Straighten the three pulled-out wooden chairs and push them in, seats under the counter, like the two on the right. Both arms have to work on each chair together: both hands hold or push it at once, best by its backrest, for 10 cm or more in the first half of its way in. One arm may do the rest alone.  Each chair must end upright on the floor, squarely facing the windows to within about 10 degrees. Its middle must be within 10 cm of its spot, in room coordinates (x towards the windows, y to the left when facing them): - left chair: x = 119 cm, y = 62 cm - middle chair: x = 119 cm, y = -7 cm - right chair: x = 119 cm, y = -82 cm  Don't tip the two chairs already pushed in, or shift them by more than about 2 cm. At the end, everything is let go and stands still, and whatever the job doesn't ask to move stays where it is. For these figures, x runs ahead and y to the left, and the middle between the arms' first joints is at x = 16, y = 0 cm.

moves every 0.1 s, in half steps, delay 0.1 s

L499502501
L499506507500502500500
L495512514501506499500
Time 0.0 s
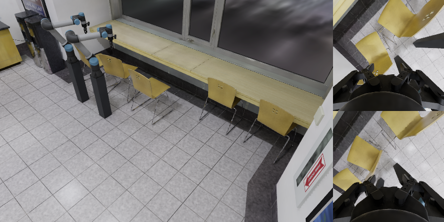C541 R315870999498600498512499401085 L203866999503600503516502401085

L491520524501512499500
L486530536503516497500
L481540545504522498500
L474550555504526498500
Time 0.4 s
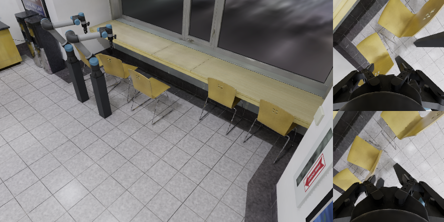C541 R315870999498600498512499401085 L203868999504600504511503401085

L466558564507530498500
L456566571507532498500
L448572577508536500500
L437576580510538501500
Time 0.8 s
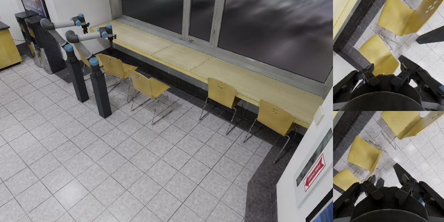C541 R315870999498600498512499401085 L199874999506600506499506400085

L426580584511542500500
L416584583513544501500
L406586582514546502500
L396588578516548504500
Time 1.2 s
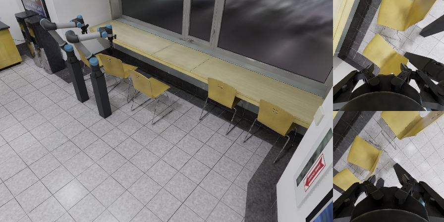C541 R315870999498600498512499401085 L191883999508599510482511402085

L386590574516548506500
L377590566516548506500
L369590559516548509500
L365588550515548511500
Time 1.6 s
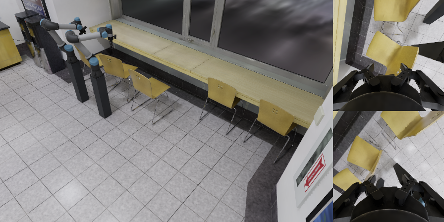C541 R315870999498600498512499401085 L177893999509598515462518409085

L363584540516546512500
L363580531515546514500
L364576521515544514500
L366572513513542515500
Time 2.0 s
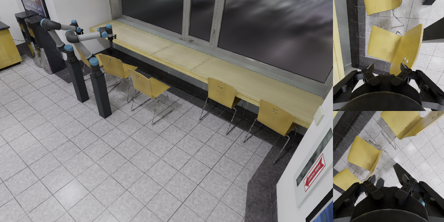C541 R315870999498600498512499401085 L162902999508598521445521420085

L371568504513540515500
L380564498512536516500
L388558492511532515500
L399552489509530514500
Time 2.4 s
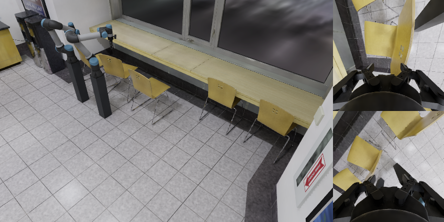C541 R315870999498600498512499401085 L147909999506597525431522431085

L412544484508526512500
L426538483506522511500
L441532484505516510500
L457524485503512508500
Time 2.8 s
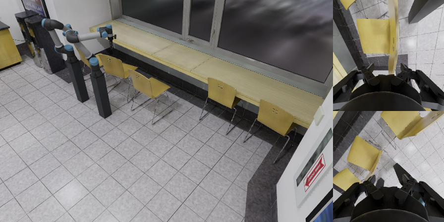C541 R315870999498600498512499401085 L137913999504596529423521440085

L473518488500508506500
L481512491
L490510493
L493508493
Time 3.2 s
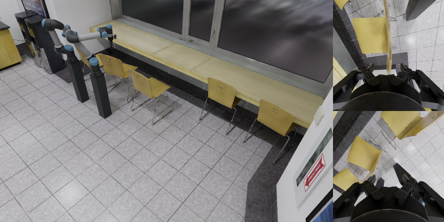C541 R315870999498600498512499401085 L134915999503596529421520442085

L495508493
L497508494
L497506494
L498506496
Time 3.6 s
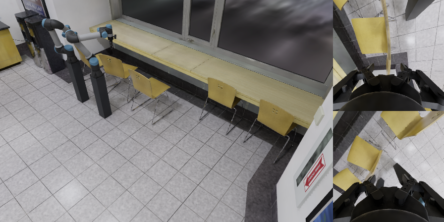C541 R315870999498600498512499401085 L133915999503596529421520442085

hold
hold
hold
hold
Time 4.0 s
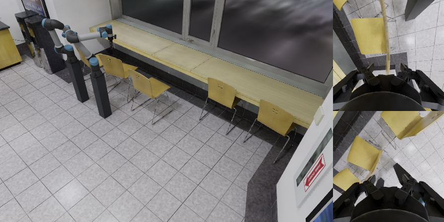C541 R315870999498600498512499401085 L133916999503596528421519442085

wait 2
R500500503
R503504511501502499500
R507506525503504497500
R510512545504508496500
R513518566508510494500
R514524589510514493500
R512530611514516491500
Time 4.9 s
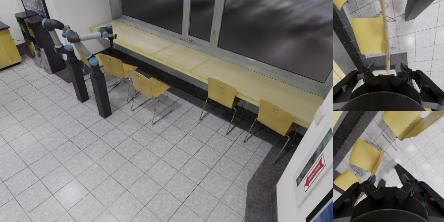C541 R317871999500600501508501400085 L133916999503596528421519442085

R504536631517520491500
R496544652520522494500
R483550669524524495500
R467556684527526497500
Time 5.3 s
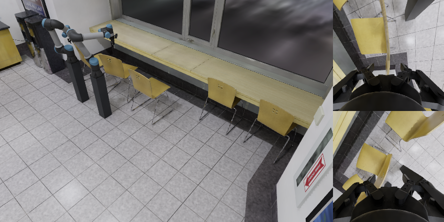C541 R318875999505600508500508400085 L133916999503596528421519442085

R446562698528528499500
R424566707531528502500
R398572711533528506500
R372576713536528511500
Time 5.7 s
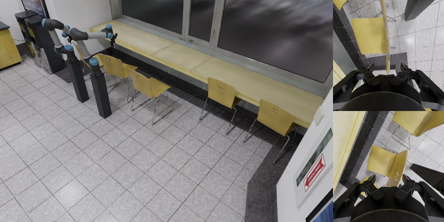C541 R312882999507598519489520403085 L133916999503596528421519442085

R392560662527522512500
R371564658527522514500
R348566654526522519500
R316574659529522524500
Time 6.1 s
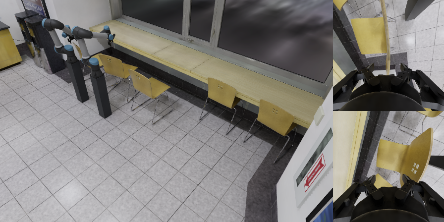C541 R298890999505595531478531408085 L133916999503596529421519442085

R345562624522518520500
R321566618524518524500
R299570609524518530500
R268576605524518536500
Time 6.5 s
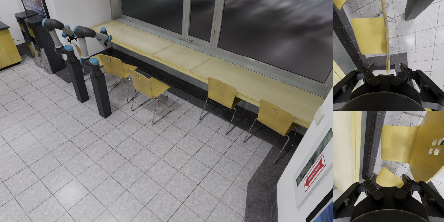C541 R278898999499591541467538414085 L133916999503596529421519442085

R309562577520514529500
R293566565517512532500
R280568550516512536500
R255572539514512540500
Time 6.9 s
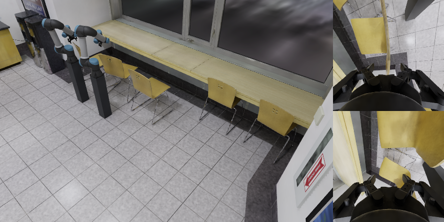C541 R253905999490587549456541420085 L133916999503596529421519442085

R303558525510510534500
R295560510509508535500
R292560496507508537500
R281562484506506541500
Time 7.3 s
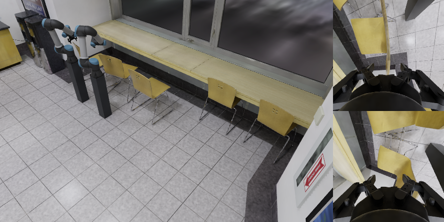C541 R227912999480582554447537424085 L133916999503596529421519442085

R277562471503506541500
R286560461500504541500
R304556453500504538500
R327550449499502534500
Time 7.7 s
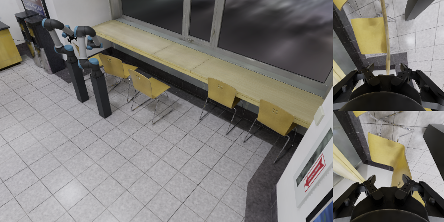C541 R201919999468576556439529426085 L133916999503596529421519442085

R355542451497502530500
R386534455497500524500
R418526465498500517500
R447518475498500511500
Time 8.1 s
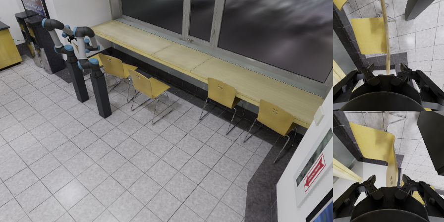C541 R185923999460572556436521426085 L133916999503596529421519442085

R470512483
R483508489
R491506492
R494504495
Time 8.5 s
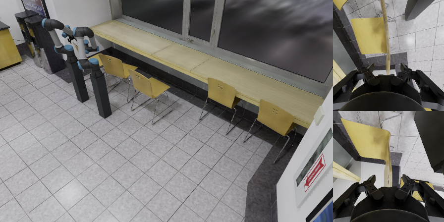C541 R182924999458571556435519426085 L133916999503596529421519442085

R496504496
R497504497
R499504499
hold
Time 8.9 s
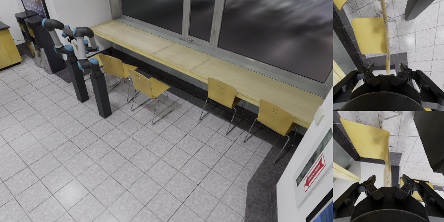C541 R181925999458571556435519426085 L133916999503596529421519442085

hold
hold
hold
hold
R496506507501500499460 L501510501500500500460
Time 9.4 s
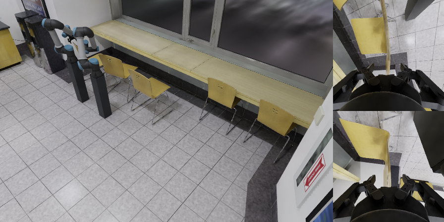C541 R181925999458571556435519426085 L133916999503596529421519442085

R491514513501500499460 L503522503500500500460
R485522519500500497460 L504534504500498500460
R480526525 L507544504
R479528529501500499460 L507548504500498500460
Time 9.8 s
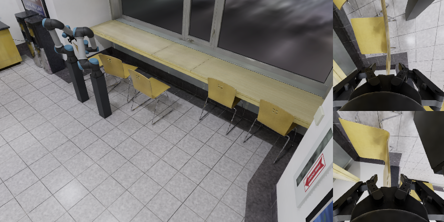C541 R180927999458572555435519426059 L134918999503596529421520442059

R477530531500500500460 L509552502500500500460
R477530531500500500470 L509552502500500500468
R479532532500500500471 L509550502500500500469
R486528530500500500479 L509540502500500500477
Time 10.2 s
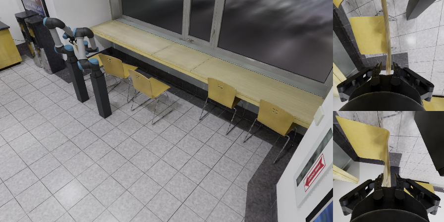C541 R177931999458572555436519426023 L135923999503596530421520442023

R493524529501500499493 L511528502499498501491
R508516527500498500500 L519518503
R521510525500496500500 L526512505499496499500
R532504524501494501500 L533508506
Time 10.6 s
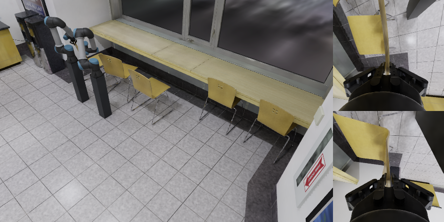C541 R177934999458572555436519426016 L136926999502596530421519441014

R539500525501494501500 L536506506499494499500
R545500525501494501500 L539504508499494499500
R546498526500494500500 L539504508499494499500
R548498525 L540504510500494500500
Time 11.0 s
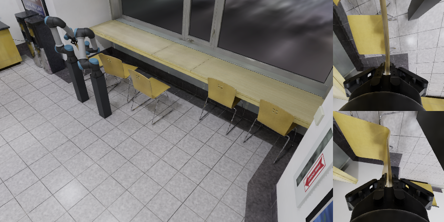C541 R181935999456572554438519424016 L139926999501596529423520439014

R548498525501494499500 L539502511500494500500
R549496526 L540502512500494500500
R549494529501494499500 L539502514500494500500
R549494529501494499500 L540500515499494499500
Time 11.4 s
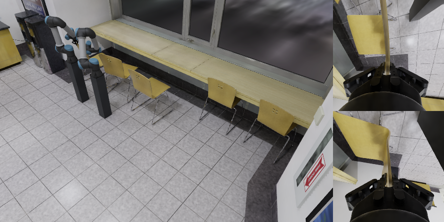C541 R186935999455572553440519422016 L144927999500596529425519437014

R549494529500494500500 L540500515499494499500
R548492531 L540500515499494499500
R548490531501494501500 L540500515501494499500
R549490532 L539500517501494499500
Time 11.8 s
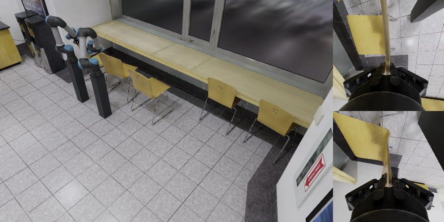C541 R191936999454572551442519421016 L148927999499596529426519435014

R549490532503494500500 L539500517501494499500
R548490533503494500500 L539500517501494499500
R548492533503494500500 L539500517500494500500
R548492533 L538500518500494500500
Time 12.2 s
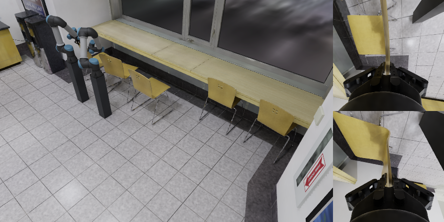C541 R196935999452572550445519419016 L152927999499596529428520433014

R548494533501494499500 L538500518500494500500
R548494533 L536500520500494500500
R548494533500494500500 L536500520500494500500
R548494536 L536500520500494500500
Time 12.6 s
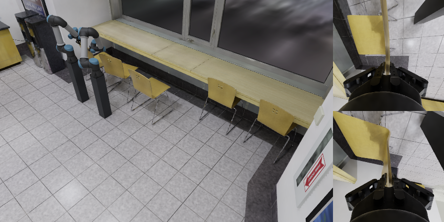C541 R201935999451572549447519418016 L156927999498596529430519431014

R547496535500496500500 L536502520500494500500
R547496535501496501500 L536502520
R548496536503496500500 L535502521500494500500
R548496536503494500500 L536502523
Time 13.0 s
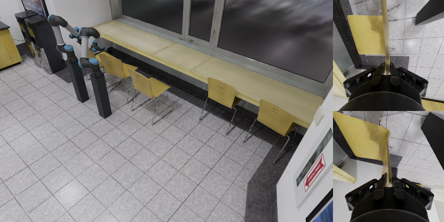C541 R206935999449572547449519416016 L160927999497596529431519430014

R548496536 L535500521500494500500
R547494538501494499500 L536500523500494500500
R547494538 L535500524500494500500
R546494539500496500500 L535500524500494500500
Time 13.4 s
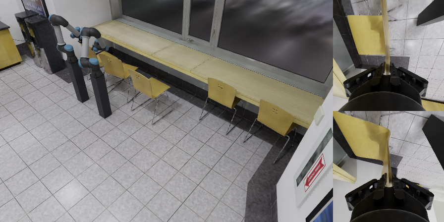C541 R211935999448572546451519415016 L164927999497596529433519428014

R544496538500496500500 L534502523
R544496538 L532502524500494500500
R544496538500496500500 L534502525
R546496539501496499500 L534502525500494500500
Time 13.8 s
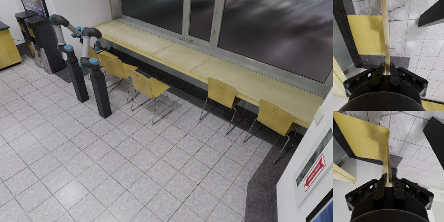C541 R215935999447572545452519414016 L168927999496596529435519427014

R546496539501494499500 L534502525
R544496541 L534502525500494500500
R544494541 L532502527
R543494542501496501500 L532500527500494500500
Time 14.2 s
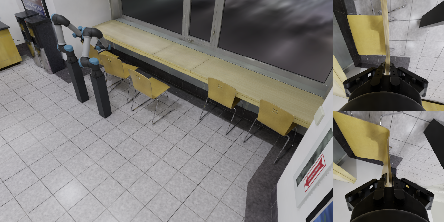C541 R219935999446572544455519413016 L171927999495596529436519425014

R541494541 L531500528
R541496541501496501500 L531500528500494500500
R540496542 L531502528
R541496544501496499500 L531502531
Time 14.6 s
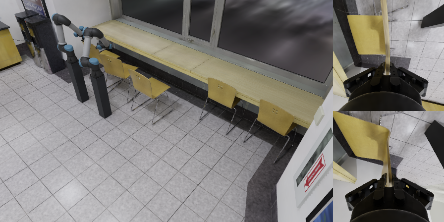C541 R223935999445572543456519412016 L175927999495596529438519424014

R540496542501496499500 L530502530500496500500
R540496542 L531502531500496500500
R540494542500496500500 L530502533500494500500
R540494545 L530502533
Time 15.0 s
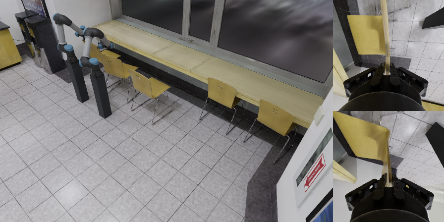C541 R227935999445572542458519411016 L178927999494596529439519423014

R539494544500496500500 L528502531
R537496545 L527502533500496500500
R537496545501496499500 L528502534
R537496545 L528502534500496500500
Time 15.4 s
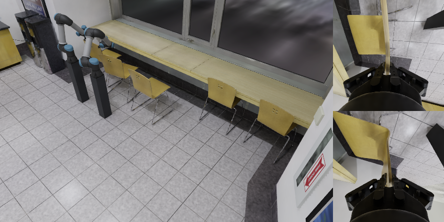C541 R231935999444572541459519411016 L181927999494596528441519422014

R537496545501496499500 L528502534
R537496545 L527502536500496500500
R536496547501496501500 L527502536
R536496547 L526502537500496500500
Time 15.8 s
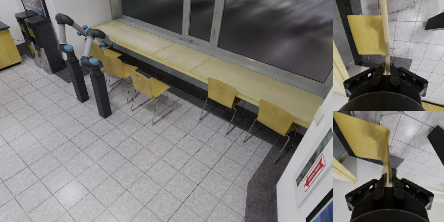C541 R234935999443572540461519410016 L184927999493596528442519421014

R536494547 L526502537
R533494547500498500500 L526502537500496500500
R533494547 L524502539
R533496547501498499500 L524502539500496500500
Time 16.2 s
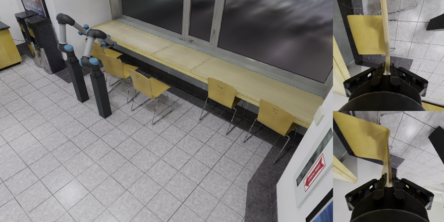C541 R237935999442572539462519409016 L187927999493596528443519420014

R533496547 L524502539
R532496548501498499500 L523502540
R532496548 L522504542500496500500
R532496548500498500500 L522504542
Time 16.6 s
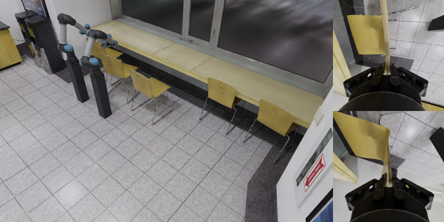C541 R240935999442572538463519409016 L189926999493596528444519419014

R532496548 L520504543
R529496548 L520502543
R529496548501498501500 L519502545
R529494548 L519502545
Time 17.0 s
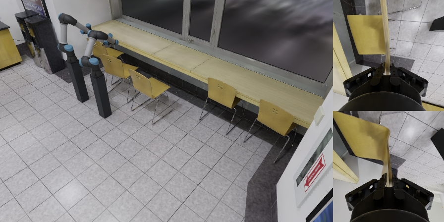C541 R243935999442572538464519409016 L192927999492596528445519419014

R529494548 L519502545500498500500
R528496550 L517504546
R528496550 L517504546
R528496550 L516504547
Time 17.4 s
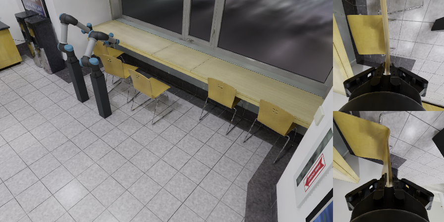C541 R245935999441572537465519408016 L194926999492596528445519419014

R526496548 L516504547
R526496548 L516504547
R525496550 L516504547
R525496550 L516504550
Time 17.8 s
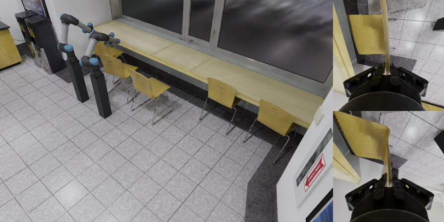C541 R247935999441572537465519408016 L196927999492596528445519418014

R525496550 L515504549
R523496549 L515504549
R523496549 L515502549
R523496549 L515502549
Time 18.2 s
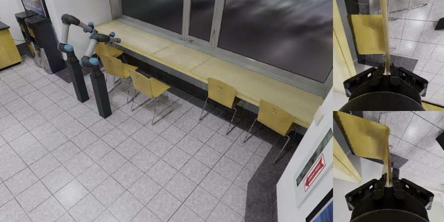C541 R249935999441571538465519408016 L198927999492596528445519418014

R522496547 L515504549
R523494546 L513504550
R524492544501502499500 L513504550
R526490543 L512504552500502500500
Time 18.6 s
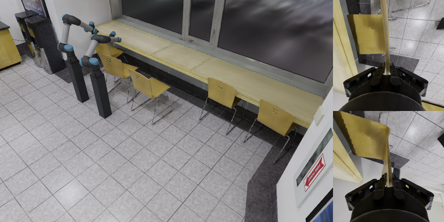C541 R251935999441571538465519408016 L200926999492596528445519418014

R527488541 L512504549
R530484538501504499500 L512504549
R533480535 L512504549500504500500
R537474531500506500500 L511504551
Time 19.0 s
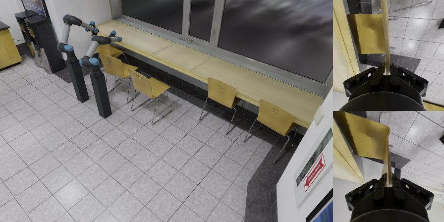C541 R253934999441571538464520409016 L201926999492596528445519419014

R539472528 L512504552
R541468527 L512504552500504500500
R542468525499506499500 L512504552
R541466524 L511504551500504500500
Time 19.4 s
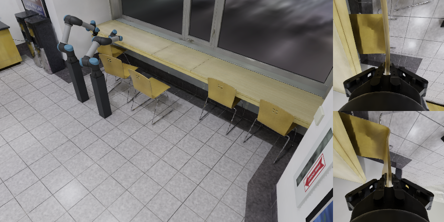C541 R256931999442571539463519409016 L203926999493596528443519420014

R542466522500506500500 L511504551500504500500
R540466518 L511504551500506500500
R540466518 L511506551
R539464511 L511506551499506499500
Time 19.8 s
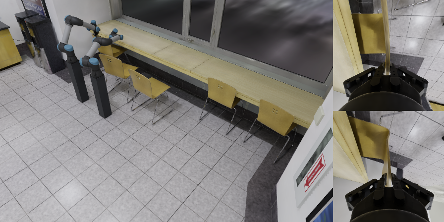C541 R260927999443572540461519410016 L204926999493596528442519421014

R537464507 L512506552
R535464500 L512504552500506497500
R532464494 L513504550
R531464490 L513504550501506499500
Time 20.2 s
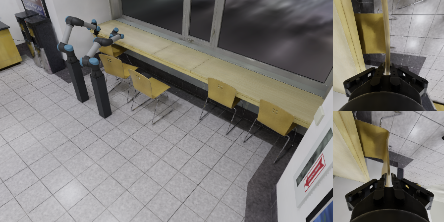C541 R263924999443572540461519410016 L205926999494596528440519422014

R529458486 L513504550500506500500
R528456482 L513504550500506500500
R525458479 L512506549500506500500
R521464484 L510506539
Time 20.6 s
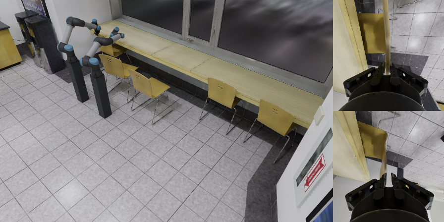C541 R266921999443572540461519410016 L206926999495596528439519424014

R519466482 L510506536
R518468484 L510506534500504500500
R518468484 L508504532
R516468485 L508504532500504500500
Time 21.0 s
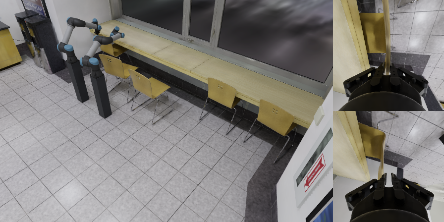C541 R267918999443572540461518410016 L207926999495596529437519424014

R516470485 L508504529
R514470485 L508506529500504500500
R514472485 L508506527
R512474487 L507506525500504500500
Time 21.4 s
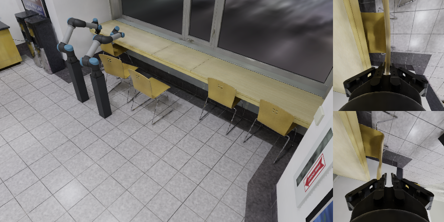C541 R268916999443572540461518410016 L208926999495596529436519425014

R514474488 L507506522
R512476490 L506506520
R512476490 L506506520499504499500
R511478491 L506506517
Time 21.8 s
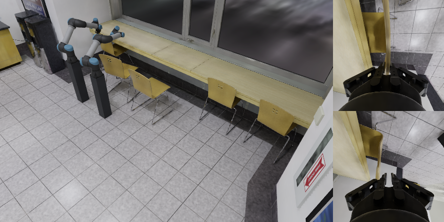C541 R269915999443572540461518410016 L209926999495596529435519426014

R511478491 L506506517
R511480494 L505506513
R511480494 L505506513
R511482494 L503506511
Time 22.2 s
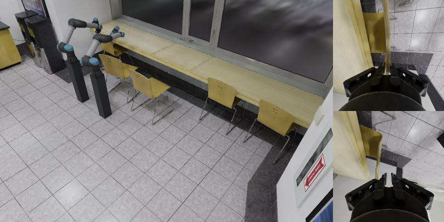C541 R269914999443572540461518410016 L209926999496596528435519427014

R510482495 L503506511
R510482495 L503506511
R510482495 L503506511501502499500
R510482495 L503506511
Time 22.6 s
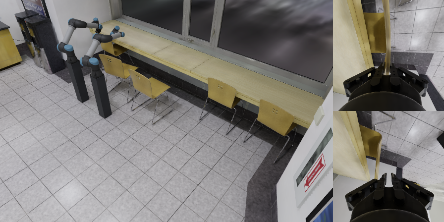C541 R269914999443572540461518410016 L210926999496596528435519427014

R510482495 L503506511
R510482495 L503506511
R510482495 L503506511
R510482495 L503506511
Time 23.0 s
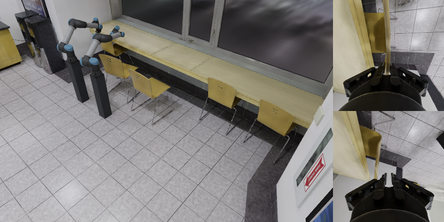C541 R269913999443572540461518410016 L210926999497596529434520427014

R510480495 L503506511
R510482495 L505506510500502500500
R508482497 L503506508
R508484497 L503506506
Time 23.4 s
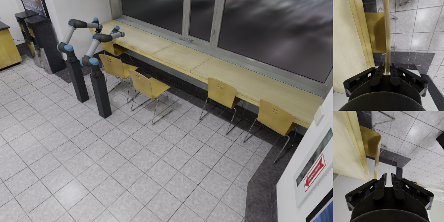C541 R270913999443572540461518410016 L210926999497596529434520428014

R508486500 L502506504
R508486500 L501506501
R508488500 L501506501
R506490500 L501506501
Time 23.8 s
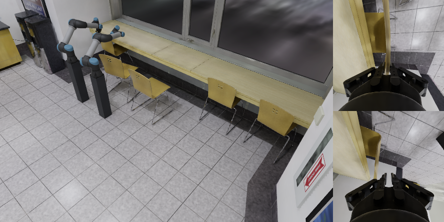C541 R270912999443572540461519410016 L210926999497596529434520428014

R503494500 L501506501
L501506501
L501506501
L501506501
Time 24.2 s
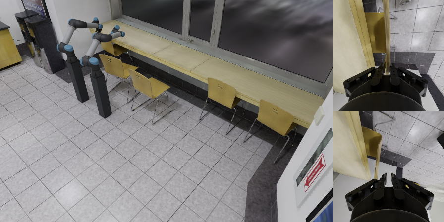C541 R271910999443571541460519410016 L210926999497596529434520428014

L501506501
L501506501
L501506501
L501506501
R497492497499502499540 L500496500500500500540
R496480496499502499540 L499484499500500500540
R493456490499502499540 L495460493500500500540
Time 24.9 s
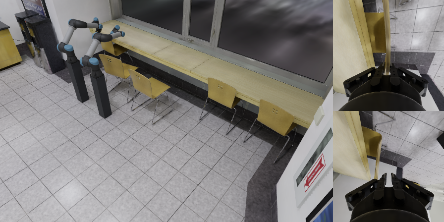C541 R271910999443572541460519410016 L210926999497596529434519428014

R491432486500500500540 L492434488500500500540
R497408468500500500540 L492408468500500500540
R505390450500500500540 L491390448500500500540
R520386431500500500530 L493386425500500500531
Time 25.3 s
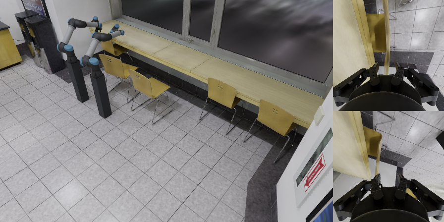C541 R270902999444572541460519410056 L209918999497596529434519428054

R533384417500500500529 L495386408500500500531
R544390405500500500521 L497390394500500500522
R551392397500500500508 L499394385500500500509
R555396393 L501398381
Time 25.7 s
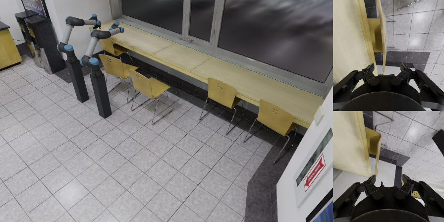C541 R274889999444572541460519410085 L209905999497596529434519428085

R558398393 L502400380
R545424416 L502426407
R532448442 L500450435
R517470467 L500472462
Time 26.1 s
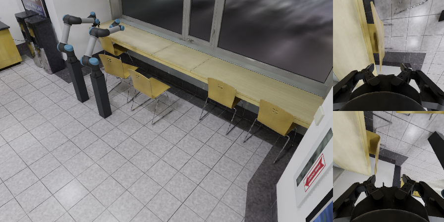C541 R280878999444572541460519411085 L209894999497596529434520428085

R511484483 L499486480
R505492491 L500494489
R503496494 L500498494
R503498497
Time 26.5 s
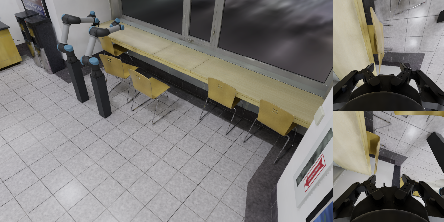C541 R281876999444572541460519411085 L209892999497596529434520428085

hold
L500502503
L500502503
L500502503
L500502503
L500502503
L500502503
L500502503
L500504503
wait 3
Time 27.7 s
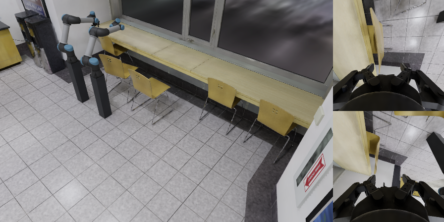C541 R282876999444572541460519411085 L209892999497596529434519428085

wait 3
R504502496
R522506482500500494500
R549510461501502490500
R582516431502504483500
R615522399500506476500
R640528363500508470500
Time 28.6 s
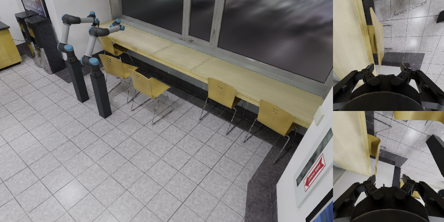C541 R288877999447574542460522411085 L209892999497596529434519428085

R658538328500508465500
R668546291497510459500
R630538329497508468500
R626546304494508465500
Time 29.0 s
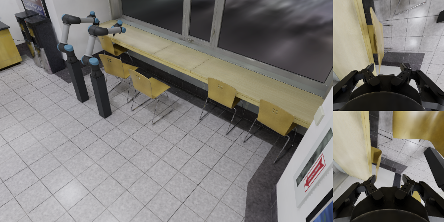C541 R307882999460581543460527412085 L209892999497596529434519428085

R621556277493508463500
R594546318493506469500
R593556284490506466500
R582566257487506464500
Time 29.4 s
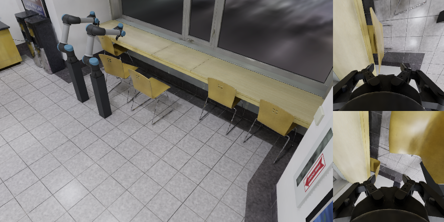C541 R320888999473587542462530413085 L209892999497596529434519428085

R561556301489504471500
R553568271485504470500
R539578253483504468500
R527564299485504475500
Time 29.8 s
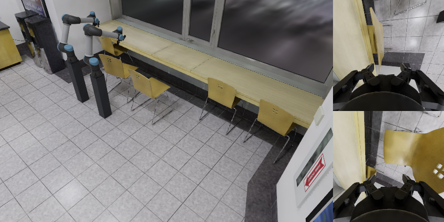C541 R328896999485592538464530412085 L209892999497596529434519428085

R515572280482504472500
R500580272479504473500
R487588260476504473500
R485572310481504480500
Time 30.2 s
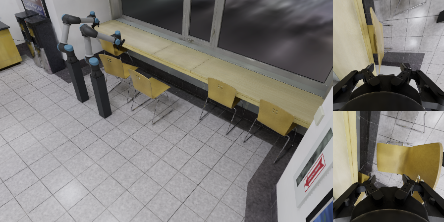C541 R330905999497595531466528410085 L209892999497596529434519428085

R474572316481504482500
R466570330482502484500
R462568340481502485500
R463562360482502487500
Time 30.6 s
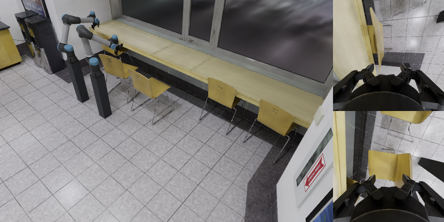C541 R328913999504597523467523409085 L209892999497596529434519428085

R469548392487502491500
R476532429490502493500
R485520457496500496500
R489510476
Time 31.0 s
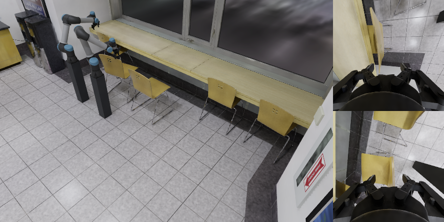C541 R324919999508598518467520408085 L209892999497596529434519428085

R494506486
R497504492
R497502494
R498502496
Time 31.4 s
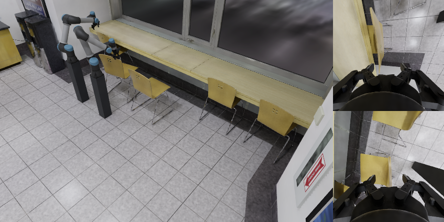C541 R324919999509598518467520408085 L209892999497596529434519428085

hold
hold
hold
hold
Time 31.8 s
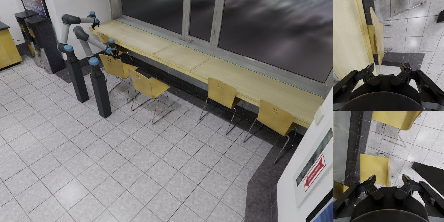C541 R324919999509598518467520408085 L209892999497596529434519428085

hold
L510500493
L540502471500500497500
L585506437500500494500
L637510392501500490500
L686516342499500486500
L656514363500500489500
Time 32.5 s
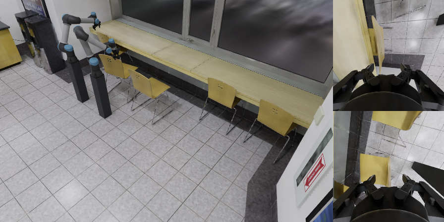C541 R324919999509598518467520408085 L220893999499596529434521428085

L681518321498500485500
L696524275496500483500
L659520312497500486500
L673526259495498485500
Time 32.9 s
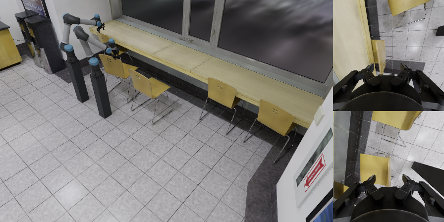C541 R324919999509598518467520408085 L242896999505596528436524428085

L625520316495498487500
L636528261495498485500
L600522315495500487500
L607532253492500485500
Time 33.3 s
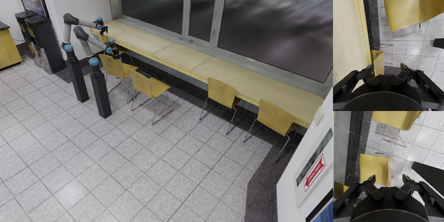C541 R324919999509598518467520408085 L259899999510596526437526427085

L578526308494500489500
L579534249491500486500
L554528305491498489500
L550536250488498486500
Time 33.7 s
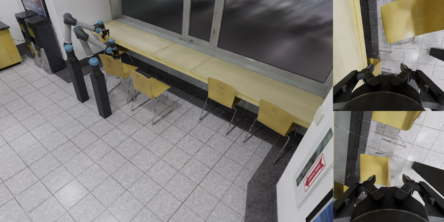C541 R324919999509598518467520408085 L269902999515596523439527426085

L533546210485498486500
L521538258488498489500
L502546232487500488500
L477552226484500488500
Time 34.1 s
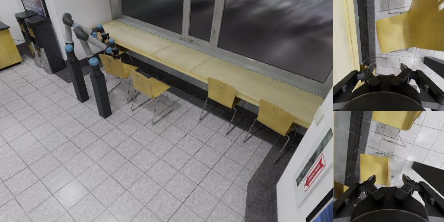C541 R324919999509598518467520408085 L273907999520596518441526424085

L475542284487500491500
L458546280486498492500
L443548290484498494500
L432550296484498494500
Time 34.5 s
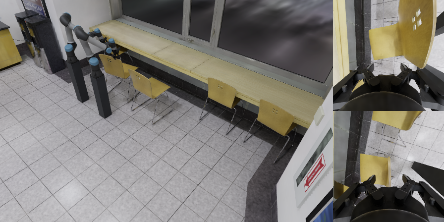C541 R324919999509598518467520408085 L269912999523596512442524422085

L426548315486498495500
L430542349487500496500
L446532390490500496500
L463520431493500499500
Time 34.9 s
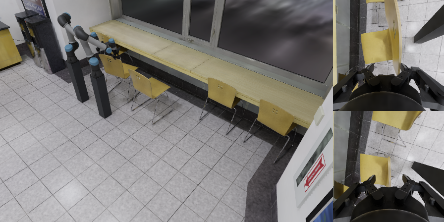C541 R324919999509598518467520408085 L261918999525597507443521420085

L479512461
L489506479
L495502490
L500502494
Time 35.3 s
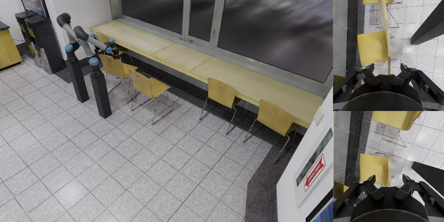C541 R324919999509598518467520408085 L258919999525597505443519420085

hold
hold
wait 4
R501512501500500500460 L500512503500500500460
R503524503500500500460 L500524503500500500460
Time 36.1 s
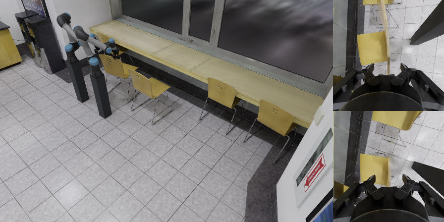C541 R324919999509598518467520408085 L258919999526597505443519420085

R506534503500500500460 L502534504500500500460
R506542503 L502542507
R506546503499500501460 L502546507500500500460
R504548504499500501460 L502548510500500500460
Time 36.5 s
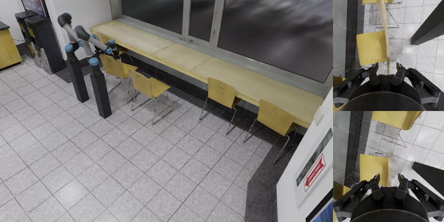C541 R325923999509598518467520408045 L259923999526597505443519420045

R503550506499500501470 L502548510500500500469
R503550506500500500470 L503548511500500500470
R500542511500502500478 L502538518500502500478
R499534516500502500492 L502530524500502500492
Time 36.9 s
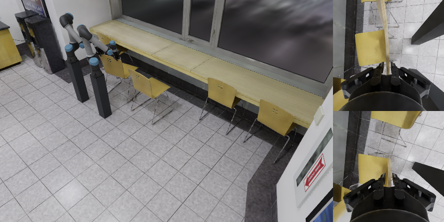C541 R325929999509598517467519408016 L259929999526596505443519420016

R495524523500504500500 L501520534
R494516527500506500500 L502512542500504500500
R493508531500506500500 L502506548501504499500
R494504533500506500500 L501502552503506500500
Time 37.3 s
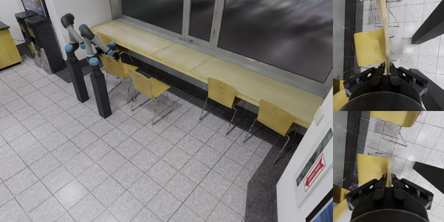C541 R325931999509598517466519408015 L259932999526597504442519421015

R494500536500506500500 L504500552501506499500
R496500537500506500500 L505498554501506499500
R497498538500506500500 L507498555501506499500
R499498537500506500500 L508496553
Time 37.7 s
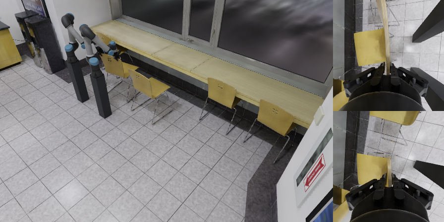C541 R324932999509598516463519409015 L259932999526597504440519423015

R499498537501506499500 L508496553501506499500
R499498537501506499500 L508496553
R499498540501506499500 L511496553500506500500
R500498538501506499500 L511496553500506500500
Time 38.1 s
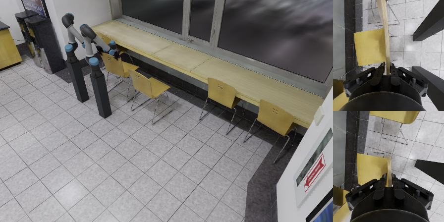C541 R323932999509598516461519410015 L259932999526597503438519424015

R500498538501506499500 L511496553500506500500
R500498538501506499500 L511496553501506499500
R500498538500506500500 L511494553501506499500
R502498540500506500500 L511494553
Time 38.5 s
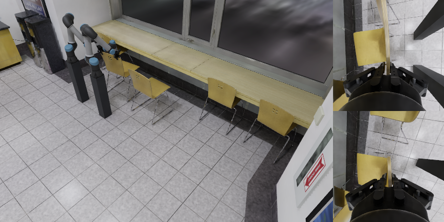C541 R323932999510598516459519411015 L260932999526597502436519426015

R502498540500506500500 L511494553501506499500
R502498540500506500500 L512496552
R502498540501506499500 L514496553501506499500
R502498540501506499500 L512496552
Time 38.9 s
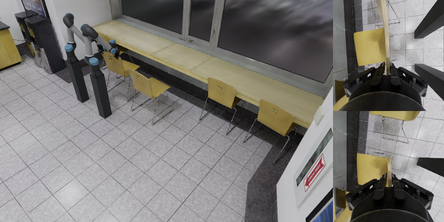C541 R323932999510598515457518412015 L261932999526597502434519427015

R502498540501506499500 L514496553501506499500
R502498540501506499500 L514496553
R503498541501506499500 L514496553500506500500
R504498539500506500500 L514496553
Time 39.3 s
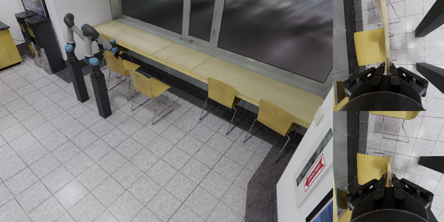C541 R323932999511598515455519413015 L262932999526597501432519429015

R504498539500506500500 L516496553500506500500
R506498541500506500500 L516496553
R506498541500506500500 L516496553501506499500
R507498539501506499500 L516494553
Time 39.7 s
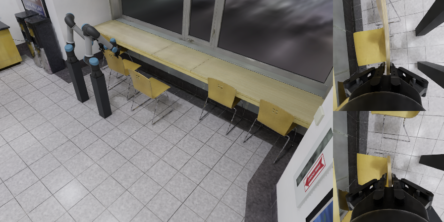C541 R323932999511598515452518414015 L263932999526597500431519430015

R507498539501506499500 L516494553501506499500
R507498539 L518496552
R509498538500506500500 L519496553
R509498538 L518496552501504499500
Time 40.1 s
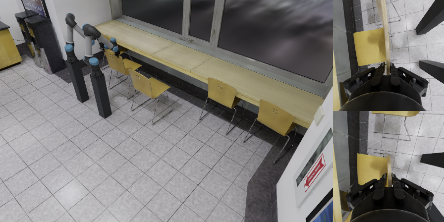C541 R324932999512598515451519415015 L265932999526597500429519432015

R510500539500506500500 L519496553501504499500
R510500539 L521496552501506499500
R513500539 L521496552
R513500539501504499500 L521496552
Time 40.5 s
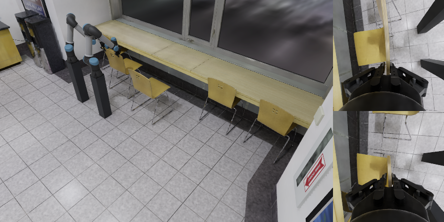C541 R324932999512598514449518416015 L267932999526597500428519434015

R513498539501504499500 L522494550499504499500
R514498540501506499500 L523494551
R516498539 L523494551500504500500
R516498539 L525496550
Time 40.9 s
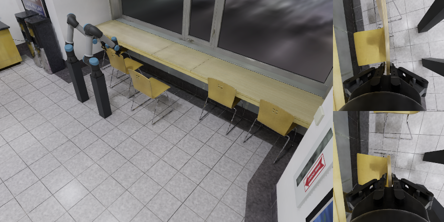C541 R326932999513598514447519417015 L269932999526597499427519435015

R517498538500504500500 L525496550501504499500
R519500539 L526496548
R519500539500504500500 L528496550501504499500
R519500539 L526496548
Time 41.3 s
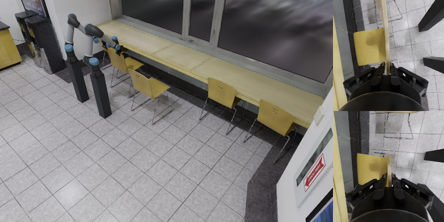C541 R328932999513598514446519418015 L272932999526597498426519436015

R521498539500504500500 L527496547501504499500
R521498539 L527496547
R523498537500504500500 L530494547
R524498539 L530494547500504500500
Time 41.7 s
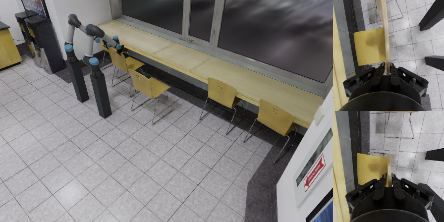C541 R330932999513598514445518419015 L274932999526597498425519437015

R526500537 L532494545
R526500537501504499500 L532496545
R527500539 L533496544
R528500537 L533496544
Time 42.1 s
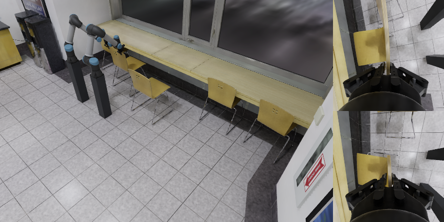C541 R333932999513598514444519419015 L278932999526597498424519438015

R528498537 L534496542501502499500
R530498536 L534496542
R531498537500502500500 L534494542
R533498535 L537494542
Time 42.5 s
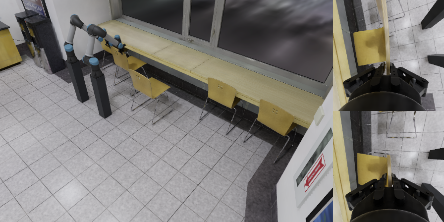C541 R336932999513598514443519420015 L281932999526597498423519438015

R534500537 L537494542500502497500
R535500535 L539496541
R537500534 L539496541
R537500534 L538496538
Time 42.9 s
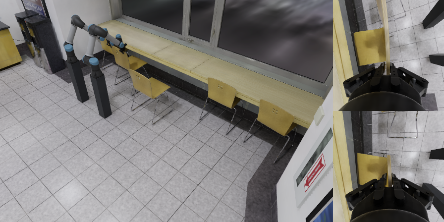C541 R339932999513598513443519420015 L286932999526597497423519439015

R540500534 L538496538
R541500532500502500500 L540494537
R542500531 L541494535
R545498531 L541494535
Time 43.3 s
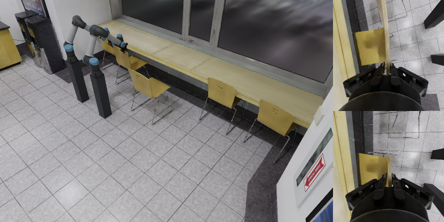C541 R343932999513598513443518420015 L290932999526596497423519439015

R545498531 L541494535
R547498529 L541496535
R547500529 L542496534
R547500529 L542496534
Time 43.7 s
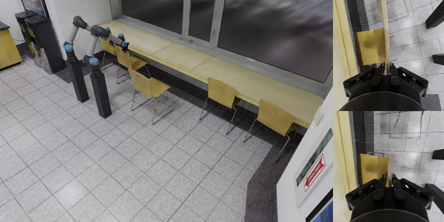C541 R348932999513598513443518420015 L294932999526596497423519439015

R548500528 L541496532
R548500528 L541496532
R548500528 L541494529
R548500525 L541494529
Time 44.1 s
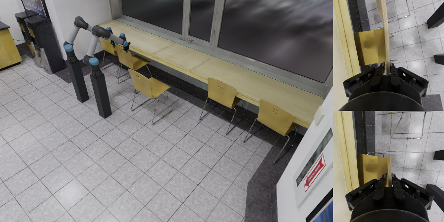C541 R353932999513598513443518420015 L299932999526596497423519439015

R548500525501498499500 L541496529500498500500
R548500525 L542496528
R548500525 L542496528
R551500525 L541496527
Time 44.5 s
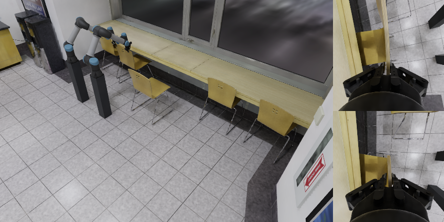C541 R357932999513598513443519420015 L304932999526596497423519439015

R551500525 L541496527501496499500
R551500525501498501500 L541496527
R549500523 L539496525
R549500523 L541496524
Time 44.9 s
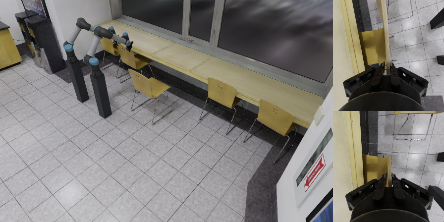C541 R363932999513598514444519419015 L308932999526596497424519438015

R550500522 L541496524
R550500522500498500500 L539496522500496500500
R540500518 L532496518
R537500515 L530496517
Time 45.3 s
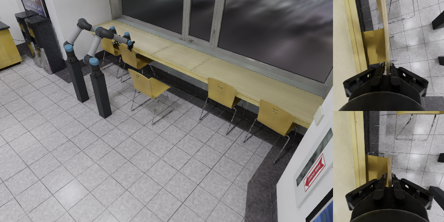C541 R368932999513598514445519419015 L313932999526596497425519437015

R536500514 L529496516
R535500513 L527496514
R535500513500498500500 L527496514
R532500513 L526496513
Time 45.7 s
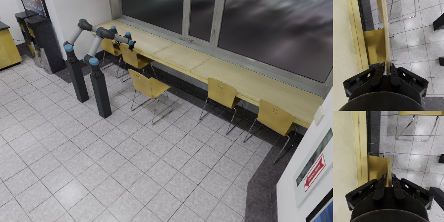C541 R371932999513598514445518418015 L316932999526596497425519436015

R530500511 L523496513503498500500
R529500510 L522496512
R527500509 L522496512
R526500510 L520496510
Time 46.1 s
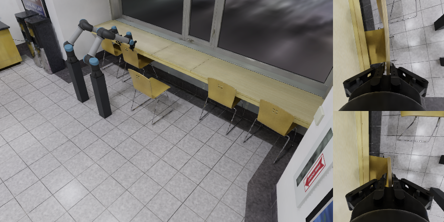C541 R374932999512598514446518418015 L318932999526597498425519436015

R524500509 L517496511
R523500508 L516496509
R521500506501498499500 L516496509
R520500505 L514496508
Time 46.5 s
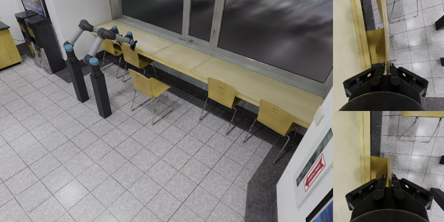C541 R376932999512598514446518418015 L320932999526597499426519436015

R517502505 L513496507
R517502505 L513498507500498500500
R516502504 L510496507
R516500504 L510498507
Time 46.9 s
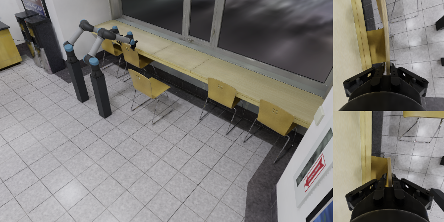C541 R377932999513598514447519417015 L321932999526597498426519436015

R516500504 L510496507
R514500502 L510496507
R514500502 L509496505
R514500502 L509498505
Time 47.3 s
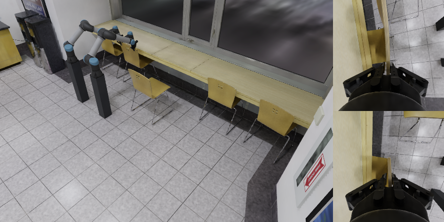C541 R378932999513598514447519417015 L322932999526597498426519435015

R514502502 L509498505
R516502504 L510498507
R516502504 L510498507
R516500504 L510496507
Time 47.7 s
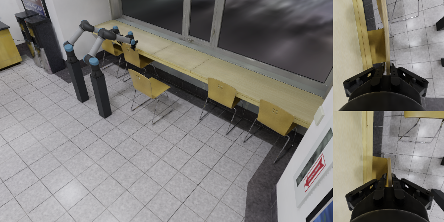C541 R379932999513598514447519417015 L323932999526597498426519435015

R514500502 L509496505
R513500501 L507496504
R511500500 L506496503
R508500500 L504496504
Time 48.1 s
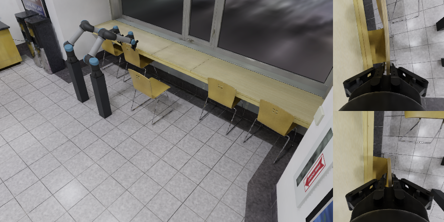C541 R379932999513598514447519417015 L323932999526597498426519435015

R508500500 L503498503
R507502498 L503498503
R507502498
R504502498
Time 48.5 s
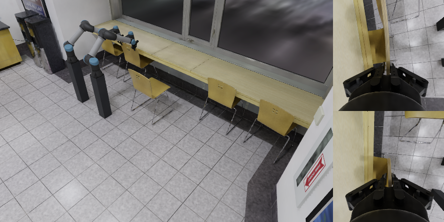C541 R380932999513598514447519417015 L324932999526597499426519435015

hold
hold
hold
hold
R497488497500498500540 L499488499500498500540
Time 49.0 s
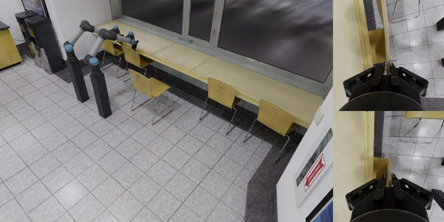C541 R381932999513598514447519418015 L324932999526597499426519435015

R496478496500498500540 L497476497500498500540
R493454490500500500540 L493452490500498500540
R489428485500500500540 L488426486501500499540
R489404465500500500540 L480402468501500499540
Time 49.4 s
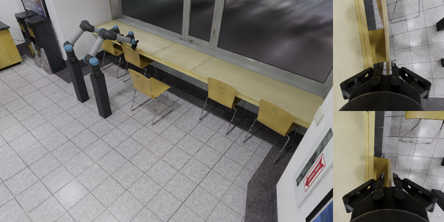C541 R381929999513598514447519417041 L324929999526597499426519435041

R492388447500500500540 L473384453501500499540
R497382424499500501531 L465380432500500500531
R502382407499500501530 L458380415500500500530
R507386395499500501522 L452384404500500500522
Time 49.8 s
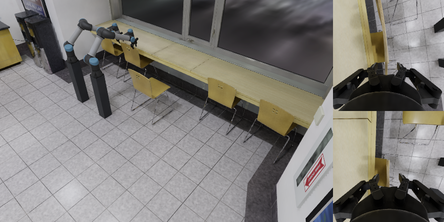C541 R380916999513598514447519417076 L321917999526597499427519435076

R509390386500500500509 L450388397500500500509
R511394382 L449392393
R511396379 L447394392
R506422408 L458420415
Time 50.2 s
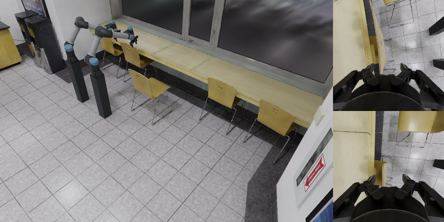C541 R382904999513598514447519417085 L316904999526596499427519435085

R502446436 L469444442
R497468462 L479468467
R495482479 L487482482
R494490489 L490490491
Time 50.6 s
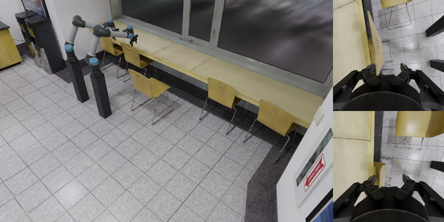C541 R383897999513598515447519417085 L313898999526596499427519435085

R494494495 L491492495
R496498499 L493494496
L496496499
hold
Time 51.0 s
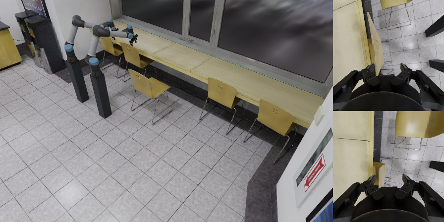C541 R383896999513598514447519417085 L312897999526597499427519435085

hold
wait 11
R511500488
R538504459501502499500
R578510412501502496500
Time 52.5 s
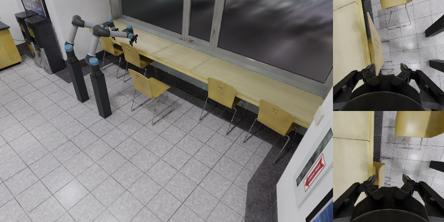C541 R383897999513598514447519417085 L312897999526597499427519435085

R625518352501506490500
R665524285501508484500
R637518313501506487500
R653522263499508483500
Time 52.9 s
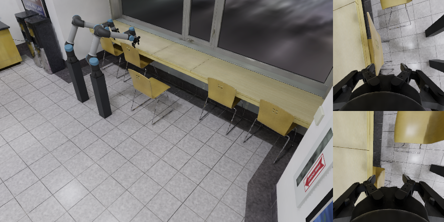C541 R399899999518597515446522419085 L312897999526597499427519435085

R610514316499506486500
R624520256498508482500
R592514308498506487500
R605520238495510482500
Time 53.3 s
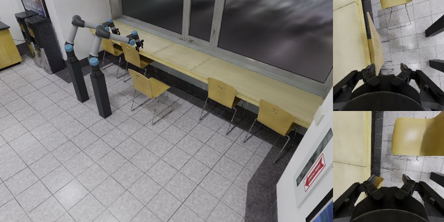C541 R414902999524596514446525420085 L312897999526597499427519435085

R576514293495508487500
R580518221492510482500
R556514280494508486500
R553518212489510482500
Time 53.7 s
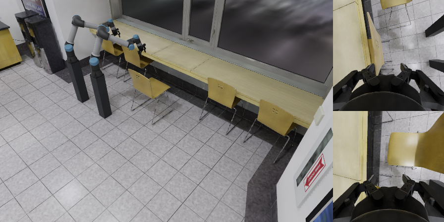C541 R425904999531595510444527421085 L312897999526597499427519435085

R536512275491508486500
R526516214487510482500
R513512279490508488500
R497514226484510485500
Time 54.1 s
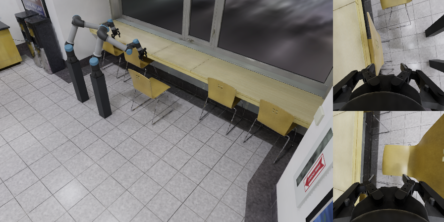C541 R430906987537593505443527422085 L312897999526597499427519435085

R493510289488508489500
R474512245482510487500
R454514222480512487500
R457510275483510489500
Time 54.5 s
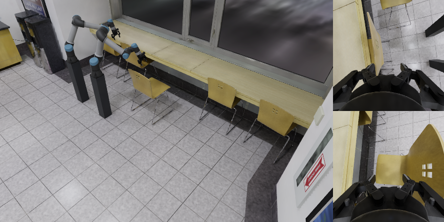C541 R429908959542591498442525423085 L312897999526597499427519435085

R442510267483510489500
R433510286481510491500
R431508306483510492500
R440506344486508495500
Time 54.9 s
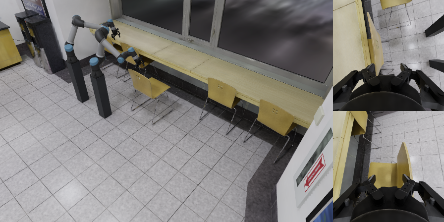C541 R423910931546588489440522423085 L312897999526597499427519435085

R455504396490506496500
R470502438494504497500
R482500467
R488498484
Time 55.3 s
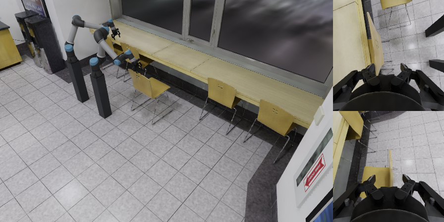C541 R418910919547587485438520424085 L312897999526597499427519435085

R491498492
R494498495
R494498497
R496498499
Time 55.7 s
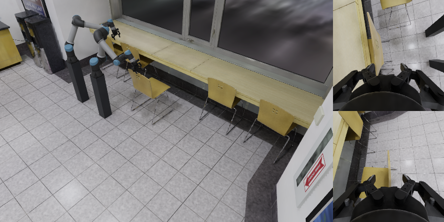C541 R417910918547587484438520424085 L312897999526597499427519435085

hold
hold
hold
hold
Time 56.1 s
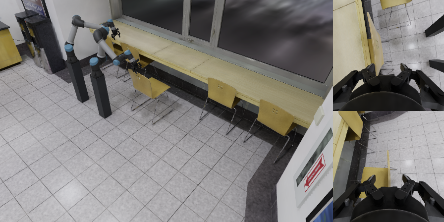C541 R417910918547587484438520424085 L312897999526597499427519435085

hold
R503512500500500500460
R507524501499500501460
R508534500500500503460
R510542501
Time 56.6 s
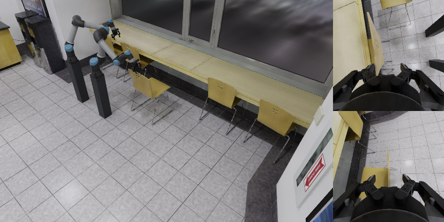C541 R417911918547587484438520424073 L312897999526597499427519435085

R510536501501500501460
R510536501500500500469
R511534502500500500482
R510532504500500500482
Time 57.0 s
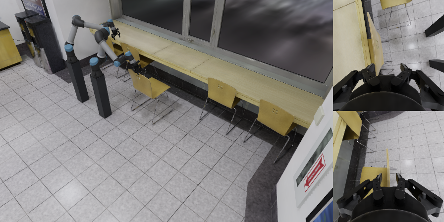C541 R418915918547587484438520424036 L312897999526597499427519435085

R509532505500498500491
R506532505
R506532505
R505530507
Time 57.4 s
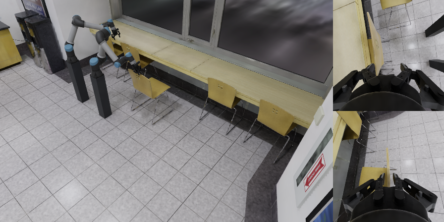C541 R419918918547587484438520424027 L312897999526597499427519435085

R505528507
R503526508
R503524508
R502524507
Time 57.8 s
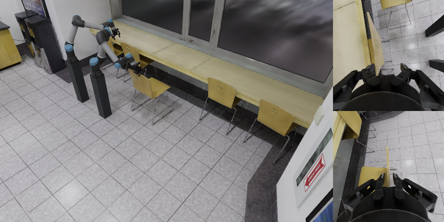C541 R419921918547587484438520424027 L312897999526597499427519435085

R502522507
R502520507
R502518504
R502516504
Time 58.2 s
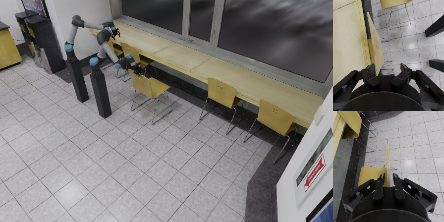C541 R420923919547587484438520424027 L312897999526597499427519435085

R502516504
R500516506
R500516506
R500516506
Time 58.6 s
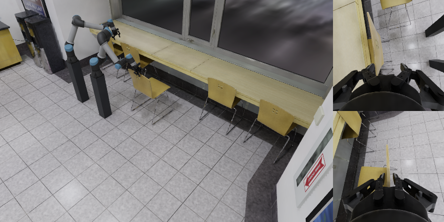C541 R420924919547587484438520424027 L312897999526597499427519435085

R500516506
R500516506
R502514504
R502514504
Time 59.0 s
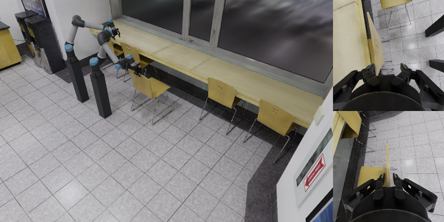C541 R420925919547587484438520424027 L312897999526597499427519435085

R502514504
R503514506
R502514504
R502512504
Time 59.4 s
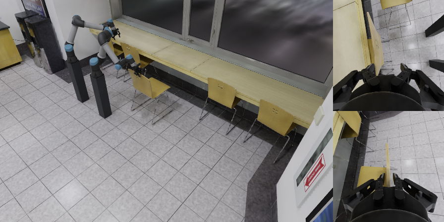C541 R420926919547587485438520424027 L312897999526597499427519435085

R502510504
R502508504
R500506506
R502506504
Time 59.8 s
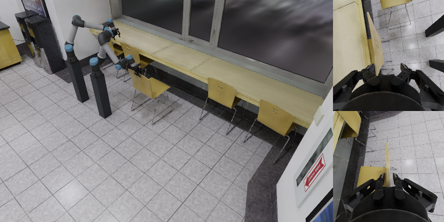C541 R420926919547587485438520424027 L312897999526597499427519435085

R500504503
hold
hold
hold
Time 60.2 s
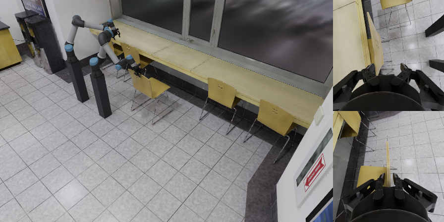C541 R420927920547587485438519424027 L312897999526597499427519435085

hold
R500498500500500500473
R500498500500500500473
R500496500500500500473
hold
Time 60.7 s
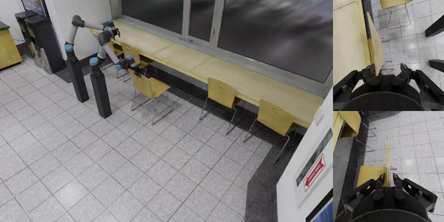C541 R420927920547587485438519424016 L312897999526597499427519435085

R493494505500500500485
R486492512500500500490
R480492519500500500490
R476492524500500500490
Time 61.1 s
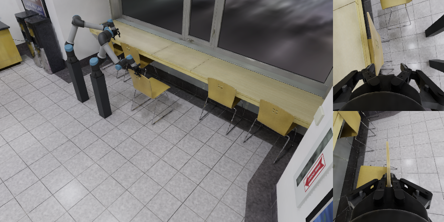C541 R419927920546587485438519424011 L312897999526597499427519435085

R480492522
R483492522
R483492522
R485492522
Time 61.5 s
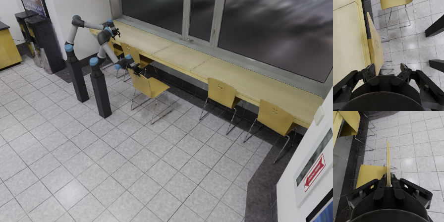C541 R416927922546588485438519424011 L312897999526597499427519435085

R485492522
R485492522
R487492520
R488492519
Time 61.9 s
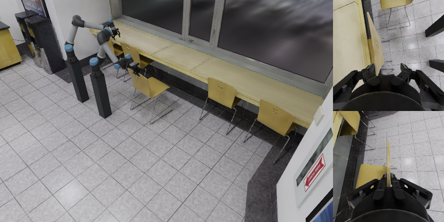C541 R414927924546588484438519424011 L312897999526597499427519435085

R489492517
R489492517
R491492516
R491492516
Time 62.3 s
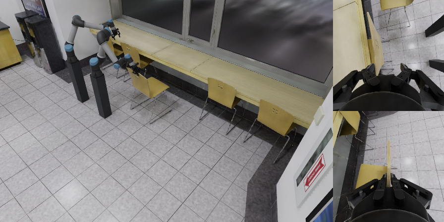C541 R412927926546588484438519424011 L312897999526597499427519435085

R492492514
R493492513
R495492512
R498494511
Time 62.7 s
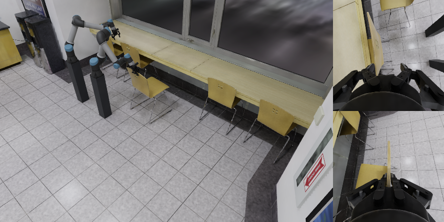C541 R411927927546588484438519424011 L312897999526597499427519435085

R498494511
R498494511
R496496510
R495496512
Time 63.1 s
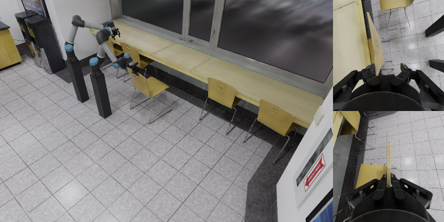C541 R411927928546588484438519424011 L312897999526597499427519435085

R495496512
R495496512
R495498512
R495498512
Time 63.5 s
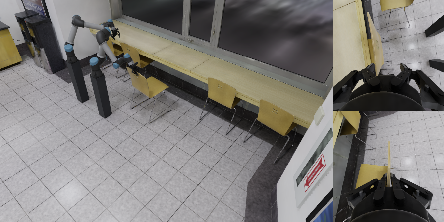C541 R410927928546587484438519424011 L312897999526597499427519435085

R495498512
R496498510
R498498509
R499498507
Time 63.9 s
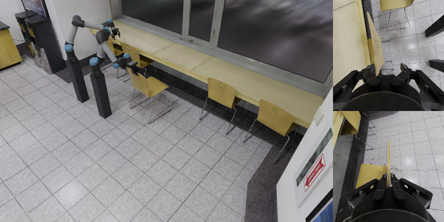C541 R410927929546587484438519424011 L312897999526597499427519435085

R499498507
R499498507
R499498507
R499498507
R499498507
R499498510
R498496511500496497490
R498496514
R496496516
R496494516
R498494517
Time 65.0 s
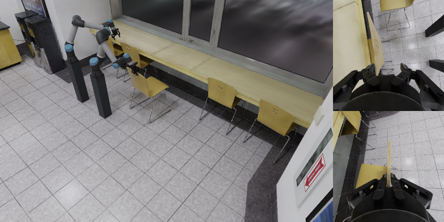C541 R409927930547587484438519424012 L312897999526597499427519435085

R499494516
R499492516
R499494513
R499494513
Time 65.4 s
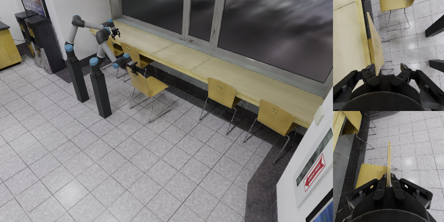C541 R409927931547587484439519423012 L312897999526597499427519435085

R499496513
R499496513
R499498513501496499490
R499498513
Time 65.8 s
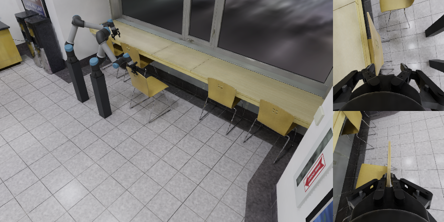C541 R409927931547587484439519423012 L312897999526597499427519435085

R499498513
R499498513
R500498511
R499498510
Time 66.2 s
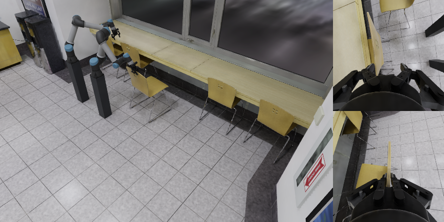C541 R408927932547587485439520423012 L312896999526596499427519435085

R499498510
R500498508
R500498508
R500498508
R500498508
R500498508 L507502498
R500498508 L526504489497500494500
R500498508 L559510478495498487500
R500498508 L597516459492498479500
R500498508 L638524439490496472500
R500498508 L673530415486496465500
R500498508 L703536388480496460500
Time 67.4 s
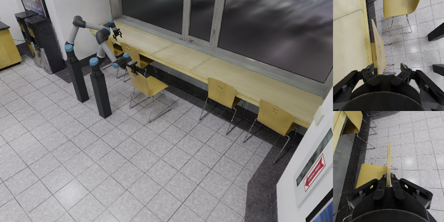C541 R408927932547587485439520423012 L324898999535593497429524433085

R500498508 L725540362475498453500
R500498508 L679534385477500463500
R500498508 L684538362474502460500
R500498508 L689542336470504456500
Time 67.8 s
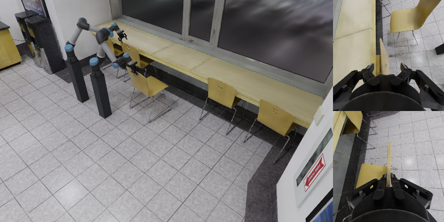C541 R408927932547587485439520423012 L348901999551585489435530430085

R500498508 L649536365475504466500
R500498508 L657540332469508460500
R500498508 L656546301463512458500
R500498508 L622540335469510466500
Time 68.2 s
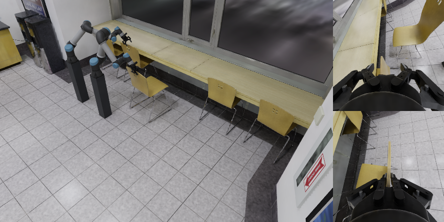C541 R408927932547587485439520423012 L368904999564573478439532428085

R500498508 L621546301463514463500
R500498508 L608552273459520462500
R500498508 L581544314466516469500
R500498508 L572552283462522468500
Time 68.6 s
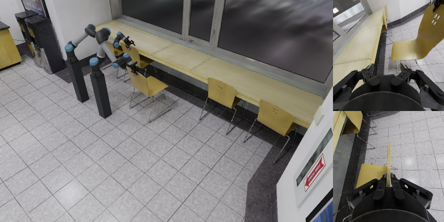C541 R408927932547587485439520423012 L383908999573557464439531427085

R500498508 L551560261456526468500
R500498508 L533552308465522476500
R500498508 L516562284461528475500
R500498508 L492570272459532473500
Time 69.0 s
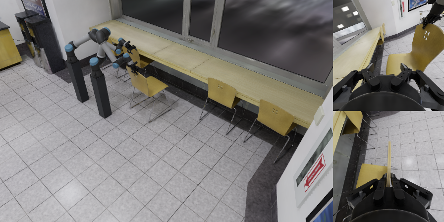C541 R408927932547587485439520423012 L389913999576541449436527428085

R500498508 L468580251455538472500
R500498508 L466568300465532479500
R500498508 L446574301467534480500
R500498508 L428580309468536482500
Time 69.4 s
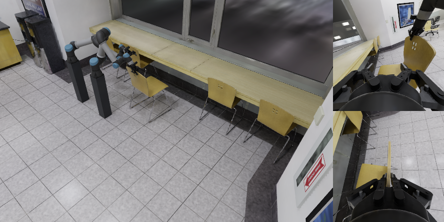C541 R408927932547587485439520423012 L386920999571523433430523433085

R500498508 L410586308467538483500
R500498508 L397590313468540484500
R500498508 L394588332473538486500
R500498508 L398582357475534488500
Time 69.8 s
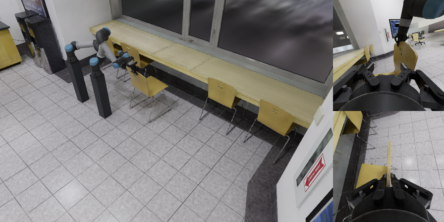C541 R408927932547587485439520423012 L376929999561508421421520442085

R500498508 L410572388481528491500
R500498508 L432556421487522493500
R500498508 L454542450491514498500
R500498508 L472530471496508499500
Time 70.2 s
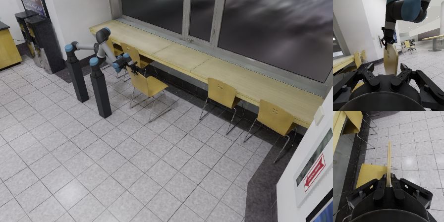C541 R408927932547587485439520423012 L366935991552500415416520449085

R500498508 L485522484
R500498508 L491518492
R500498508 L494516495
R500498508 L496514496
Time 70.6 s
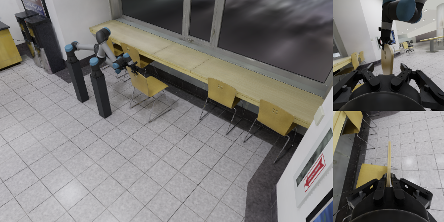C541 R408927932547587485439520423012 L365936989551499414416520450085

R500498508 L497512497
R500498508 L497508497
R500498508 L499506499
R500498508
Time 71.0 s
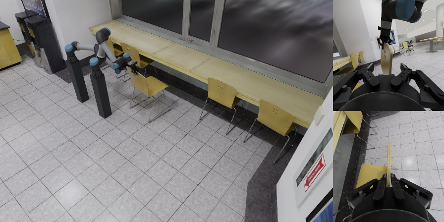C541 R408927932547587485439520423012 L364938989550499414415519450085

R500498508
R500498508
R500498508
R500498508
R500498508
R500498508
R500498508
R500498508
R500498508
R500498508
R500498508
R500498508
R500498508
R500498508
R500498508
R500498508
R500498508500498500514 L504496490500500500460
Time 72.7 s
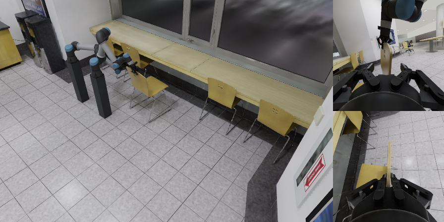C541 R408927932547587485439520423012 L364938989550499414415519450085

R500498508 L509496478500500500460
R500498508 L513494468500498500460
R500498508 L514494458
R499498507501498499496 L517500455500498500460
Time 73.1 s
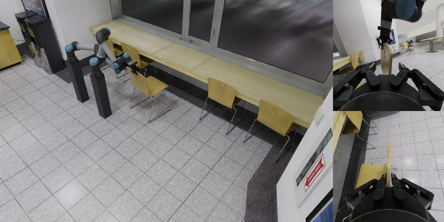C541 R408927932547587485440520423026 L366937987551499414416519450059

R500498506501498499488 L517504455500500500460
R500498503501498499488 L519508455501500501470
R500498500499500499488 L519510455501500501471
R500498500499504499500 L521510459501500501479
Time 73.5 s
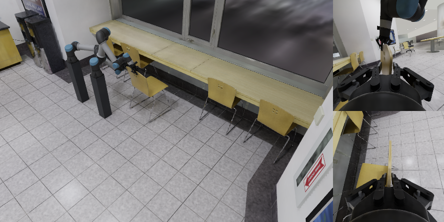C541 R408927933548587486440520422013 L368936981551499414416520450023

R500498500499510499500 L521510465501500501492
R505500507500514500500 L522510485503498503500
R508500512500516500500 L521510501506498505500
R514500521500514500500 L522512517507498507500
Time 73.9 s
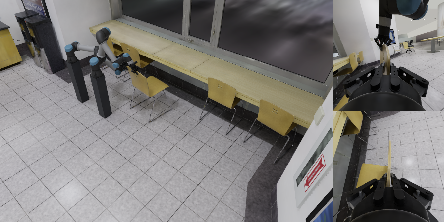C541 R409927934547587484438520425014 L370936978551500414416520450016

R517502526500512500500 L522512529510496509500
R520502532500510500500 L526508537512496508500
R521502533500508500500 L526506543513496509500
R521502536 L527504544513496509500
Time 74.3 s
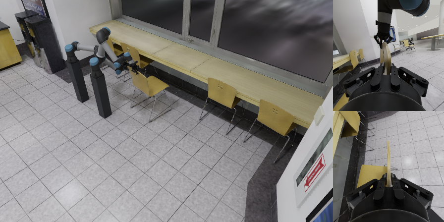C541 R410927937546587482434520428014 L373937981552505415416519450016

R523502534 L526502543513496509500
R523502534500504500500 L527500544514496508500
R523502534 L527500544514496508500
R524502536500506500500 L527500544514496508500
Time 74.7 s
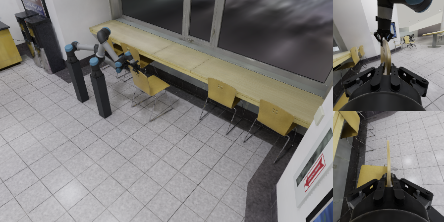C541 R412927941546587481433520429014 L376938986553512416416519450016

R523502534 L527500544514496508500
R525502534 L527500544516496509500
R525500534500504500500 L527500544516496509500
R525500534500504500500 L529500546516496509500
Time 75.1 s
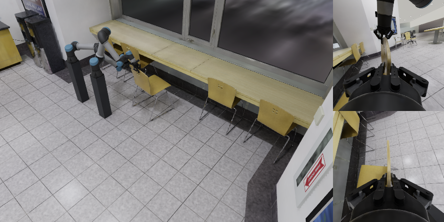C541 R415927946546587480431520430014 L380938991553519418416519450016

R525500534 L529500546516496509500
R525502534500506500500 L530498544517494508500
R525502534 L530498544519494509500
R527502533 L530498544519494509500
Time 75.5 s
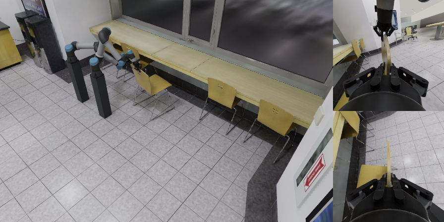C541 R417927950545587479430520431014 L383938996554527420416519449016

R527502533500504500500 L529500543519494509500
R527502533 L530500544519494509500
R528502534500504500500 L530500544520494508500
R528502534 L530500544522494509500
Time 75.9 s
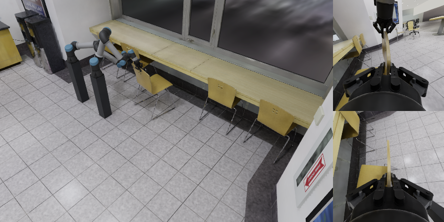C541 R420927954545587478429520432014 L386939999555535424416520449016

R528502534500506500500 L530500544522494509500
R528502534 L532498543522494509500
R530502533 L532498543522494509500
R530500533 L532498543522494509500
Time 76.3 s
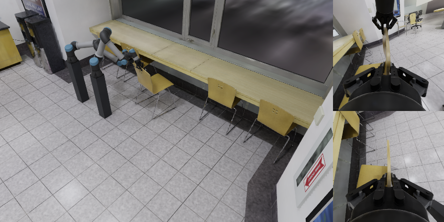C541 R423927958544587477428520433014 L390939999555544429417521449016

R530500533500504500500 L533496541522494509500
R533500533 L533496541523494510500
R533502533 L536496541524494509500
R534502534500504500500 L536496541524494509500
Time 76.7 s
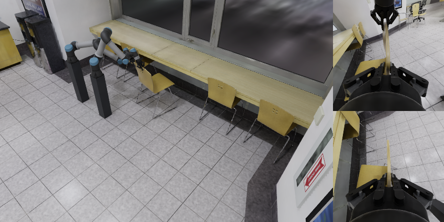C541 R426927962544587477427519434014 L394940999554553434417522449016

R533502533 L536494541524494509500
R533502533 L532492543524494509500
R532502530 L529490546524494509500
R532502530 L527488547523492508500
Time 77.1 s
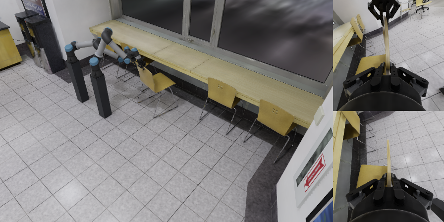C541 R429927966544587476426519435014 L398940999553561441417524450016

R532500527501502499500 L523486546521494506500
R531500526 L522482547516494504500
R531500526 L518480549511496502500
R531500523 L516478550507498501500
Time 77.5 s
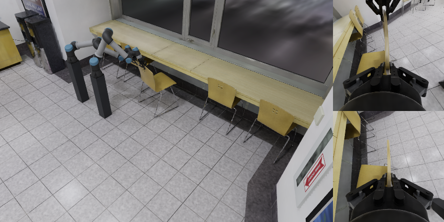C541 R432927969544587476426520435014 L400939999552567448417525450016

R531502523 L515478549
R531502523 L513476550
R529502521 L512478549
R531502520 L511482551
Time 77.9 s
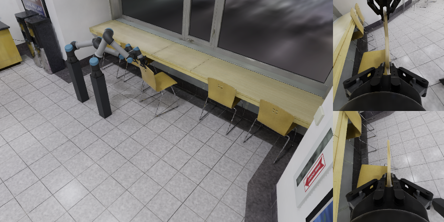C541 R435927972544587477426520436014 L402936999552568449418526450016

R529500519 L509486549
R531500520 L508488551
R532500521 L508492551
R535502521 L505492551
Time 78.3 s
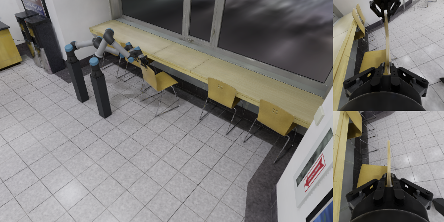C541 R438927974544587477426520436014 L403933999553568449418526450016

R533502520 L505494551
R536502523 L499494548
R539502525 L495494547
R542500528500498500500 L489494544
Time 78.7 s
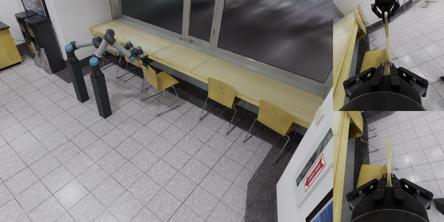C541 R442927977544587476426520436014 L403931999553568449418526450016

R542500528 L486490542
R544500529 L482486540
R544502529 L478484539
R545502531 L476484538
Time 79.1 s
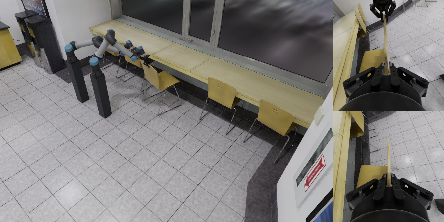C541 R446927980544587477427520435014 L401930999553568449418526450016

R545502531500498500500 L475482536
R547502529 L472482534
R547502529 L470482532
R547500529500496500500 L469482534
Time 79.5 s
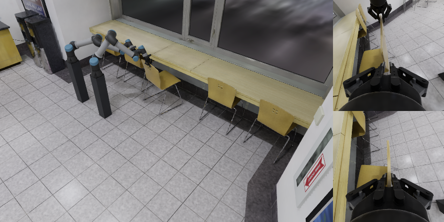C541 R451927983544587477427519434014 L398929999553568449418526450016

R545500528 L467482533
R545500528 L467482533
R545502528501496499500 L467482530
R547502529 L467482530
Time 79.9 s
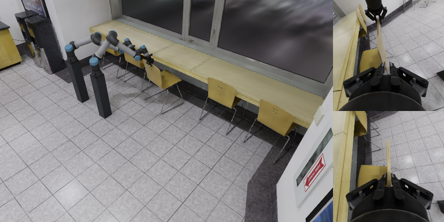C541 R456927986544587477428519434014 L395927999553568449418526450016

R547502529501496499500 L467484530
R548502528 L467484530
R548502528500496500500 L467484530
R548502528 L466484528
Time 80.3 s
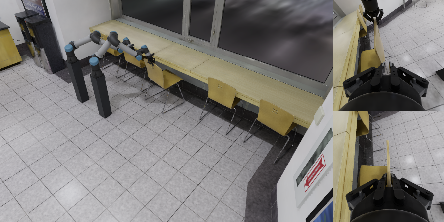C541 R461927989544587478429520433014 L391925999553568449418526450016

R548502528500496500500 L466484528
R547502529 L466482528
R545502528500494500500 L466482528
R545502528 L466482528
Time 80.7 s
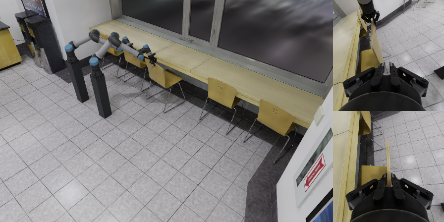C541 R467927992545587479430519432014 L387923999553568449418526450016

R545502528 L466484528
R548502528499494499500 L466484528
R548502528 L467484530
R548502528 L467484530
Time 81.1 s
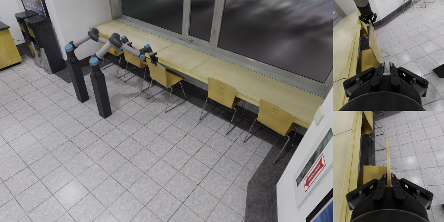C541 R472927995545587480431519430014 L383921999553568449418526450016

R547502529501496499500 L466484528
R545502528 L466484528
R545502528501494499500 L466484528
R545502528 L467484527
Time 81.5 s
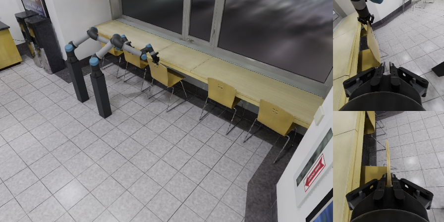C541 R477927998546587480432519429014 L379919999553568449418526450016

R545502528 L467484527
R548502528500494500500 L467484527
R547502529 L466484528
R547502529 L466484528
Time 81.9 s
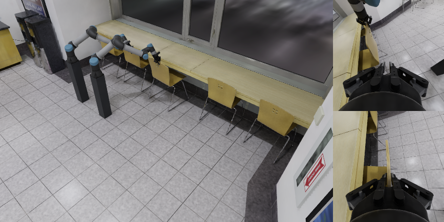C541 R482927999546587481434520428014 L376918999553568449418526450016

R545502528500494500500 L466484528
R545502528 L466484528
R545502528 L467484527
R536502523 L475488521
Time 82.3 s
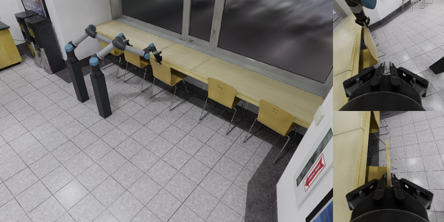C541 R487927999546587482435519426014 L372916999553568449418526450016

R534502523500496500500 L477488519
R531502520 L478490518
R529502519 L478490518
R528504520501496499500 L478490518
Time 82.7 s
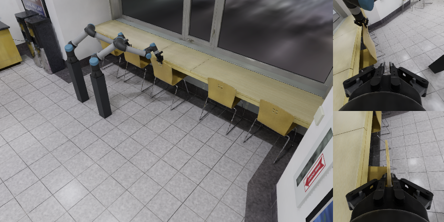C541 R491927999546587483436519426014 L369914999553568449418526450016

R526504519 L479490516
R526504519 L481490515
R523504516500496500500 L482492513
R520504516 L484492512
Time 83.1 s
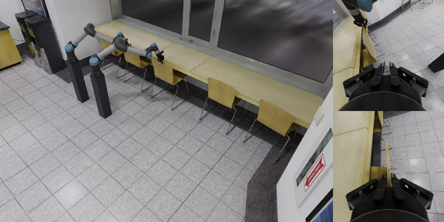C541 R494927999547587483437520425014 L367913999553568449418526450016

R519504515 L484494512
R519502515 L486494512
R518504513 L488494510
R516504512 L488494510
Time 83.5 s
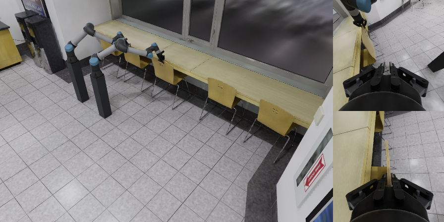C541 R496927999547587484438519424014 L365913999553568449418526450016

R515504511501498499500 L489496509
R512504511 L490496507
R510504509 L490498507
R510504509 L492498506
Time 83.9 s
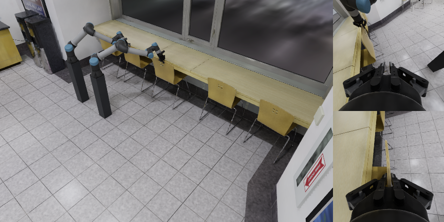C541 R497927999547587484438520424014 L364912999553568449418526450016

R510504509 L490498505
R510504509 L490498505
R510504509 L490496505
R509504508500498500500 L493496505
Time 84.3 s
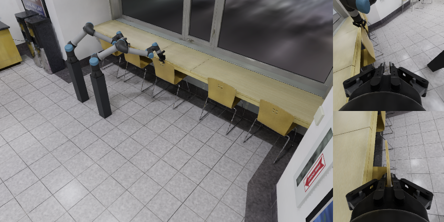C541 R498927999547587484438520424014 L364912999553568449418526450016

R509504508 L493496505
R509504508 L493498505
R509504508 L492498506
R509504508 L492498506
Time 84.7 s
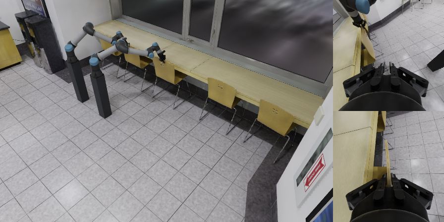C541 R499927999547587485439520424014 L363911999553568449418526450016

R509504508 L492498506
R509504508 L493498505
R507504507 L494498503
R505504507 L496500502
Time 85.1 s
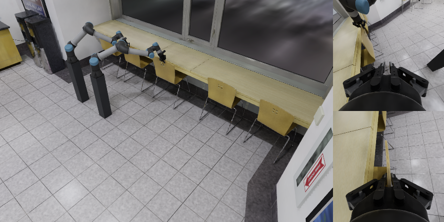C541 R500927999547587485439520423014 L362911999553568449418526450016

R503504506 L496500502
R502504504
R502504504
R502504504
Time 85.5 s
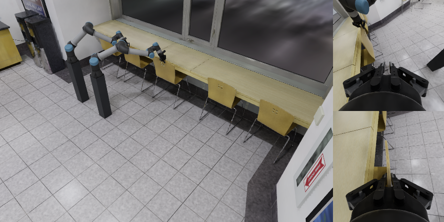C541 R500927999547587485439520423014 L362911999553568449418526450016

R502504504
R502504504
R502504504
R500492503500498500540 L500488497500498500540
R499480499500498500540 L497474494500498500540
R491452495500498500540 L491446492500500500540
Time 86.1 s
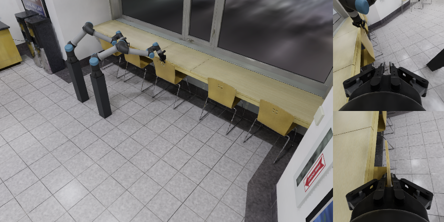C541 R500927999547587485439520423014 L362910999553568449418526449016

R487424488500500500540 L485424489500500500540
R466396475500500500540 L463400499500500500540
R449378461500500500540 L444382511500500500540
R429374451500500500532 L422376526500500500530
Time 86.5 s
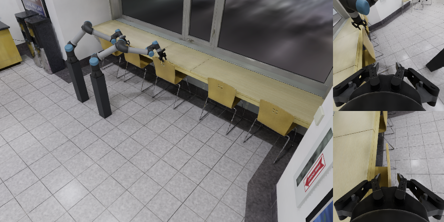C541 R497917999547587485440520423054 L359901999553568449418526449055

R414374440500502500531 L405376541500500500530
R404378436500502500524 L393380551500500500521
R397380432499502499510 L386384559500500500508
R420410445 L411414546
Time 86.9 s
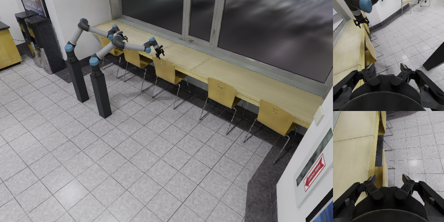C541 R487902999547587485440519423085 L348886999553568449418526449085

R445438460 L438442532
R469464472 L464468518
R485482481 L483486509
R497492486 L493496505
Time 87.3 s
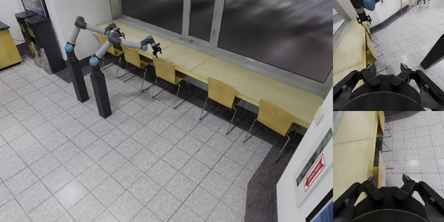C541 R480895999547587485440519423085 L340878999553568449418526449085

R502498491 L501502499
R507504498 L506506497
R507506501 L507506495
R507506504 L508506497
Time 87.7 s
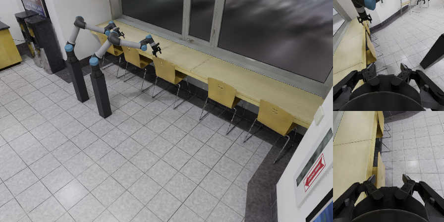C541 R479894999548587484439519423085 L339878999553568449418526449085

R507506504 L508506497
R504508504 L507506498
R502506504 L504506498
R500506503 L503504500
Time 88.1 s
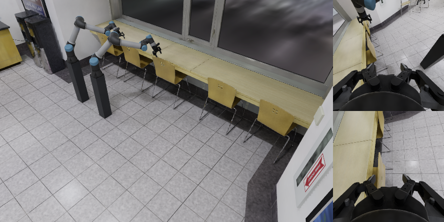C541 R480894999548586484439520423085 L340878999553568449418526449085

R497504503
R497502503
hold
hold
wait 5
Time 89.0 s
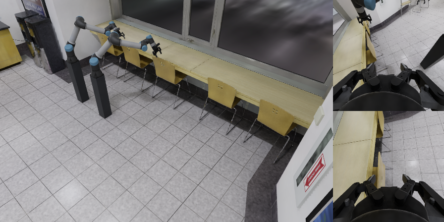C541 R480895999547587484439519423085 L340879999553568449418526449085

hold
R500496500
R500496500
R500496500
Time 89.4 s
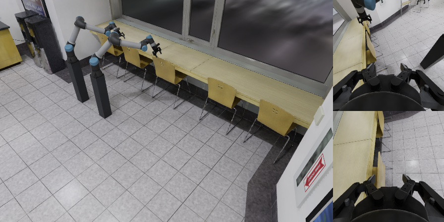C541 R480895999547587484439519423085 L340879999553568449418526449085

R500496500
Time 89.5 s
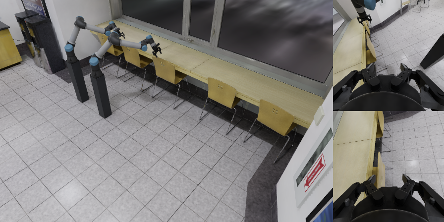C541 R480895999547587484439519423085 L340879999553568449418526449085

done
